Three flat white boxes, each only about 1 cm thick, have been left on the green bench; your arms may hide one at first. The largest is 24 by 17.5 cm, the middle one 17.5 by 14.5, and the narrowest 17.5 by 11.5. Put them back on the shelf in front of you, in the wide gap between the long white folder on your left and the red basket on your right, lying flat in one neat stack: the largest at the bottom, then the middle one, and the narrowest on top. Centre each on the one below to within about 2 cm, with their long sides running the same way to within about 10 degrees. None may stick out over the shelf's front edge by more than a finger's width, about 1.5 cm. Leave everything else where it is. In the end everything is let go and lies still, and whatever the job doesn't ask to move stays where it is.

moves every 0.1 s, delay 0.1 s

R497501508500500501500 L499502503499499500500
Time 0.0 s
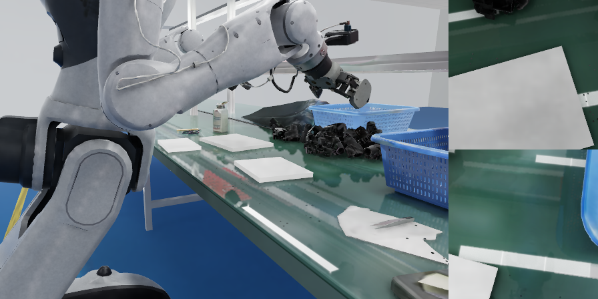C513 R570519445565560547557502418121e466513380 L519516554576561524529501404120e404509509

R494503517501500503500 L497503506498499500500
R489504528502499504490 L495505510496498501491
R487505533502499505490 L494506513496498501491
R488505531501499504494 L496505512497498501494
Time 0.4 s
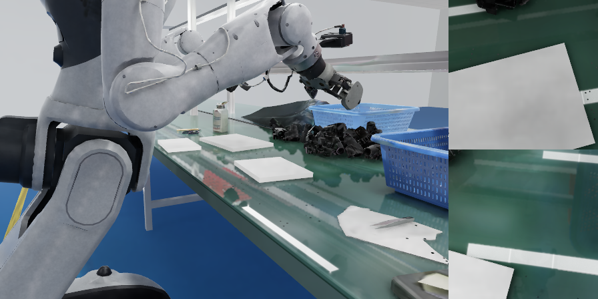C513 R567520452563562547556505418115e467514384 L518517557575562523531497405115e404509509

R489504531501499504492 L495506512497498501492
R487505533502499505492 L495506513496498500493
R486505536502499505495 L494506514496498501495
R492503522501500503500 L496503509
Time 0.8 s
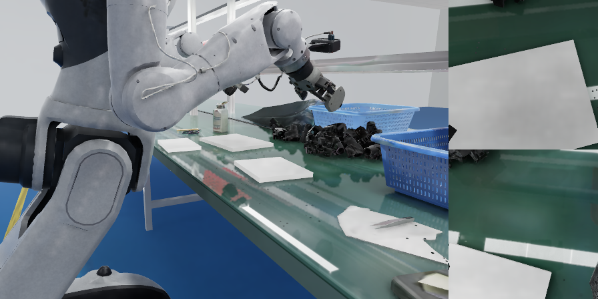C513 R562523465559565549556510418105e468514391 L516520561574564521533493406106e405508510

R492503523502500503492 L497503509498498500492
R489505529502500505492 L496506511496498501492
R485505537502499506495 L494507513496498501495
R492502522501499503500 L496503509
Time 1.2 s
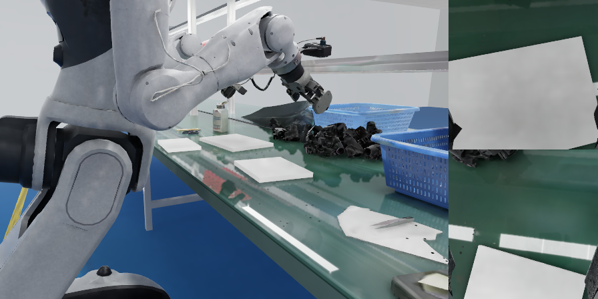C513 R558524475555567550556515418098e468514398 L514522565573566520536489407098e406508511

R492502522501499503492 L496503509497498500493
R489505529501500504493 L496505511496498501493
R485505537502499505495 L494506514496498501495e498498512
R491503523501499503500 L497503508e495498510
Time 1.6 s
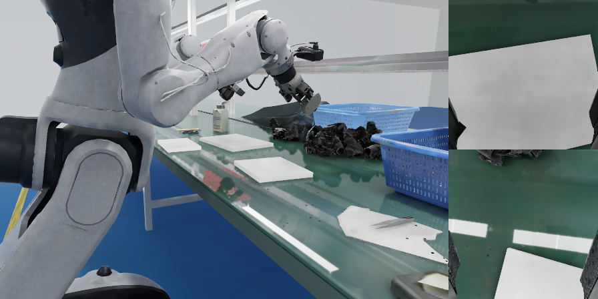C513 R554526486551569551555519419091e469513404 L512524569572567519538485409092e406508513

R492502522501499503492e507498509 L496504510498498501492
R490504529501500504493e508497512 L495506510496498501492
R486505536502499505495 L494507514496497501495
R492502522501499503500 L496504509
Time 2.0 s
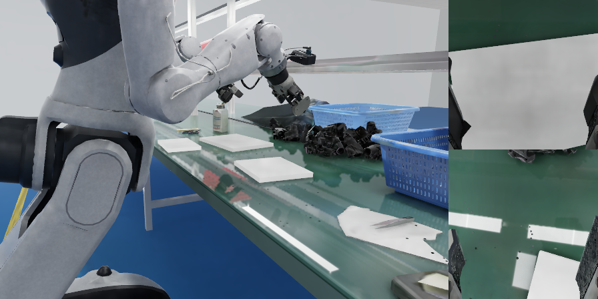C513 R550528496547571552554524419084e470512409 L510526573571569517540481411085e406508516

R492502522501499503492 L496503508498499500493
R490504529501500504493e511496511 L496505511496499500493e496497512
R486505536502499505495e513495513 L494507515496498501495e496496514
R493502521 L496503510
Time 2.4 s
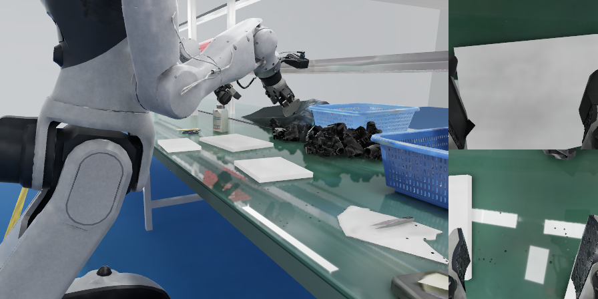C513 R546529507542573554553529420077e472511415 L509528577570570515542477412078e405507519

R492502521501500503492 L497503508497498501492
R489504529501500504493 L496505510496498501492
R485504536502499505495e514492515 L494506514496497501495
R492502522501499503500e518496504 L496503509e494496510
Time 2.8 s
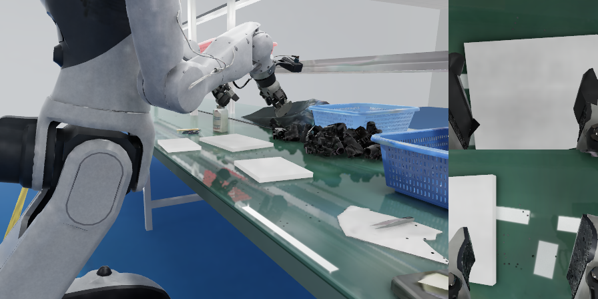C513 R541531517537574556552533421070e474508420 L507530581568572514545474414071e405506522

R495503519500499501492 L496504509498499500493e493495511
R492506527501500503493 L495508510497499501493
R485507535501499505500e510489519 L493510512495498501495
R485511533501499505493e512490515 L494512511496498501493
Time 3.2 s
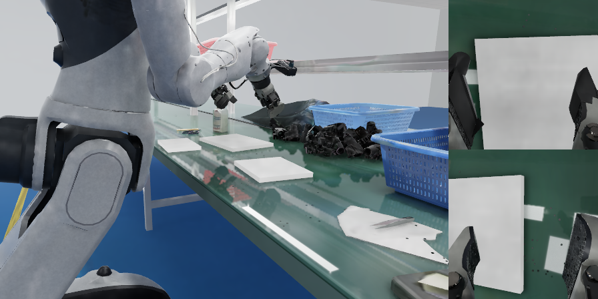C513 R537533527533575557550537422063e478506425 L505533585568573512547470417064e404505525

R488516529501499503494 L494518511497498501493
R487519526501500504500 L494519508497498500500e495497505
R487521519500500503500 L495521505497498500500e494498503
R491521512500499502500e509497502 L495524501
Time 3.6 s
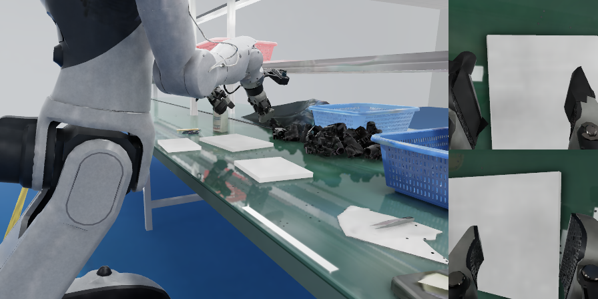C513 R532540539529576558549541423058e480502431 L503539589567573511549467420057e404504527

R493520508e512499498 L496522498
R500517502 L497517498
R498513502 L497514499
R497510502 L498512498
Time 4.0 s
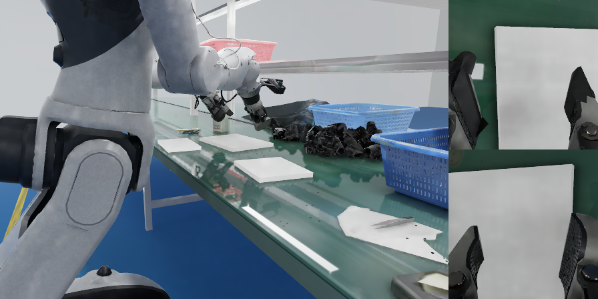C513 R530547542528576558549541423058e482502431 L502546589567574511550466420057e403504526

R496509502e508500497 L499510498
R497509501e510500496 L499509497
R502509498 L499508498
R501508498 L499509498
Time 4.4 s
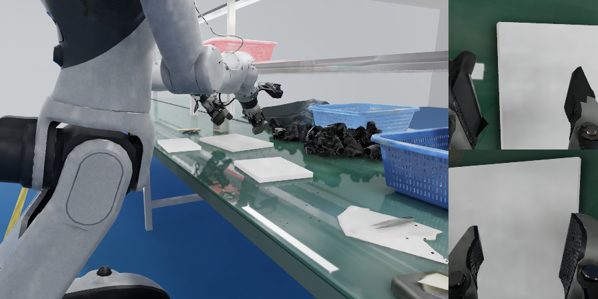C513 R528550543527576559548542423058e483501431 L501550589567574511550466420057e403505525

R500508499 L499509498
R499506499 L499506498
R499503500e507500498 L499503498
Re507499498
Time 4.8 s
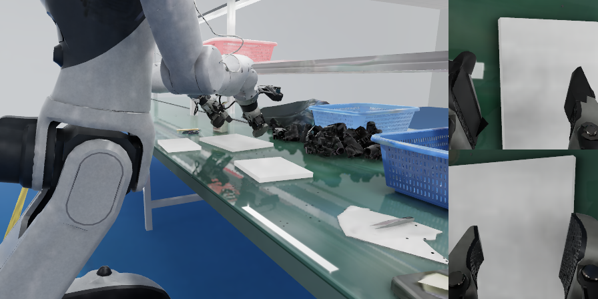C513 R528552542527576559548542423058e484502431 L501552588567574510550466420057e403505525

R503501498
R502501498
hold
hold
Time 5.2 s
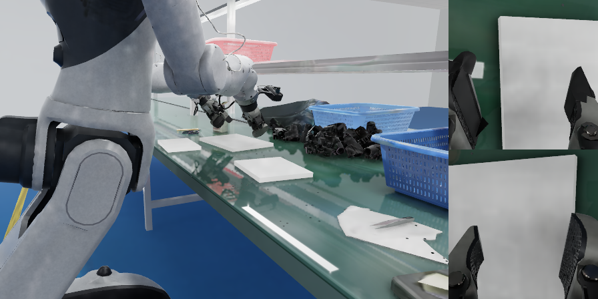C513 R528552542528576558549541423058e485501430 L501552588567574510550466420057e403505525

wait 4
R501507496 L501507495499499500500
R502513492500499501500 L501514490
R501512493 L500512491
R501512496 L499512495
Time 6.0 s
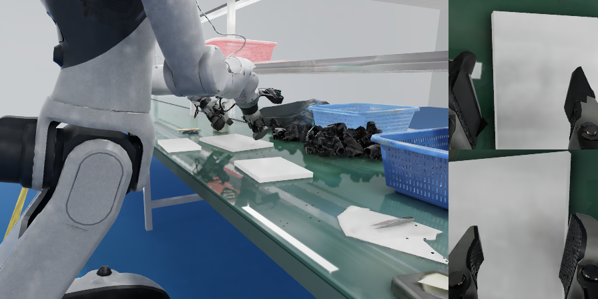C513 R529555541527576559549542423058e485502429 L501555586567574510550466421057e403505523

R499513499 L500512498
R498514498e506500497 L500514496
R498511499e507500497 L500511497500499501500
R503508498 L500507498
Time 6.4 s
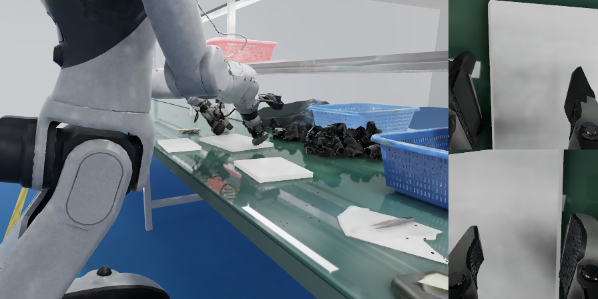C513 R528559540526576559548543424058e486502428 L502559585567574511550466421057e403506522

R501507500 L500506498
R499506502 L500507499
R498505502 L500507498
R498505502 L500506498
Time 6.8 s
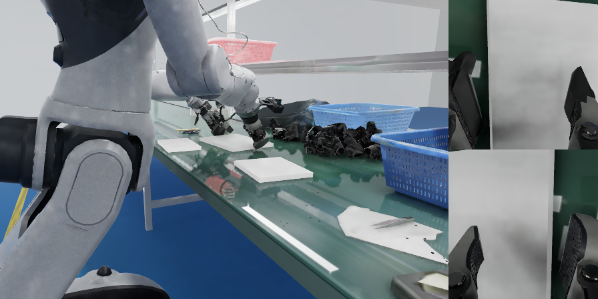C513 R529562540527577558549541423058e487502428 L502562584566574511551466421057e403506521

R498505502 L501505499
R498505501e506498500 L500504499
R498505499e506499498 L499504498
R501506497 L499504498
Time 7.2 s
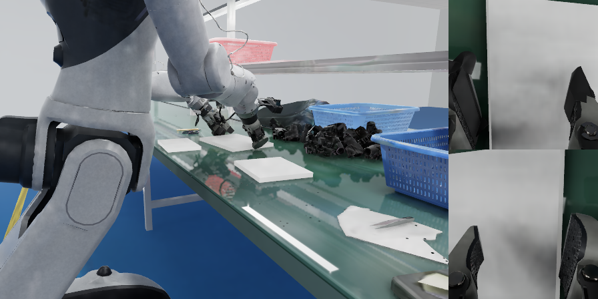C513 R528562542526576560549543424057e487501429 L502562584567574512551466421057e403506521

R501506497 L499504498
R500505496 L499504498
R499505496 L499504498
R499505496 L498504498
R499505497 L498504498
R499505497 L498504498
R499505497 L498504498
R499505497 L498504498
R499505497 L498504498
R499505497 L498504498
R498502498 L499502497
R498500499 L500499496
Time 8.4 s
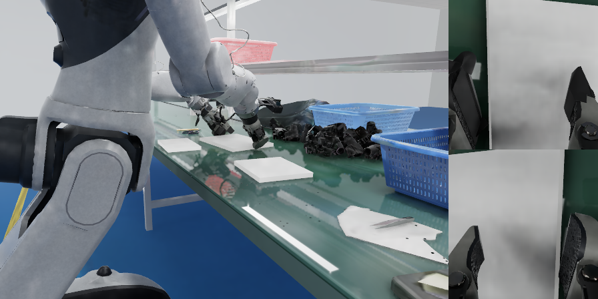C513 R528562541527576559549542424057e488501429 L502562584567574512551466421057e403506521

R497500501 L501499494
R496500504 L502500494
R495500505 L503499494
R494500505 L504499493
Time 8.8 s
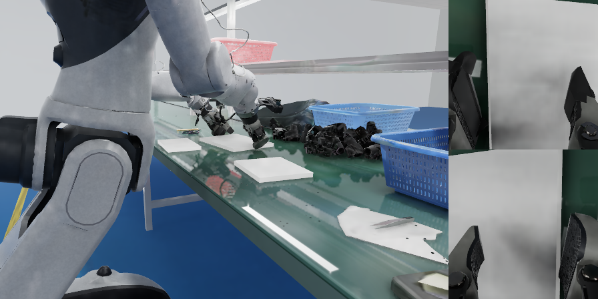C513 R529562541528576558549541423057e488501429 L502562583566574512552467421057e403506520

R493499505e505498501 L505499492
R492498505e506498500 L505498492
R492496505 L505495491
R492493505 L506493491
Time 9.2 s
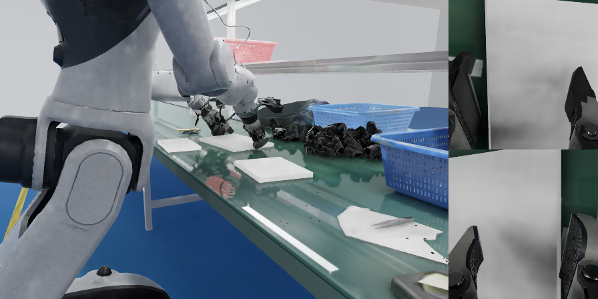C513 R529562542528577558548541422058e490500430 L502562583565575513553468422058e403506520

R494482507 L509482493
R496471510 L511472495
R504461516503498499500 L518466500499501497500
R509460518504498499500 L523465503500501497500
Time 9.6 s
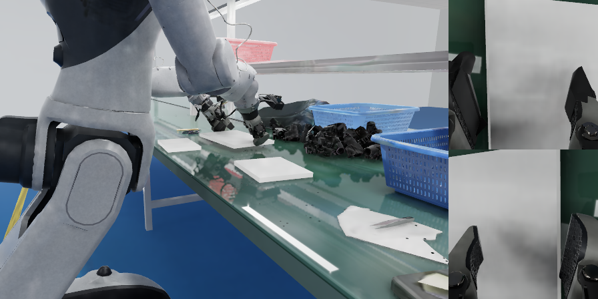C513 R530558541528578556547539421058e492500429 L503557583564576512553468422058e404506520

R504471516504498500500 L518476501500502497500
R497483512503498500500 L511488497500502497500
R491490510502498501500 L505496495
R491491510502498501500 L505497495
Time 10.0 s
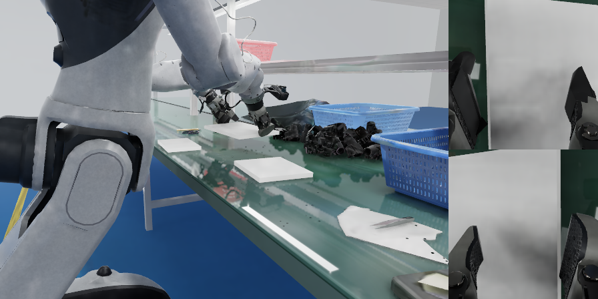C513 R533552543529577556548540422058e494498431 L507550584565575513553467421058e406506523

R491491510503498501500 L505497494
R491490509503497501500 L505496494
R492490510503497501500 L505496494
R492490510503498500500 L505496495
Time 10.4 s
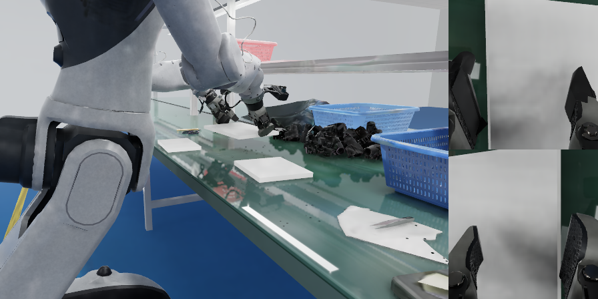C513 R533552543528578556548540422058e494498431 L507550584565575513553467421058e406506523

R492490510503498500500 L505496495
R492490510502498500500 L505496495
R492490510502498501500 L505496495
R491490510503498501500 L505496495
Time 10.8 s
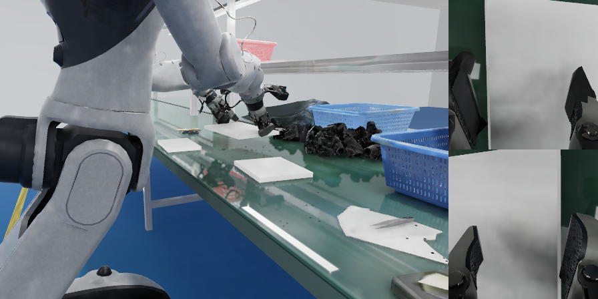C513 R533552543528578556548540422058e494498431 L507550584565575513553467421058e406506523

R491491509503498500500 L505496495
R491491509503498500500 L505496495
R492490509503498500500 L505496494
R492490510503498501500 L505496494
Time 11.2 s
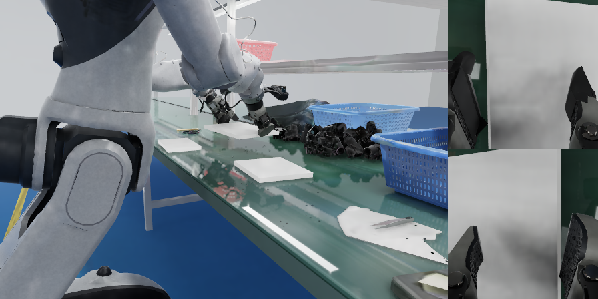C513 R533552543528578556548540422058e494498431 L507550584565575513553467421058e406506523

R492490510502498501500 L505496494
R495482505503498499500 L509489490
R497474500504498498500 L512481486500502497500
R503463492505499496500 L518467479501504495500
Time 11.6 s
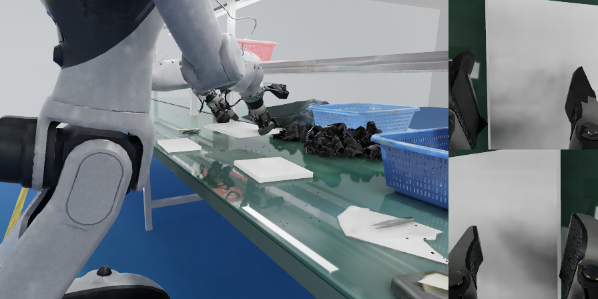C513 R534549542529577557548540422058e495498429 L507548584565575513553467422058e406506522

R505455486505500495500 L521458473501504494500
R508448482505500494500 L524451470502504493500
R509445480505500494500 L524449468502504493500
R510443480506500493500e506505481 L525447467502504492500
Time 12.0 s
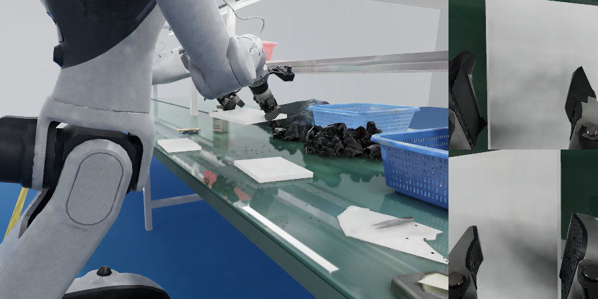C513 R539534533536573558548539421058e500501420 L513533576570570513549467419058e407507521

R510443480506500492500e502505484 L525447467503505492500
R508446479505500494500 L524448468503505493500
R509446478505500494500 L524447467502505493500
R511444478505500493500e507499489 L524446466502505492500e513497512
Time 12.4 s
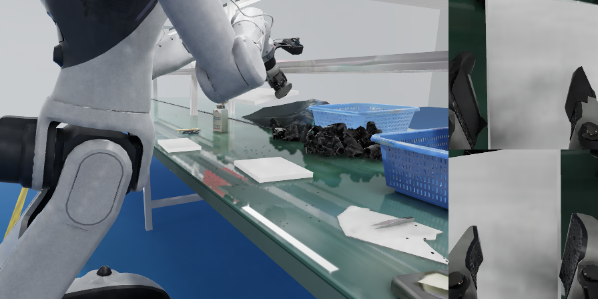C513 R545514522544566560549538422058e504502412 L521514566575564514544467416058e412507521

R511445477505501493500e503500493 L524446466502505492500e514495516
R509447478505501494500 L523447467502505493500
R510447478504501494500 L524447467503505493500
R518448479504500494500e509493500 L530449468502505494500
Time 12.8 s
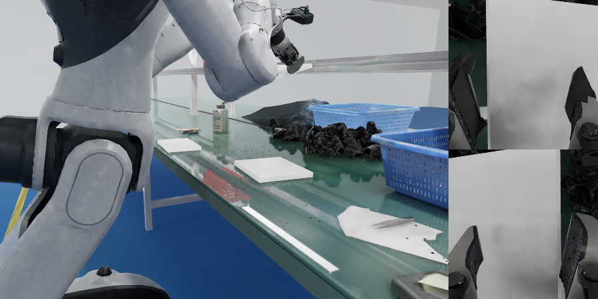C513 R552495511552559561549537421058e508500408 L530494555581557513538466414058e419505526

R524450481503500495500e506494506 L535452469501505495500e537483528
R525464488 L537464478500505497500e535479531
R525473496501500500500 L535476484500505500500
R526480497 L534481486498504501500
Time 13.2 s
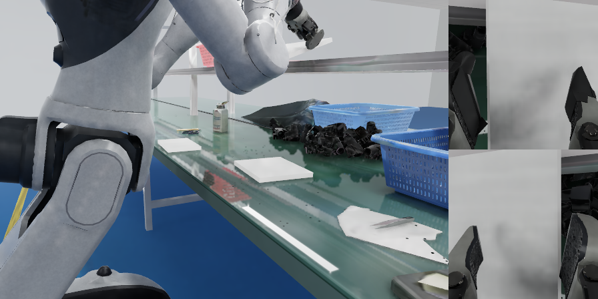C513 R564480503557556561549536421058e513497408 L543479548584554511534466413058e432500534

R514485500e504494510 L522485488499503500500
R516491503500499502500e503493512 L523491491499502501500e518482517
R523495506500499504500 L531495495498502503500e523476519
R529493506499499504500 L537493494498503504500
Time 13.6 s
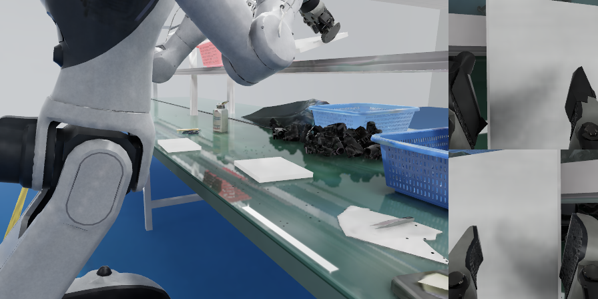C513 R575476502556558559547536420059e516493410 L554476546582556509534465413059e442494538

R517492506 L524493494498502502500
R518493507500499503500 L524495494498502502500
R525496509500498504500 L531498496497502504500e524476507
R532495508499499504500 L538496496497502504500e529470506
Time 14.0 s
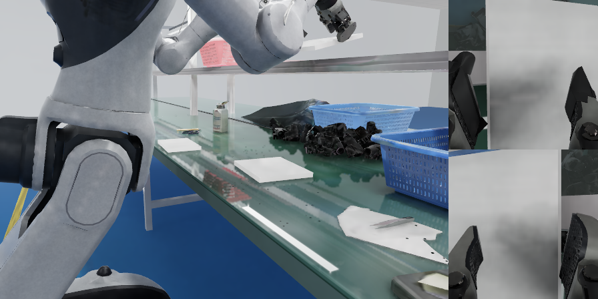C513 R586476502554562557545536418059e520487414 L565476547579561507535464414059e452486541

R517494509e513481504 L524495496499502502500
R517493508500499503500e513479503 L524495496498502502500
R525496507499499503500 L532497495497502504500
R532495507499499504500 L538495494497502504500
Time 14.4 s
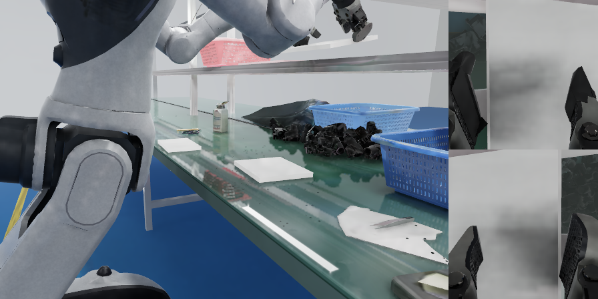C513 R597476503550566556543537417059e525479416 L577476548575566505537464414059e461477541

R518494508 L524494495498502502500e518476498
R518494509500499502500 L524495495497501502500e517474497
R524497511499498503500 L531498498497501503500
R526496510499499504500e509459515 L533496496497502503500
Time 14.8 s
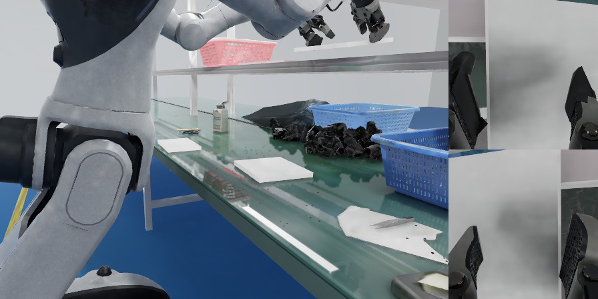C513 R608477504547570554541536416059e529470420 L588477549572570503538464415059e470467539

R515493509 L521495495498501502500
R508500508500499501500 L514501495
R504507509500498501500 L511507496498501500500
R502509509500498502500 L509510496498501501500
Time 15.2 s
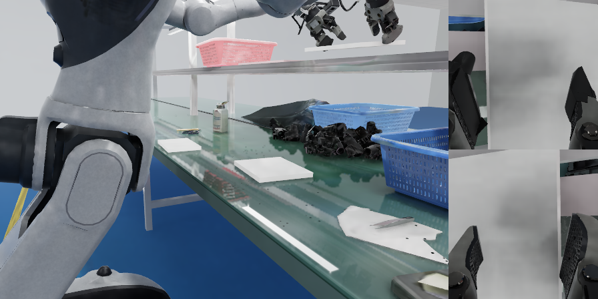C513 R616479504545572552539536415059e531460423 L596479550569572502539464416059e477457534

R501504509 L508504496
R499502509 L506502495498501500500
R497502509 L504502495
R496502508 L503501495
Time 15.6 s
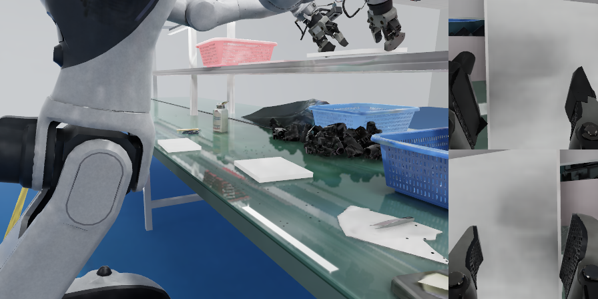C513 R618483505544574551538536415059e531458425 L598484550568574501540464416059e479454532

R496503508 L503501495
R496502508 L503501495
R496501508 L502501494
R495501508 L502501494
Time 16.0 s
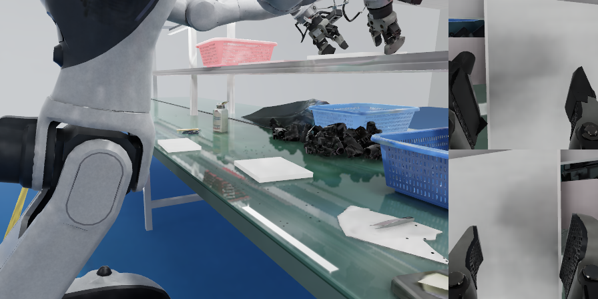C513 R619486505544574551539536415059e531458425 L598486550568574501540464416058e479454532

R495500508 L502499495
R495498508 L503496495
R495498508 L503495495
R495498507 L502495494
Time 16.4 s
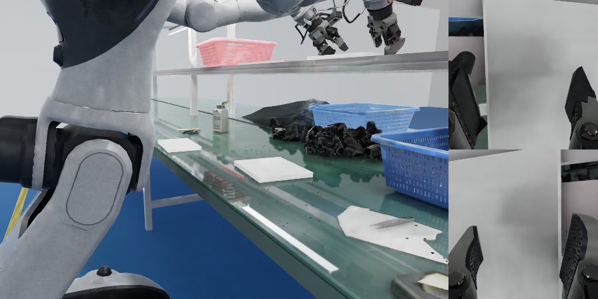C513 R619486505544573552539536415059e530459425 L598487550568574501540464416058e479455532

R494498507 L502495494
R494498507 L502495494
R495498507 L502495494
R495498507 L502495494
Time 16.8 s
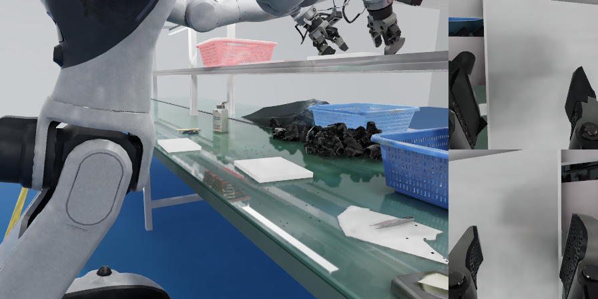C513 R619486505545573552539536415059e530459425 L598487550568574501540464416058e479455532

R495498507 L502495494
R494498508 L502495495
R495498507 L502496495
R495498507 L502496495
R495498507 L502496495
R496498505 L501496497
R497498503 L500496500
R498497499 L498495503
R501497496 L497495505
R499489492 L493488506501500498500
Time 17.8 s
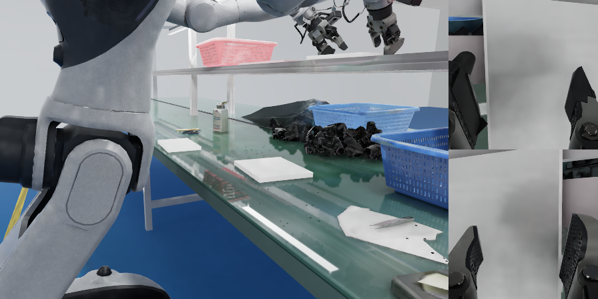C513 R618486505543573553540537416058e531460424 L598486550568573499539463416058e478456533

R497481488501500497500 L489482507502500497500
R490469486503501492500 L482472502503500493500
R482464484504501491500 L476465497504499491500
R478459485504500490500 L473461494505500490500
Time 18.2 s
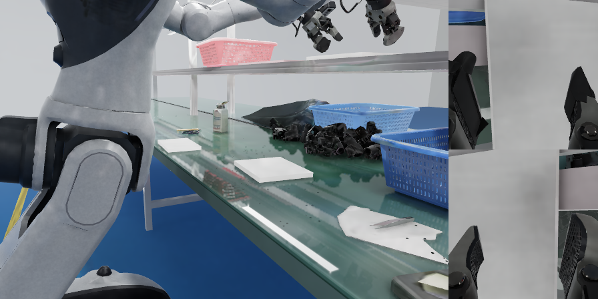C513 R614478501547570555541538417058e531466419 L592477550573569501536462415057e473462537

R478457483504500489500 L473459494505500490500
R480462486504500490500 L476464496504499492500
R484469487503500491500 L480469496504499493500
R492483492501500495500e504501485 L489483500502500496500
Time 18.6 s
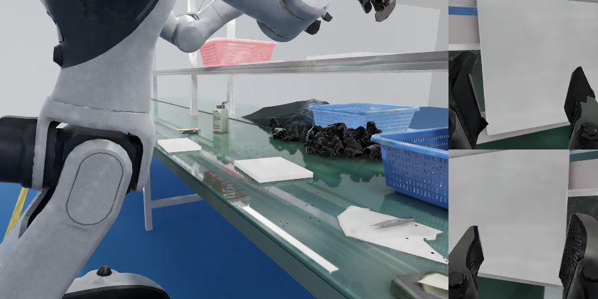C513 R605462495555560558546537419058e531473411 L583462546580559504532463413057e466469542

R498493496e504497490 L496494503
R502498497 L499500504
R502496499 L499500503
R502496500 L499500504
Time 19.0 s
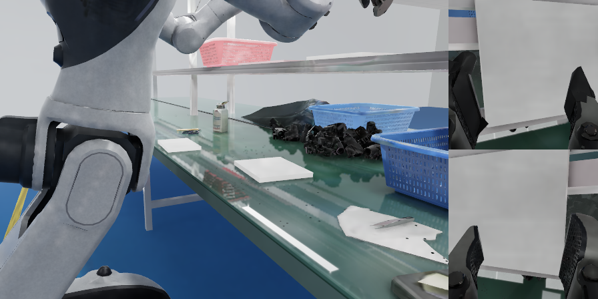C513 R604460494556559559547536419058e531473408 L581459546582558504531463412057e465470543

R501496499 L499500503
R501499499
hold
hold
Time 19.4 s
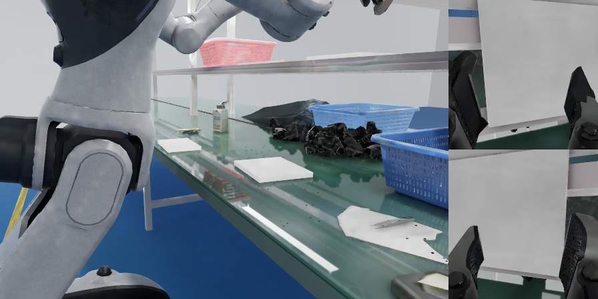C513 R604459494556558559547536419058e531473408 L581459546582558505531463412057e464471544

hold
R492502496 L494502494
R485505493 L487504487501499499500
R476509490500500499500 L481508479
R471511487 L477511474
R472510488e497512473 L478510477e483511508
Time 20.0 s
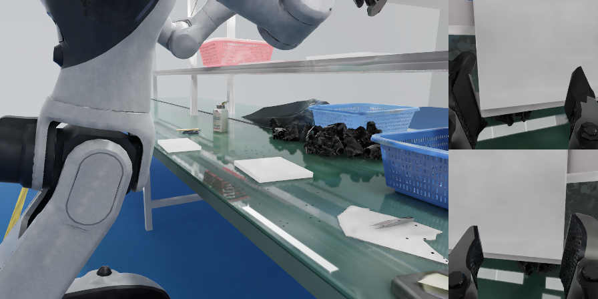C513 R597461491557557559547536419058e530477403 L575461540582557506532463413057e461475544

R473510487500499499500e497509471 L478510477501501499500e482509509
R473510485 L477510476
R470512485 L476512473
R480508491 L484508483
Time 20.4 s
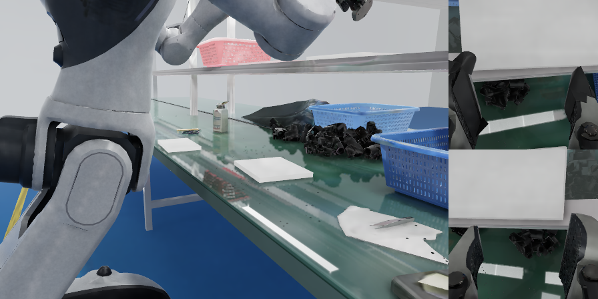C513 R586465486558556559548536420058e528482394 L565464531583556506531463412057e454479546

R481510490500500499500 L485510483
R476514487 L481514480501500500500
R472518485e490509475 L478518473
R483512490499501501500e495503482 L486512483
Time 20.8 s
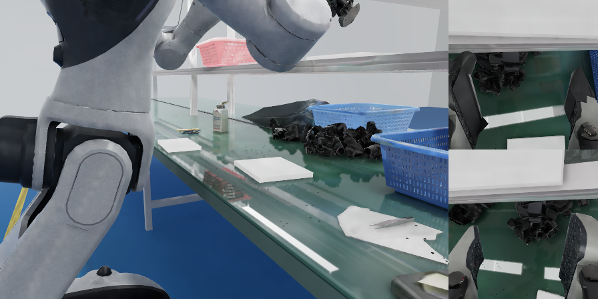C513 R577469481558555559548536420058e525486387 L558469523583556507531464412057e450483546

R485515489 L487515484
R481520487499501501500 L485521483501501502500
R477526485 L482527476500502503500
R486517490 L489516486e492515488
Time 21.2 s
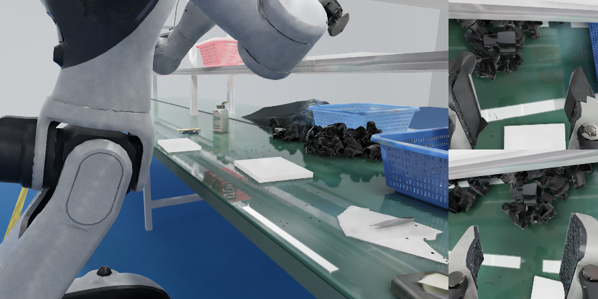C513 R569476476559557558546535419058e521489380 L552476516582557506531464412057e445487545

R489521490499500503500 L491519487500501502500e491518484
R488526487498501503500 L490526484499501502500
R485533485498501504500 L488533481499502504500
R490521490 L492522487499501503500
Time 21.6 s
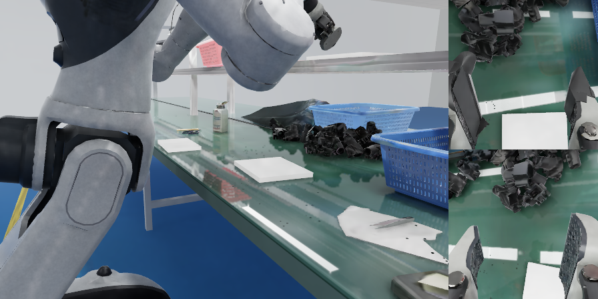C513 R564485472557559556545535418058e515494374 L548485510580559505531465412057e441493540

R491522490499501503500 L494521489499501502500e490516480
R491527488498502503500e475516493 L493527487499501502500e486520474
R488535486497501504500e468519492 L491535483498501504500
R490523493499500504500 L495522490499501503500
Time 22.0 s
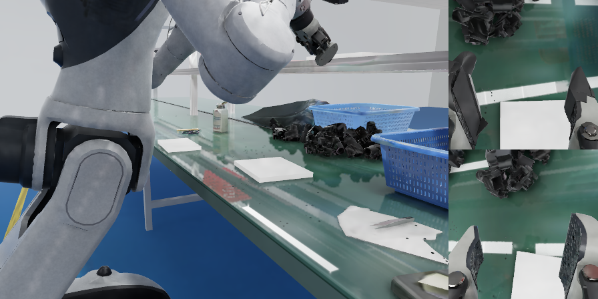C513 R561495467557563554542534416058e507498369 L545495505578562503531465412057e436499533

R491523491500501503500 L494523490499501503500e489512480
R491527489499501503500 L493528487499501503500e485515474
R486536486498501505500 L491536483498501505500
R492522491499501503500e472512500 L494523490499501503500
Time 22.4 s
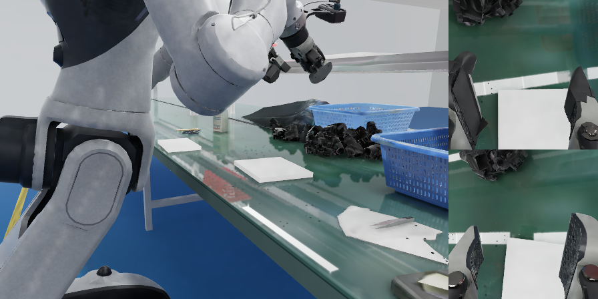C513 R557506463554566552539535415058e497502366 L543505501576565501531465412057e431504526

R491523490499501503500e469513503 L494522490499501503500e488508481
R489528490500502504500 L493528487499501503500e485510475
R487535487498502505500 L491535484498501505500
R491523491499501503500 L494523490499501503500
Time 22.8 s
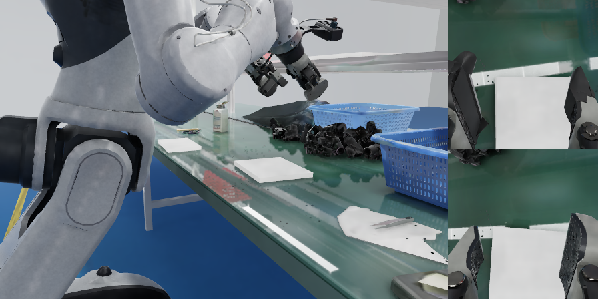C513 R554516458553568550537534414058e486506364 L540516496573568499532466412057e426507519

R492524491499501503500e472507502 L495522490499501502500
R491530490499501503500e466507504 L494529487499501503500e486505479
R488537489499502505500 L491537484499502504500e484505475
R492524492499501503500 L494523490499501503500
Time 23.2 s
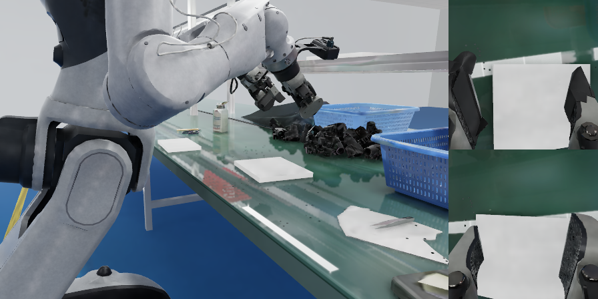C513 R551526455552571548535534413058e476507363 L538526492571571498531466411057e421509514

R493524494499501503500 L494524493
R493530493 L495529491499500501500
R489538492499501503500e475500501 L491538488499501503500
R490536493499501503500e478501503 L493534490499501503500
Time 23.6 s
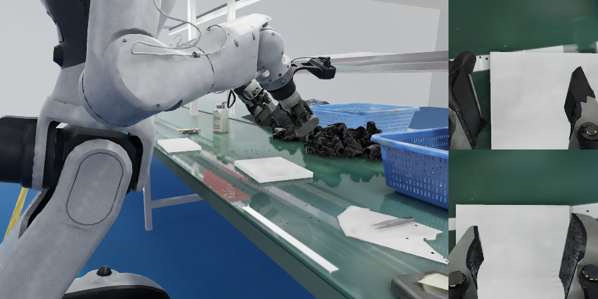C513 R548537452551572547533534412058e468507362 L536537489569572497532466412057e416509509

R493530497 L495528492
R494524498 L497523493
R495519498 L497519494
R495516499499500502500 L497515495
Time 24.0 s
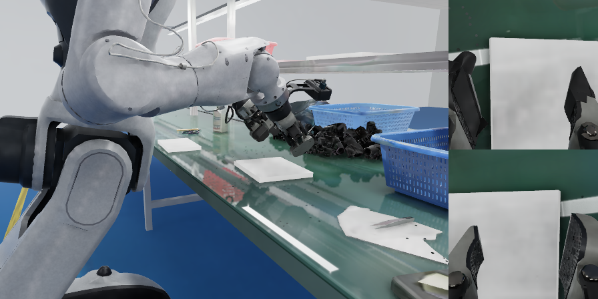C513 R546547450550573546532534411058e462507362 L534548487568574496532466412057e414510507

R497510499 L498508496
R498507501 L499507497
R499507501 L500507497
R498509501 L499508497
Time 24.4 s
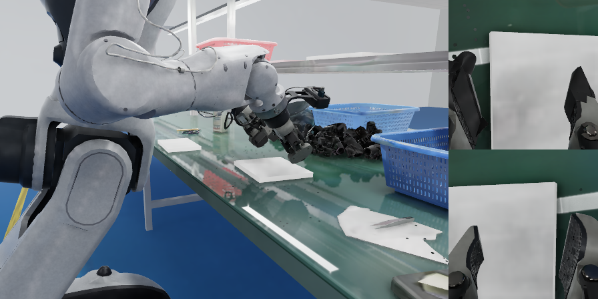C513 R545551450549574545532533411058e461507363 L534552486568574496532466412057e413510506

R498509500 L499507497
R497509500 L499508497e499500493
R497508501 L499508497
R497506501 L500506499
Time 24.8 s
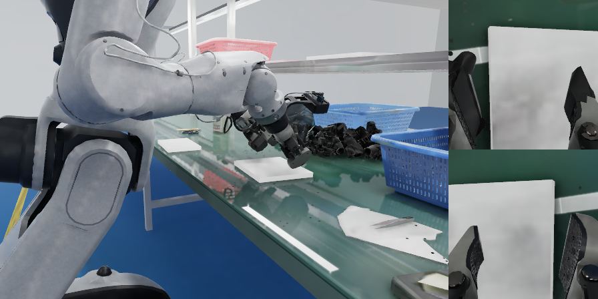C513 R545554450549574545532533411058e460507363 L533554485567574496532466412057e412510504

R498503501 L500502500
R499502501
hold
hold
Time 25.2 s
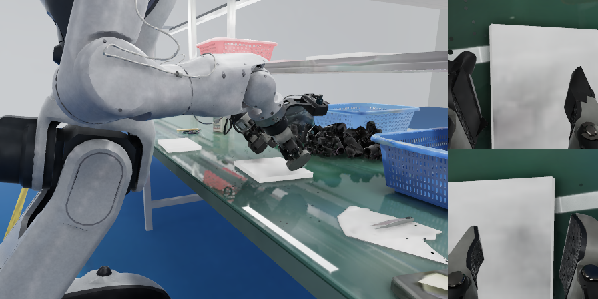C513 R545555450549575545531533411058e460507363 L533555485567574496532466412057e412510504

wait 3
R499506499 L499506498
R498512499 L499512497
R496516499 L498517497
R496515501 L498516497
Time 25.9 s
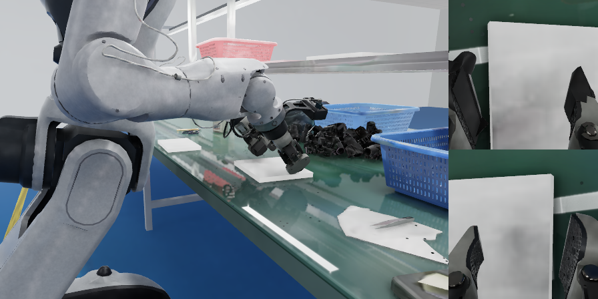C513 R544558450549574546532533411058e459507364 L533558484568573496532466412057e412510503

R497511502 L499511497
R498507502 L500507497
R499503502 L501503497
R499501502 L501502496
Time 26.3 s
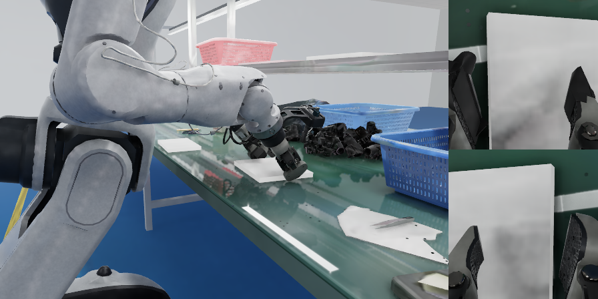C513 R543562451549574546531534411058e458508365 L533562483567574496532466412057e412510502

R498501503 L501500496
R498501503 L501500496
R498501503 L501500495
R497501504 L501500494
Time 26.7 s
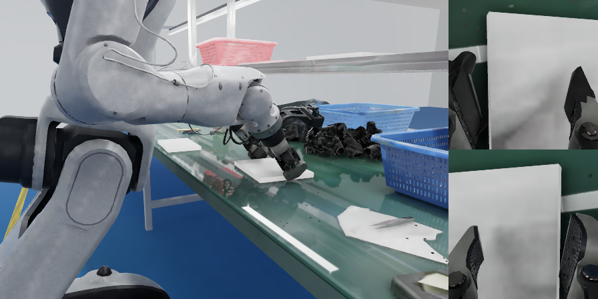C513 R543562452549574545531533411058e458508365 L533562483567574496532466412057e412510501

R497500505 L501500493
R496500505 L501499493
R495497505 L501496492
R495494506 L501494492
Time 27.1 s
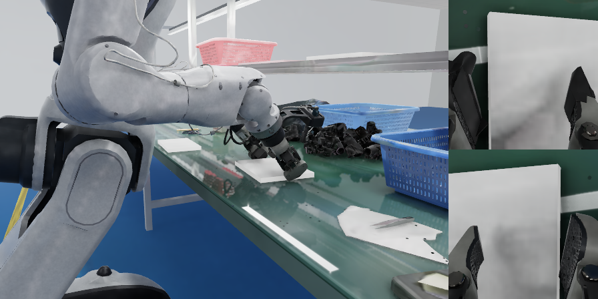C513 R544562452550575544531532411058e459508365 L533562483567574497533467412057e412510501

R498483507 L503483492
R500473508 L506473493
R508468512 L513467496
R513468514 L518467499
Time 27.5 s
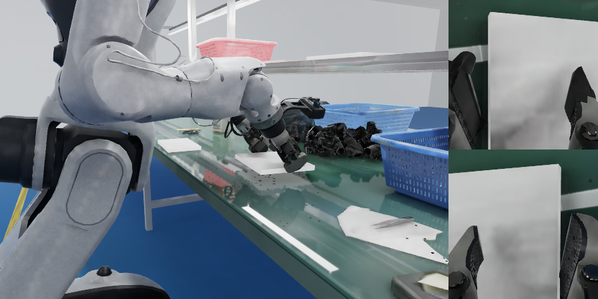C513 R544556452549575543530532410058e460508366 L534556484566575498534467412058e414510502

R508478512 L513478497
R501489509 L506489494
R495498506 L501498491
R495498506 L501498491
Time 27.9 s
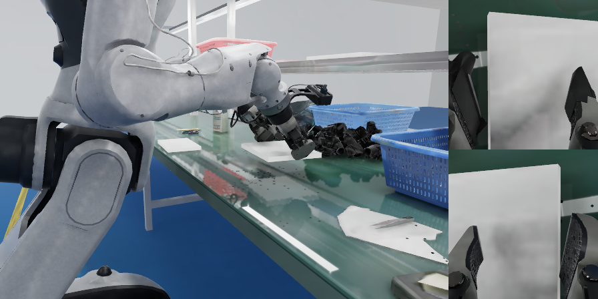C513 R548550454550575544530532410058e465509367 L538550485567574498533467412058e417510504

R495498506 L501498491
R495498506 L501497491
R495498506 L501497491
R495498506 L501497491
R495498506 L501497491
R495498506 L501497491
R495498506 L501497491
R495498506 L501497491
R495498506 L501497491
R497489509502498500500 L503488494
R500480512502498499500 L505479497499501498500
R504463518503497496500 L509463503500501495500
R506453522504496495500 L510454507500500494500
R508445525505496494500 L513446510501500493500
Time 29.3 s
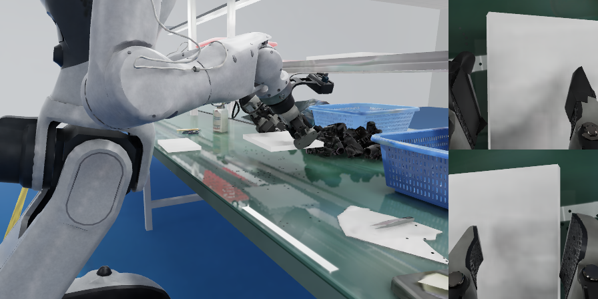C513 R550541457552573545532532411058e469510368 L540541488569572499533467412058e419510505

R509443526504496494500 L513444511501500493500
R509441526504496494500 L513442511501500492500
R509441526505496494500e527503525 L513442511501500492500e518497503
R509441526505496494500e527502528 L513443511501500493500e521497502
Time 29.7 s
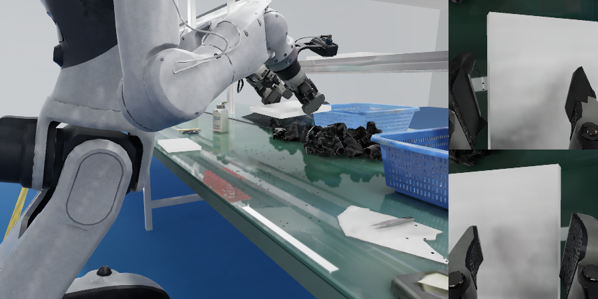C513 R556520465556567549537533413059e480510374 L544519495575566503532466412059e425509510

R509441526505496494500 L513442512501500493500
R509440525505496493500 L513441511501500492500
R509440525505496493500 L513442511501500492500
R511443527504496495500 L515444513501500493500
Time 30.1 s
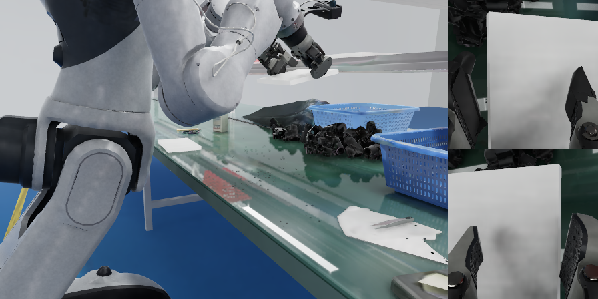C513 R561498472560559554543533416059e493509384 L549497503581558506531466411059e434506513

R514445528504496496500 L518446514501500494500
R522452531503496498500 L526453517500500497500
R528459534502497500500 L532460520
R528472531500497502500 L533473518498501501500
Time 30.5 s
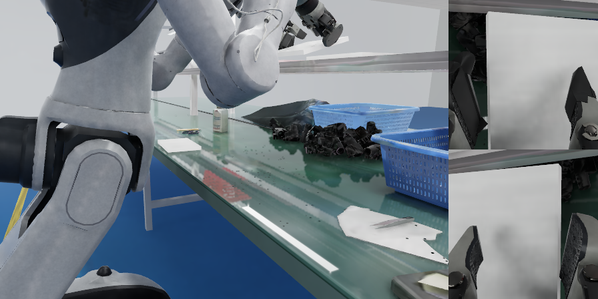C513 R570479482561554558547534418059e508502396 L557478512584554509531466411059e448500517

R524483528500497503500 L531483515497501502500
R523489526499498504500 L530489513497501503500
R513492519500498503500e517481508 L519492506498501502500e516483513
R514495518500498503500e517480506 L520495505498502502500e515482514
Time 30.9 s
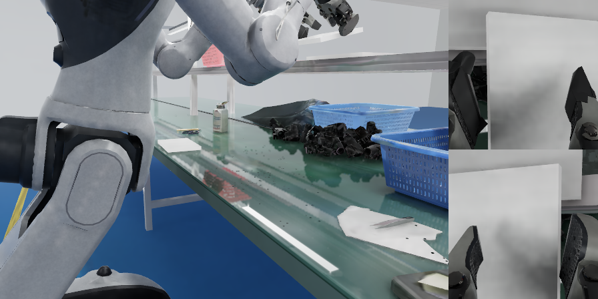C513 R582472491558557558547535419059e517493407 L569472521582557509534465413059e460491521

R521500521498498504500 L526499507498503504500
R525500524498498506500 L531499511497502505500
R514497518499498504500 L521497506497501503500
R515497518499499504500 L521497505497501503500
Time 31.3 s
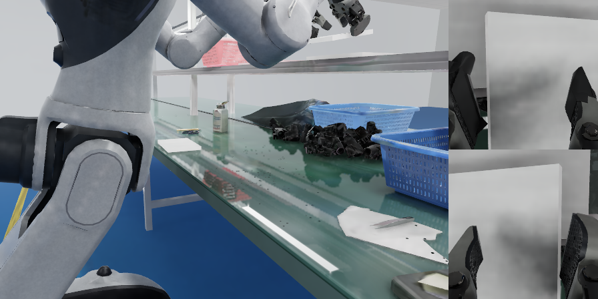C513 R591473497555562557545535418059e523484412 L578472528579561507535465413059e466483525

R521498522499499505500e514472514 L527498509497502504500e518472509
R525498525499498506500e515465517 L531498512497501504500e520465509
R514497518499498503500 L521497505498501503500
R515498518499499503500 L521498504498502503500
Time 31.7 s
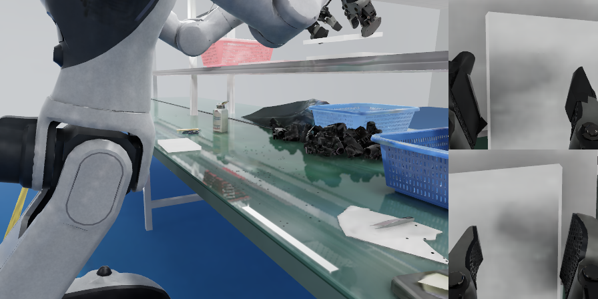C513 R601473504551566555543536417059e528474418 L588473534575566505538464415059e473473527

R520500522499498505500 L527500508497502504500
R521499523499498506500 L528499510497501504500
R512496517500499504500 L519497504498501503500
R506502513 L512503500498501502500
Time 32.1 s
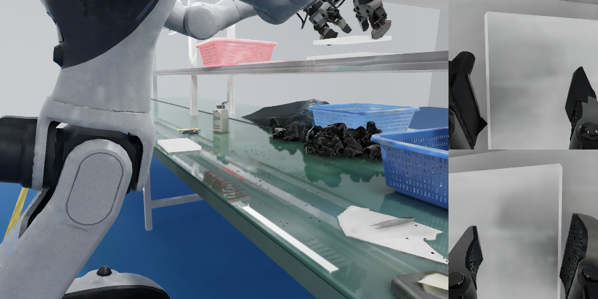C513 R611474510547570554542536417059e529462425 L597474540572570503539464415059e479462527

R504509511500499502500 L510510498
R502513510499499503500 L508512497498501502500
R500507509 L507508496
R498505508 L505505495
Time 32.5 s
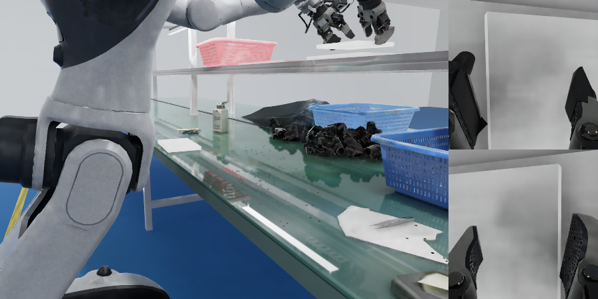C513 R614478512545572552540536416059e529457428 L600478542570572503540464416059e481456526

R497505507 L503505493
R496505506 L503506493
R496506506 L502506492
R496505506 L502505492498501500500
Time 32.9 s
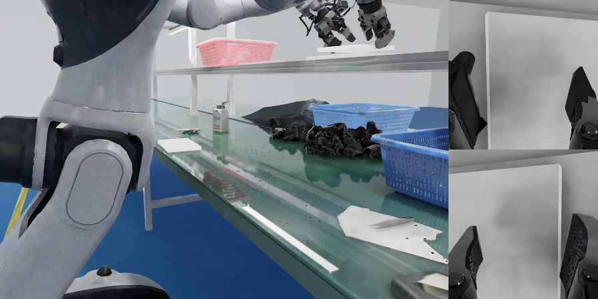C513 R615481512545572552540536416059e529457429 L601481543569572503541464416059e481456525

R495504506 L502504492
R495504506 L502503493
R495501506 L502501492
R495499506 L502500492
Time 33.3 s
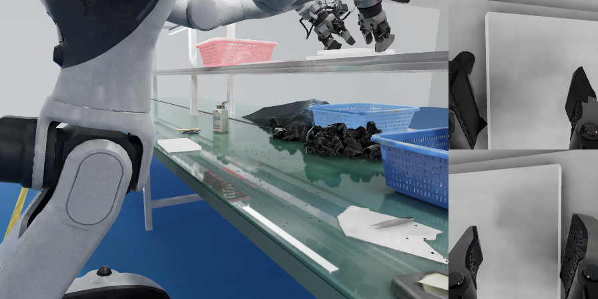C513 R615483512545572552540536416059e529457429 L601483543569572503541464416059e481456525

R495497506 L502499492
R495497506 L502498492
R495497506 L502498492
R495497506 L502498492
R495497506 L502498492
R496497506 L502498492
R496497506 L502498492
R495497505 L502498492
R495497505 L502498492
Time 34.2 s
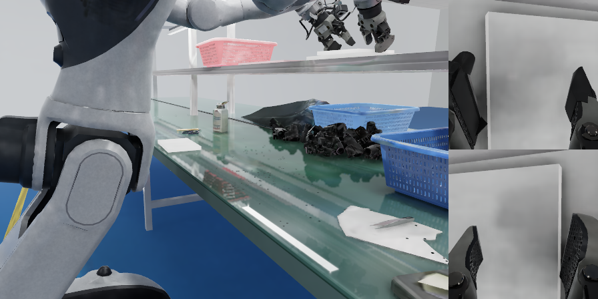C513 R615484512545572552540536416059e529458429 L601483543569572503541464416059e481456525

R495497506 L502498492
R495497506 L502498492
R497497503 L501498494
R498497501 L500498497
R499496498 L498497500
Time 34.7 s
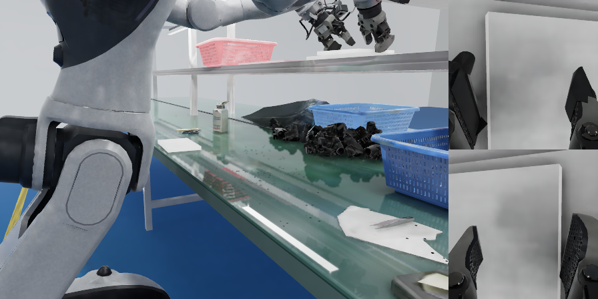C513 R615484512545572552541536416059e529458429 L601483543569572502541464416059e481457525

R501496495 L497496503
R499489491 L493489504500501498500
R496484487501500498500 L488484505501500497500
R489472486503500494500 L482474500503499495500
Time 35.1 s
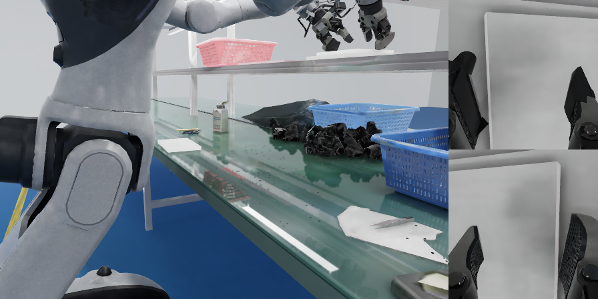C513 R614480510544572554542537417058e529460426 L599480543571571500539462416057e479459527

R482467484504500492500 L477466494504500493500
R478461484504500491500 L475460491505501491500
R477460483504500491500 L474460492505500491500
R479464486504500492500 L477466492504500492500
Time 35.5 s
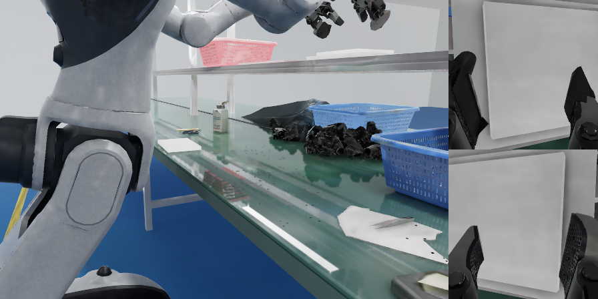C513 R606466505551564558546537419058e530468419 L590466540577563504535463414057e474468530

R483471487503500493500 L481471493503500493500
R491485492501500496500e505501486 L489485497502500497500e493502511
R498496496e504498490 L497496500e496498509
R502500496 L500500502
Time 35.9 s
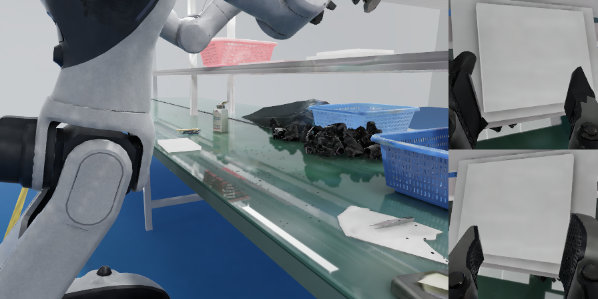C513 R600457502555558560549536421058e531471414 L583456538582558506532463413057e471472533

R501499498
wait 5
R491502500500499500500 L492502501501500499500
R482506500499497499500 L484504502501500498500
R472511501498494498500 L476509503501500497500
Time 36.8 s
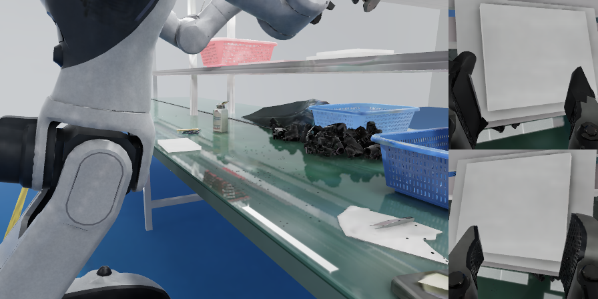C513 R598457501555557561550536421058e531472412 L581456538582557506532464412057e469473535

R468514501498493498500 L471510504501499497500
R470513500498494498500e500510480 L473510504501499497500e473516519
R470514500498494498500e501508477 L473509504502500497500e470514521
R470513498498494496500 L470510505503500497500
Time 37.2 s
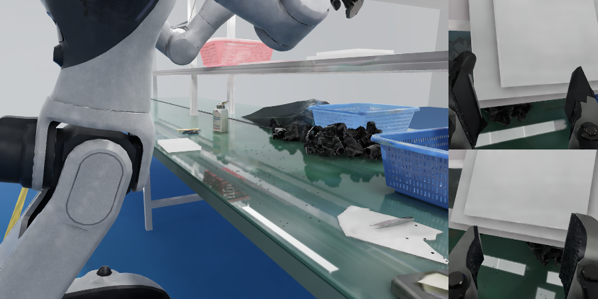C513 R585461502551557564558533425058e529477407 L571459539585552508531463412057e460481539

R466514500498493497500 L469510503502500497500
R478510500499496499500 L481507502
R478510500499496499500e500503486 L481507503501500498500e476506513
R471512500498494498500e500503482 L474507503502500497500e467508515
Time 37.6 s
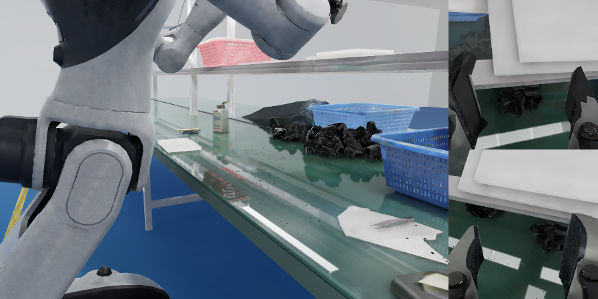C513 R574464502548556567564530429058e528481402 L561462540587549509529465411057e449487543

R466514499497493497500 L468511505503500497500
R479510499499496498500 L480507501
R478511500499496499500 L480509503
R472513501498495499500e498503490 L474509504501500498500
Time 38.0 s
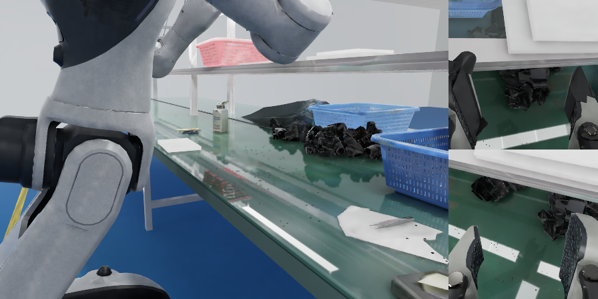C513 R564468502545556570570526434058e528483397 L551465541588546510528466410057e437490546

R465515503498493499500e498503489 L470512505e460509505
R479510501498496499500 L481509503501500499500e473503506
R479512501498497500500 L480510505
R473515503498496501500 L474513505
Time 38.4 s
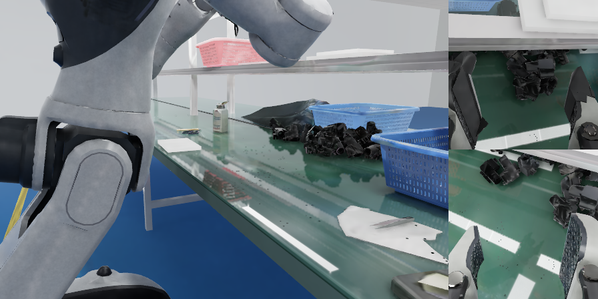C513 R553473502541557571575524438058e527484394 L542469543589544510527466410057e426493547

R466519505498495501500 L470517506
R479512503499497501500 L481511504
R478513504498497502500 L481513505500500501500
R474517506498497503500e499502502 L475517507500500502500
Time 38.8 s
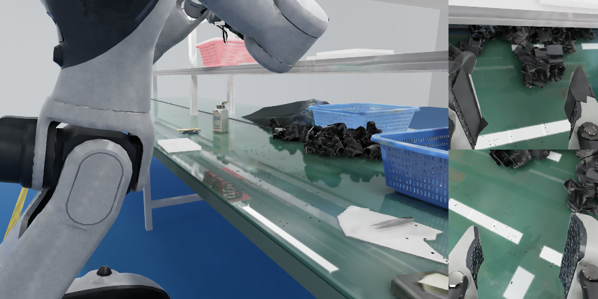C513 R543478503537559572577523441058e525486393 L533474545589544510527467410057e414495545

R466521508497495504500e497504503 L470522508499500503500
R480513505498497503500 L482513505
R480514506498498504500 L482515506499500503500
R474519507498498505500 L477519507499500503500
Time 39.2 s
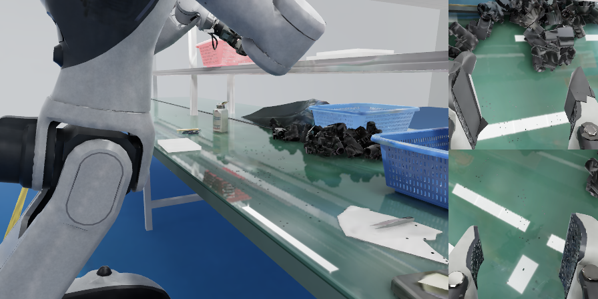C513 R534484506531562572579525444058e524487395 L524480547588546509527466410057e402496542

R468523509497497506500 L472524510499499504500
R480514506498498504500 L481516506499500503500
R480514506498498504500 L482515506499500503500
R476520508498498505500 L477519507499500503500
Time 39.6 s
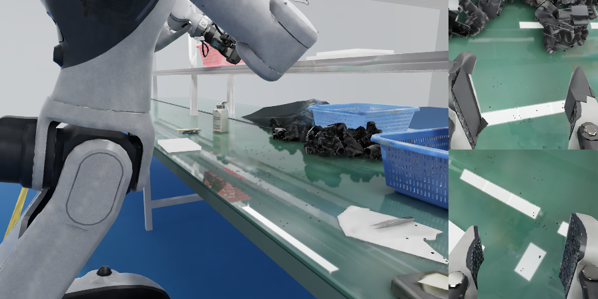C513 R524491508526566570579528445058e522490397 L516487550586550508528467410057e392496538

R469524510497497506500 L472525509498500504500
R481515506498499504500 L482516506498499503500
R481515506498499504500 L482515507499499503500
R476519508498498506500 L476519508499500504500
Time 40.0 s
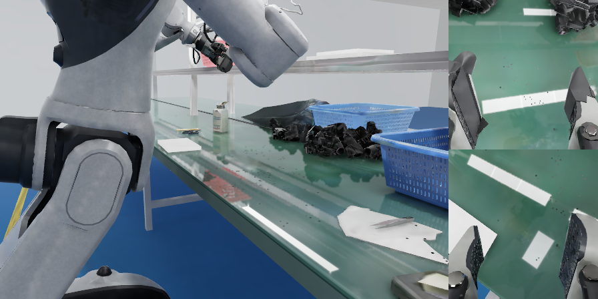C513 R515498511520570569578532446058e519493400 L508495552584554507529466411057e384495532

R469524509497497507500 L471525510498500505500
R480515506498499504500 L482517507499499503500
R480515506498499504500e484512509 L482517507499499503500
R476518508498498505500e480515511 L477520508499500504500
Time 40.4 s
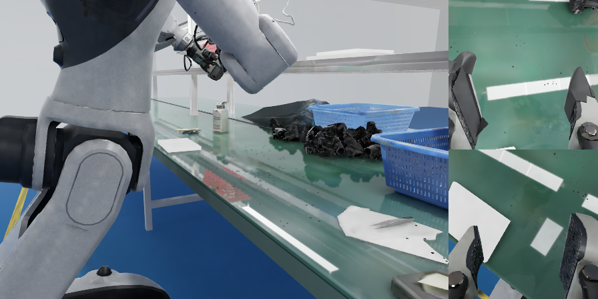C513 R506505513514573567577535446058e515496403 L499502555581558505530466411057e376493527

R468524509497497507500 L471525510498499505500
R480515506498498504500 L481516507498499503500e490498486
R480515506498499504500 L481516507498499503500
R475518508498499505500 L477519508499500503500
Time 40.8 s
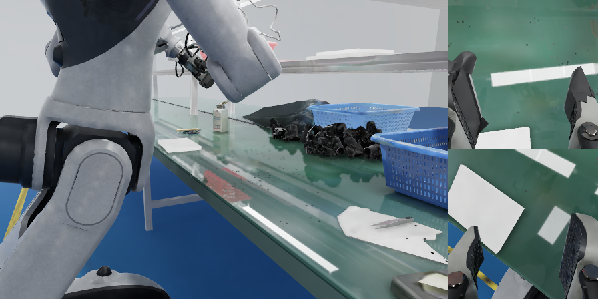C513 R497512516507575565576538447058e508500406 L491510557578562504532466412057e371491522

R468523509497497507500e473514511 L471525510498500505500
R480514506498498505500e478511508 L481516506499499503500
R479515506498499505500 L481516507499499503500
R476518508497499505500 L477520507499500504500
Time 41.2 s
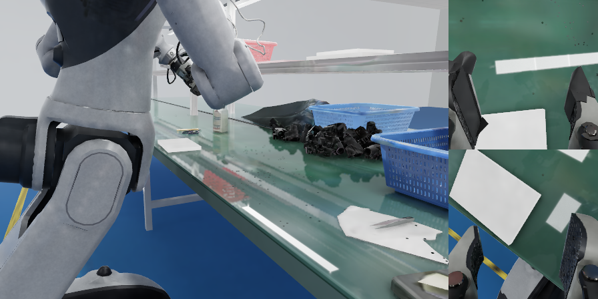C513 R488518519501578563574542448058e501504409 L482517560576565503533466412057e367488517

R469523509496497506500 L471525510498499505500
R480514506498498504500e477508506 L482515506499500503500
R480516505499499504500e473510504 L482517506499500503500
R475521507498499506500 L478522506499500503500
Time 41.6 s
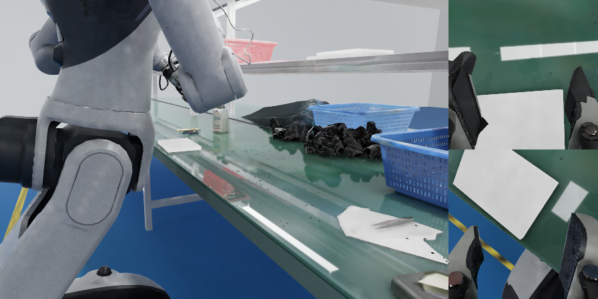C513 R479525521495579561573544448058e494507412 L474524562573569501534466412057e364486515

R471526508497498507500 L473528508498499504500
R481515505498498504500 L483517505499499503500
R484519503498499503500e476506501 L486519504499499503500
R482526505499499503500e470507500 L484526503
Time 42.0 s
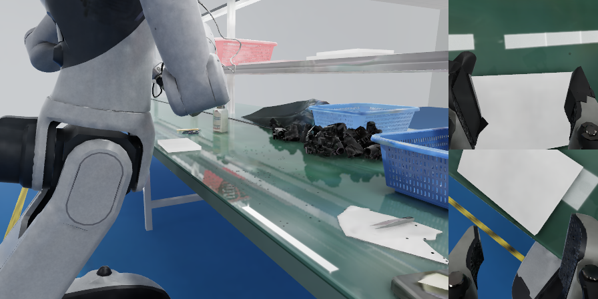C513 R471533524489580558572547448058e486509413 L467533565570572500535466413057e362484513

R477532504498499505500 L481533502499500503500
R483529503498499504500 L485532500499500503500
R488526502 L490527499
R492522501e481502499 L493522498e505507493
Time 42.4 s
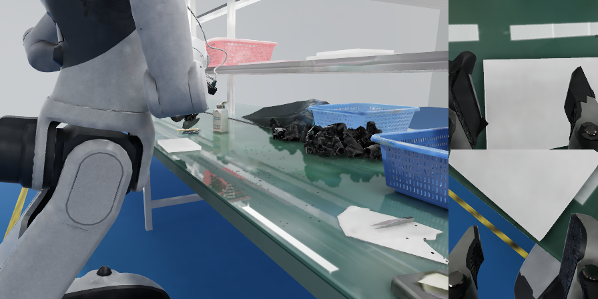C513 R465544525485581557570549449058e477511412 L461544565568573499536466413057e362484511

R493518500e482502499 L495517498e505506494
R493514501 L497513499
R496508501 L498508499
R497506500 L499507499
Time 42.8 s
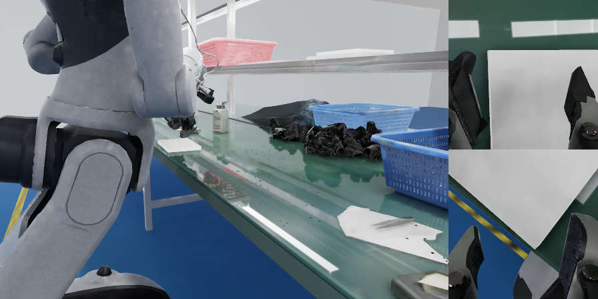C513 R463551526485581557570549448058e472512412 L459551565568574499536466413057e363486509

R498506501 L499507499
R498508500 L499508498
R498508500 L499507498
R498508500 L499507498
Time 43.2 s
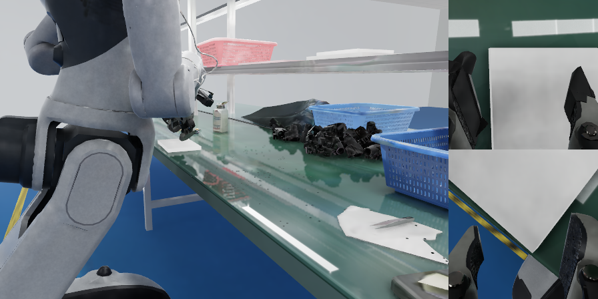C513 R462553526485581557570549449058e471512411 L459553565568574499536466413057e363487509

R498508500 L499507499
R498505500 L499505499
R498502500 L500503500
L500501500
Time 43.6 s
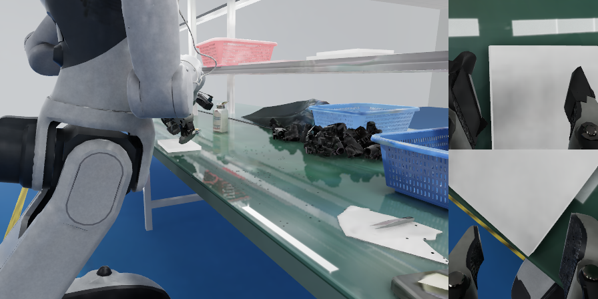C513 R462555526485581557570549448058e470512411 L458555564568574499536466413057e364487508

hold
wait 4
R499507500500499501500 L498506499
R498513500 L497512498500499501500
R498516500 L497516497
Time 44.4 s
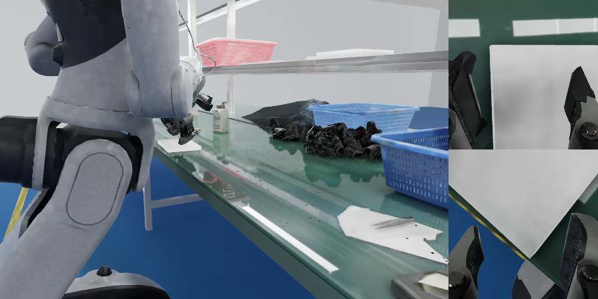C513 R461557526484581557570550449058e470512411 L458557564567574500536466413057e364487508

R497514502 L500514497
R498510502 L500510497
R498506502 L501506497
R499502502 L501503497
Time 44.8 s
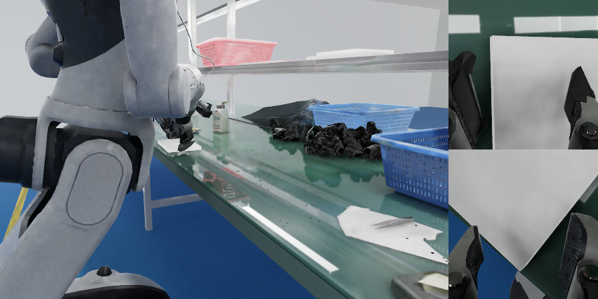C513 R461562526483581556570550449058e469512412 L458562563567574500537466413057e365489507

R498500503 L502502497
R499500503 L502501497
R500500502e510499503 L501500498e501501499
R500500502e511499503 L501500497
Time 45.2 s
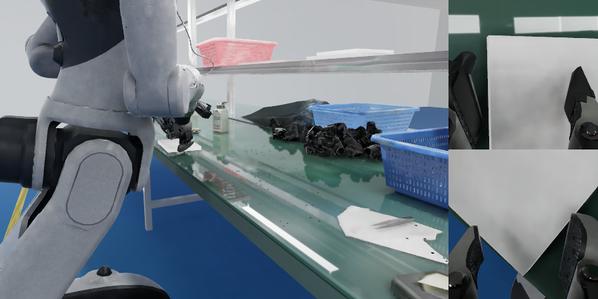C513 R460562527483581556570550449058e469511413 L458562562567574500537467413057e365489506

R500500502 L502501496
R499499503 L502500494
R498499503 L503500494
R498498503 L503499493
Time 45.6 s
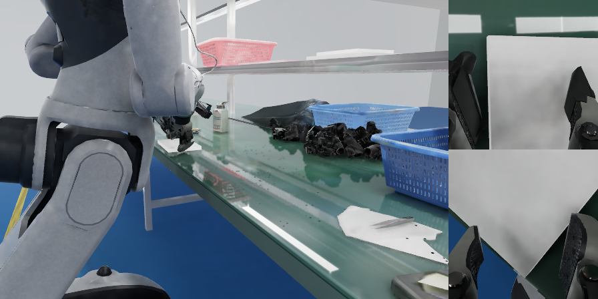C513 R460562528483581556570550449058e471511413 L458562563567575501538467413058e365489506

R498495503 L503496493
R497493503 L503494492
R499482504 L506484493
R500471506 L508475495
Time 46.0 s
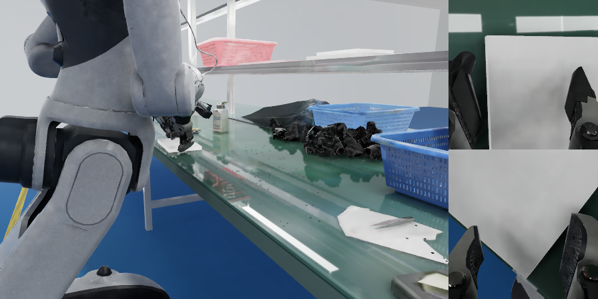C513 R460562528484582555570549447058e472511414 L458560562566575501538468414058e365488506

R507464511 L514470500
R512464513 L519470502
R508474511 L515481500
R502485508 L509492496
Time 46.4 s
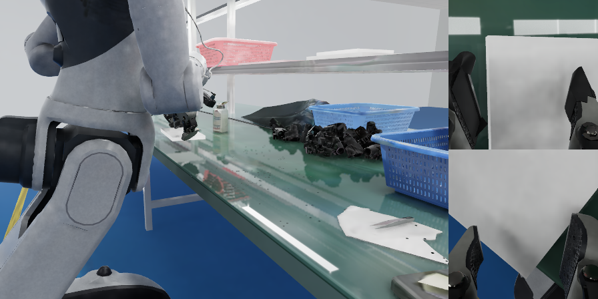C513 R464552530484582555570549447058e475510416 L462551564566575502539468414058e364488508

R496492505 L504499494
R496492504 L504499494
R496493504 L504499493
R496493504 L503499493
R496493504 L503499493
R496493504 L504499493
R496493504 L504499494
R496493504 L504499494
R496493504 L504499494
R496493504 L504499494
R496493504 L504499493
R503486502502499498500 L510492491498501498500
R510480500502500497500 L517484489499501497500
R522470497504501495500 L529472485500501495500
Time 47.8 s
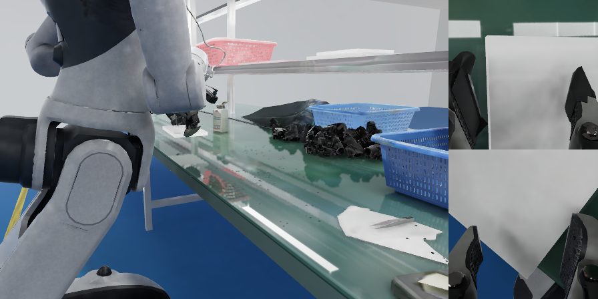C513 R466549530485582555570548447059e477510416 L464548564566575502539468414058e365488508

R530463494504502493500 L537465482500501494500
R536458492505503492500 L543459480500502492500
R538456491505502491500e516498493 L544457479500502492500
R539455490505502491500e515498495 L544456477501503493500
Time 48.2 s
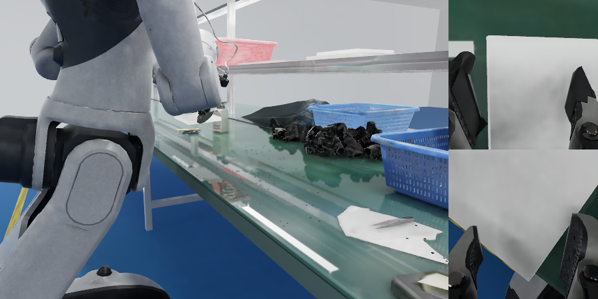C513 R479536526495581559573543446059e485509414 L476535560571570504538467414058e368491510

R537455491505503492500 L544455478501503493500
R538455491505503492500 L545455478501503493500
R538456491505502491500 L545455478501503492500
R539456490506502491500 L544454477501503492500
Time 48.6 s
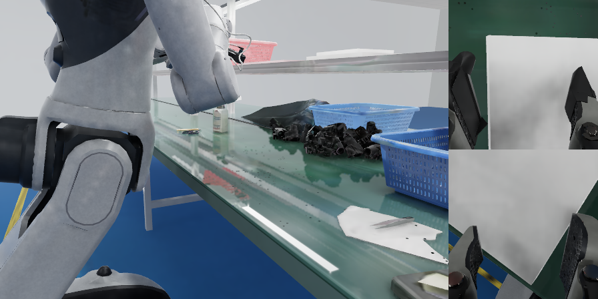C513 R496520522507578562575537445059e493507412 L493518555576564507536467413059e376496515

R538456490505503491500 L544454476501503493500
R538456489505503491500 L544454476502503493500
R538456490505502492500 L543454476502503493500e544511522
R538457489505502492500 L543455475501504493500
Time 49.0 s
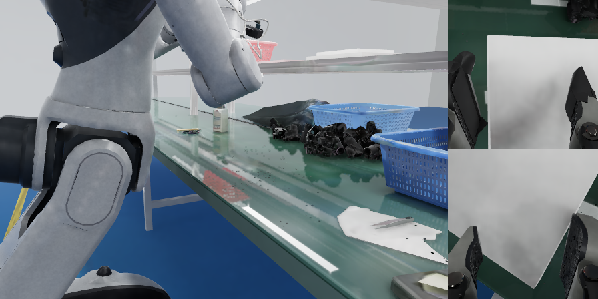C513 R513504517520572566576532443059e503503410 L509501550581558510534467412059e390501524

R538456489505503491500 L543454475501504493500
R537457490505502491500 L543456476501503494500
R537458490505502492500 L543457476502503494500
R540462491504502494500 L546461477501504495500e553486529
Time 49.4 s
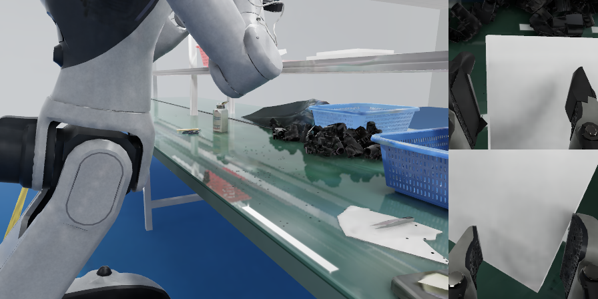C513 R530488512531565569576526441059e511498408 L525483545586550511531467411059e410502533

R543465492503502495500e527477494 L548465479500504497500e555480528
R538474496502501498495e527476493 L544476482499504500500
R534481497500501499505 L539483484499504501500
R531486499500501500500 L536488485498503502500
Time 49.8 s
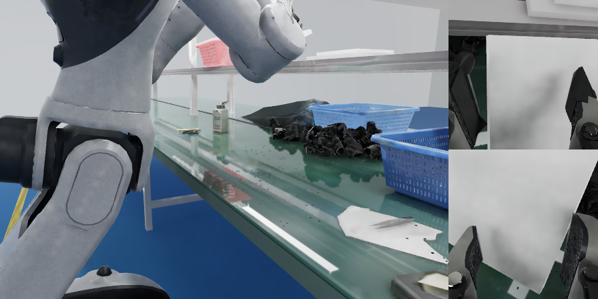C513 R548476509537561570575524439059e520490406 L543471542587548511530466411059e430496542

R518490501 L523492487498503502500e523483512
R519493502500500502500e516481493 L524495488498503503500e522481512
R524495503499499503500e520476493 L531498490498503504500
R532494501498501502500 L537497486497503505500
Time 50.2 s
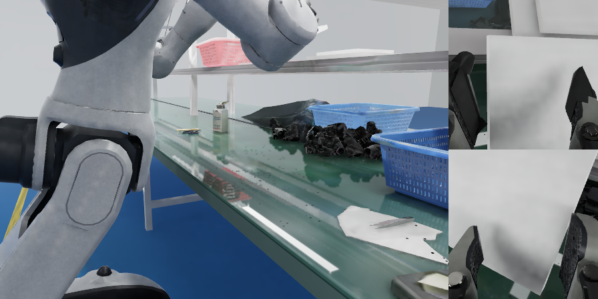C513 R559473509537562569573526437058e525485405 L554469541586551511531466411059e441489545

R520495502 L525498487497503503500
R519496504499500503500e511482500 L525498490497502503500
R524497505499499504500e513477501 L532501493497502505500e527477501
R531496503498500504500 L538500489497503506500e531472499
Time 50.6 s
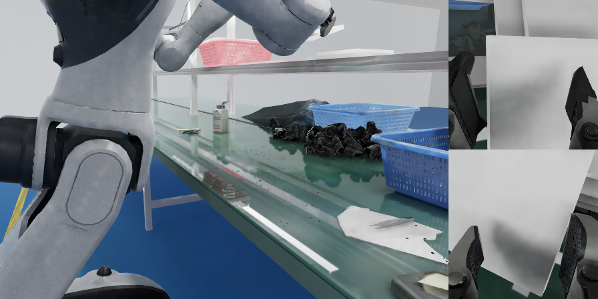C513 R571473508536565567571527435057e529478405 L566468541583556509533465412059e452483544

R519497504498500503500 L525499490498503504500
R518496505499500503500 L525499491497502504500
R524497506499499504500e509476507 L532500493496502505500
R531496505499500505500e509471509 L537499491496502505500
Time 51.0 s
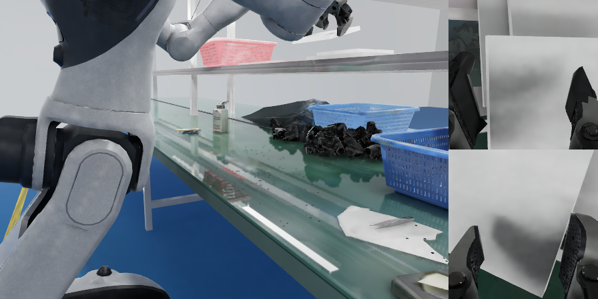C513 R583473509534569564568529433057e533471407 L578469542579562506535464413059e462475543

R520495504 L525498489497502503500
R519496505499500503500 L524499490497502504500e519475492
R524497507498499504500 L531501493497502505500e525465487
R527496507498500504500 L534498493497502505500
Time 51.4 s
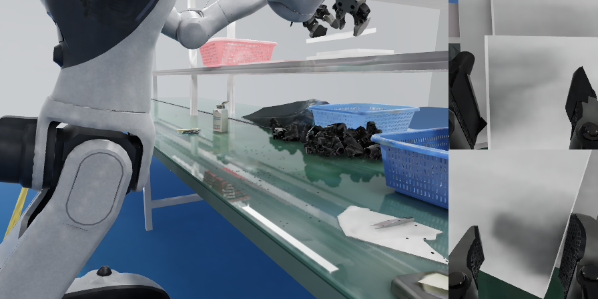C513 R595473508531572562566530431057e535462411 L590470541575567504537463414059e471465539

R517494507 L523497493497501503500
R509501507500499502500 L516503493498501502500
R507507508500499502500e500487508 L514510494498501502500
R506508507500499503500e499487508 L512511493497501503500
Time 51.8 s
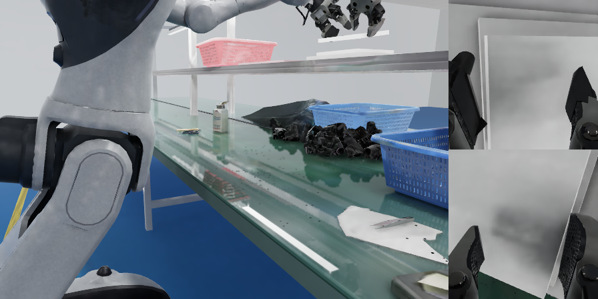C513 R603474509529575560564532430057e535454417 L599472542571570503538464415059e478454533

R503504506 L509507492497502502500
R499503507 L506505492
R497504507 L503506493
R496505506 L502506492
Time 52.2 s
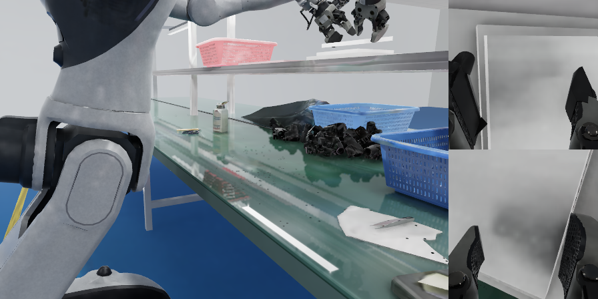C513 R606478509528576559563532429057e535452419 L601476542569572501539464415059e481450530

R495506506 L502506492
R495504506 L502505492
R495503506 L502504492
R495503506 L502504491
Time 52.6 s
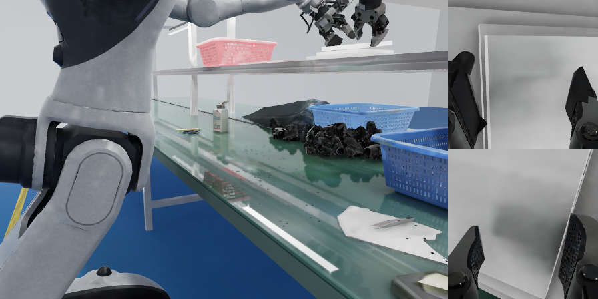C513 R606481509527576559563532429057e534453419 L602478542569572501539464415059e481451530

R495501506 L501503491
R495499505 L501500491
R495497505 L502498491
R495497506 L502497491
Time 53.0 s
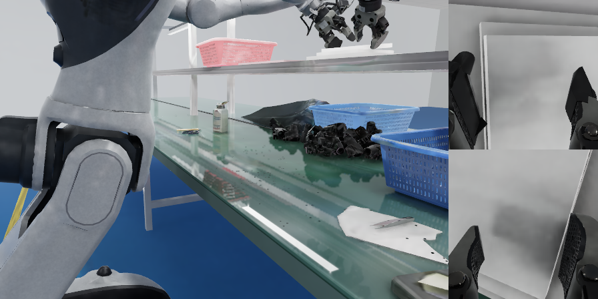C513 R606482509528576559563532429057e534454419 L602480542569572501539464416059e480452530

R495497506 L502497491
R495497505 L502497491
R495497505 L502497491
R495497506 L502497491
R495497506 L502497491
R495497506 L502497491
R495497506 L502497491
R495497506 L502497491
R495497506 L502497491
R496497503 L501497494
R498497500 L500497496
R499497498 L498497499
R500497496 L497497503
R500491490 L492492507500500499500
R499486483501500498500 L488487510501500498500
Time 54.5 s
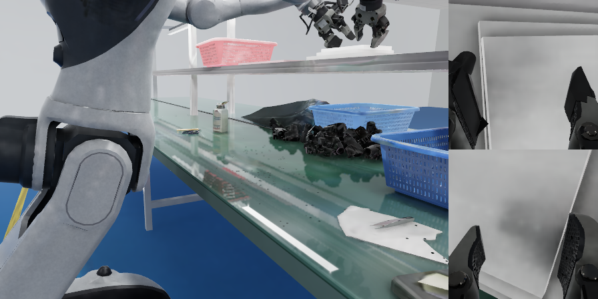C513 R606481508527575560564533431055e535454416 L601478543570572500538463415058e479453532

R494476476502501495540 L478477510502500495540
R487470471503501493540 L470469508503499493540
R484463467504500491540 L466463507504500491540
R484462465504500490534 L464461506504501491532
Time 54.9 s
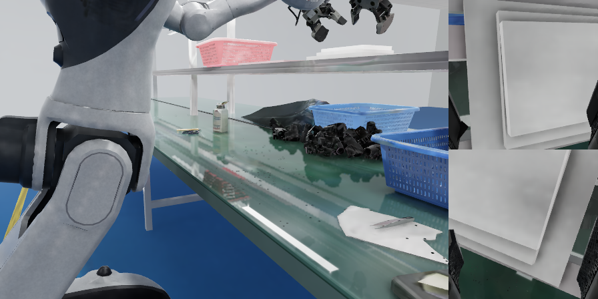C513 R602470500532571563566531431092e537459405 L591467545575566502535463414095e472461540

R484463465504500490522e502500454 L464461507504500491520
R484465467503500491510e501496456 L465462507505499491508
R489472471502501492500 L472470505504500493500
R490477479502500494500 L479477505502500495500
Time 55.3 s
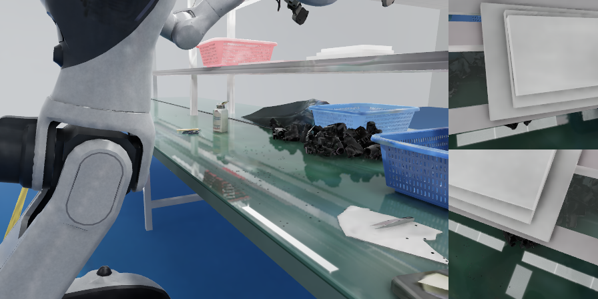C513 R595456487540563567570526433119e538460389 L577452547583556506530464412120e463466548

R495490488 L489489503e489496512
R499497495e500496492 L496497501e493496509
Re500496496
hold
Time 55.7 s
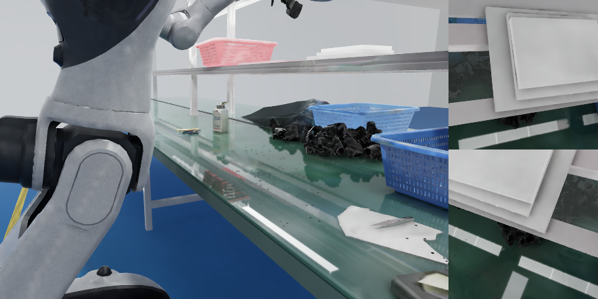C513 R594452484542560568571525434119e537460384 L573447548584553506529464412120e460466552

hold
hold
hold
hold
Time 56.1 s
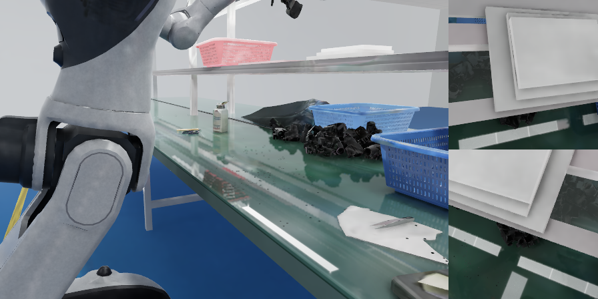C513 R594451483543560568571524434119e537459383 L573447548584553506529464412120e459465552

hold
hold
hold
hold
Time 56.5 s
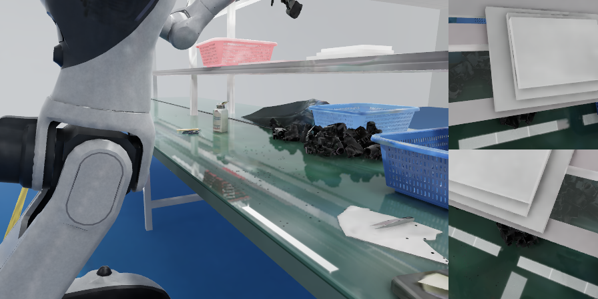C513 R594451483543560568571524434119e537459383 L573447548584553506529464412120e459465552

hold
hold
hold
hold
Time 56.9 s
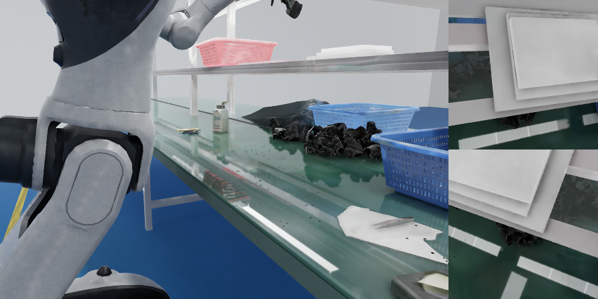C513 R594451483543560568571524434119e537459383 L573447548584553506529464412120e459465552

done
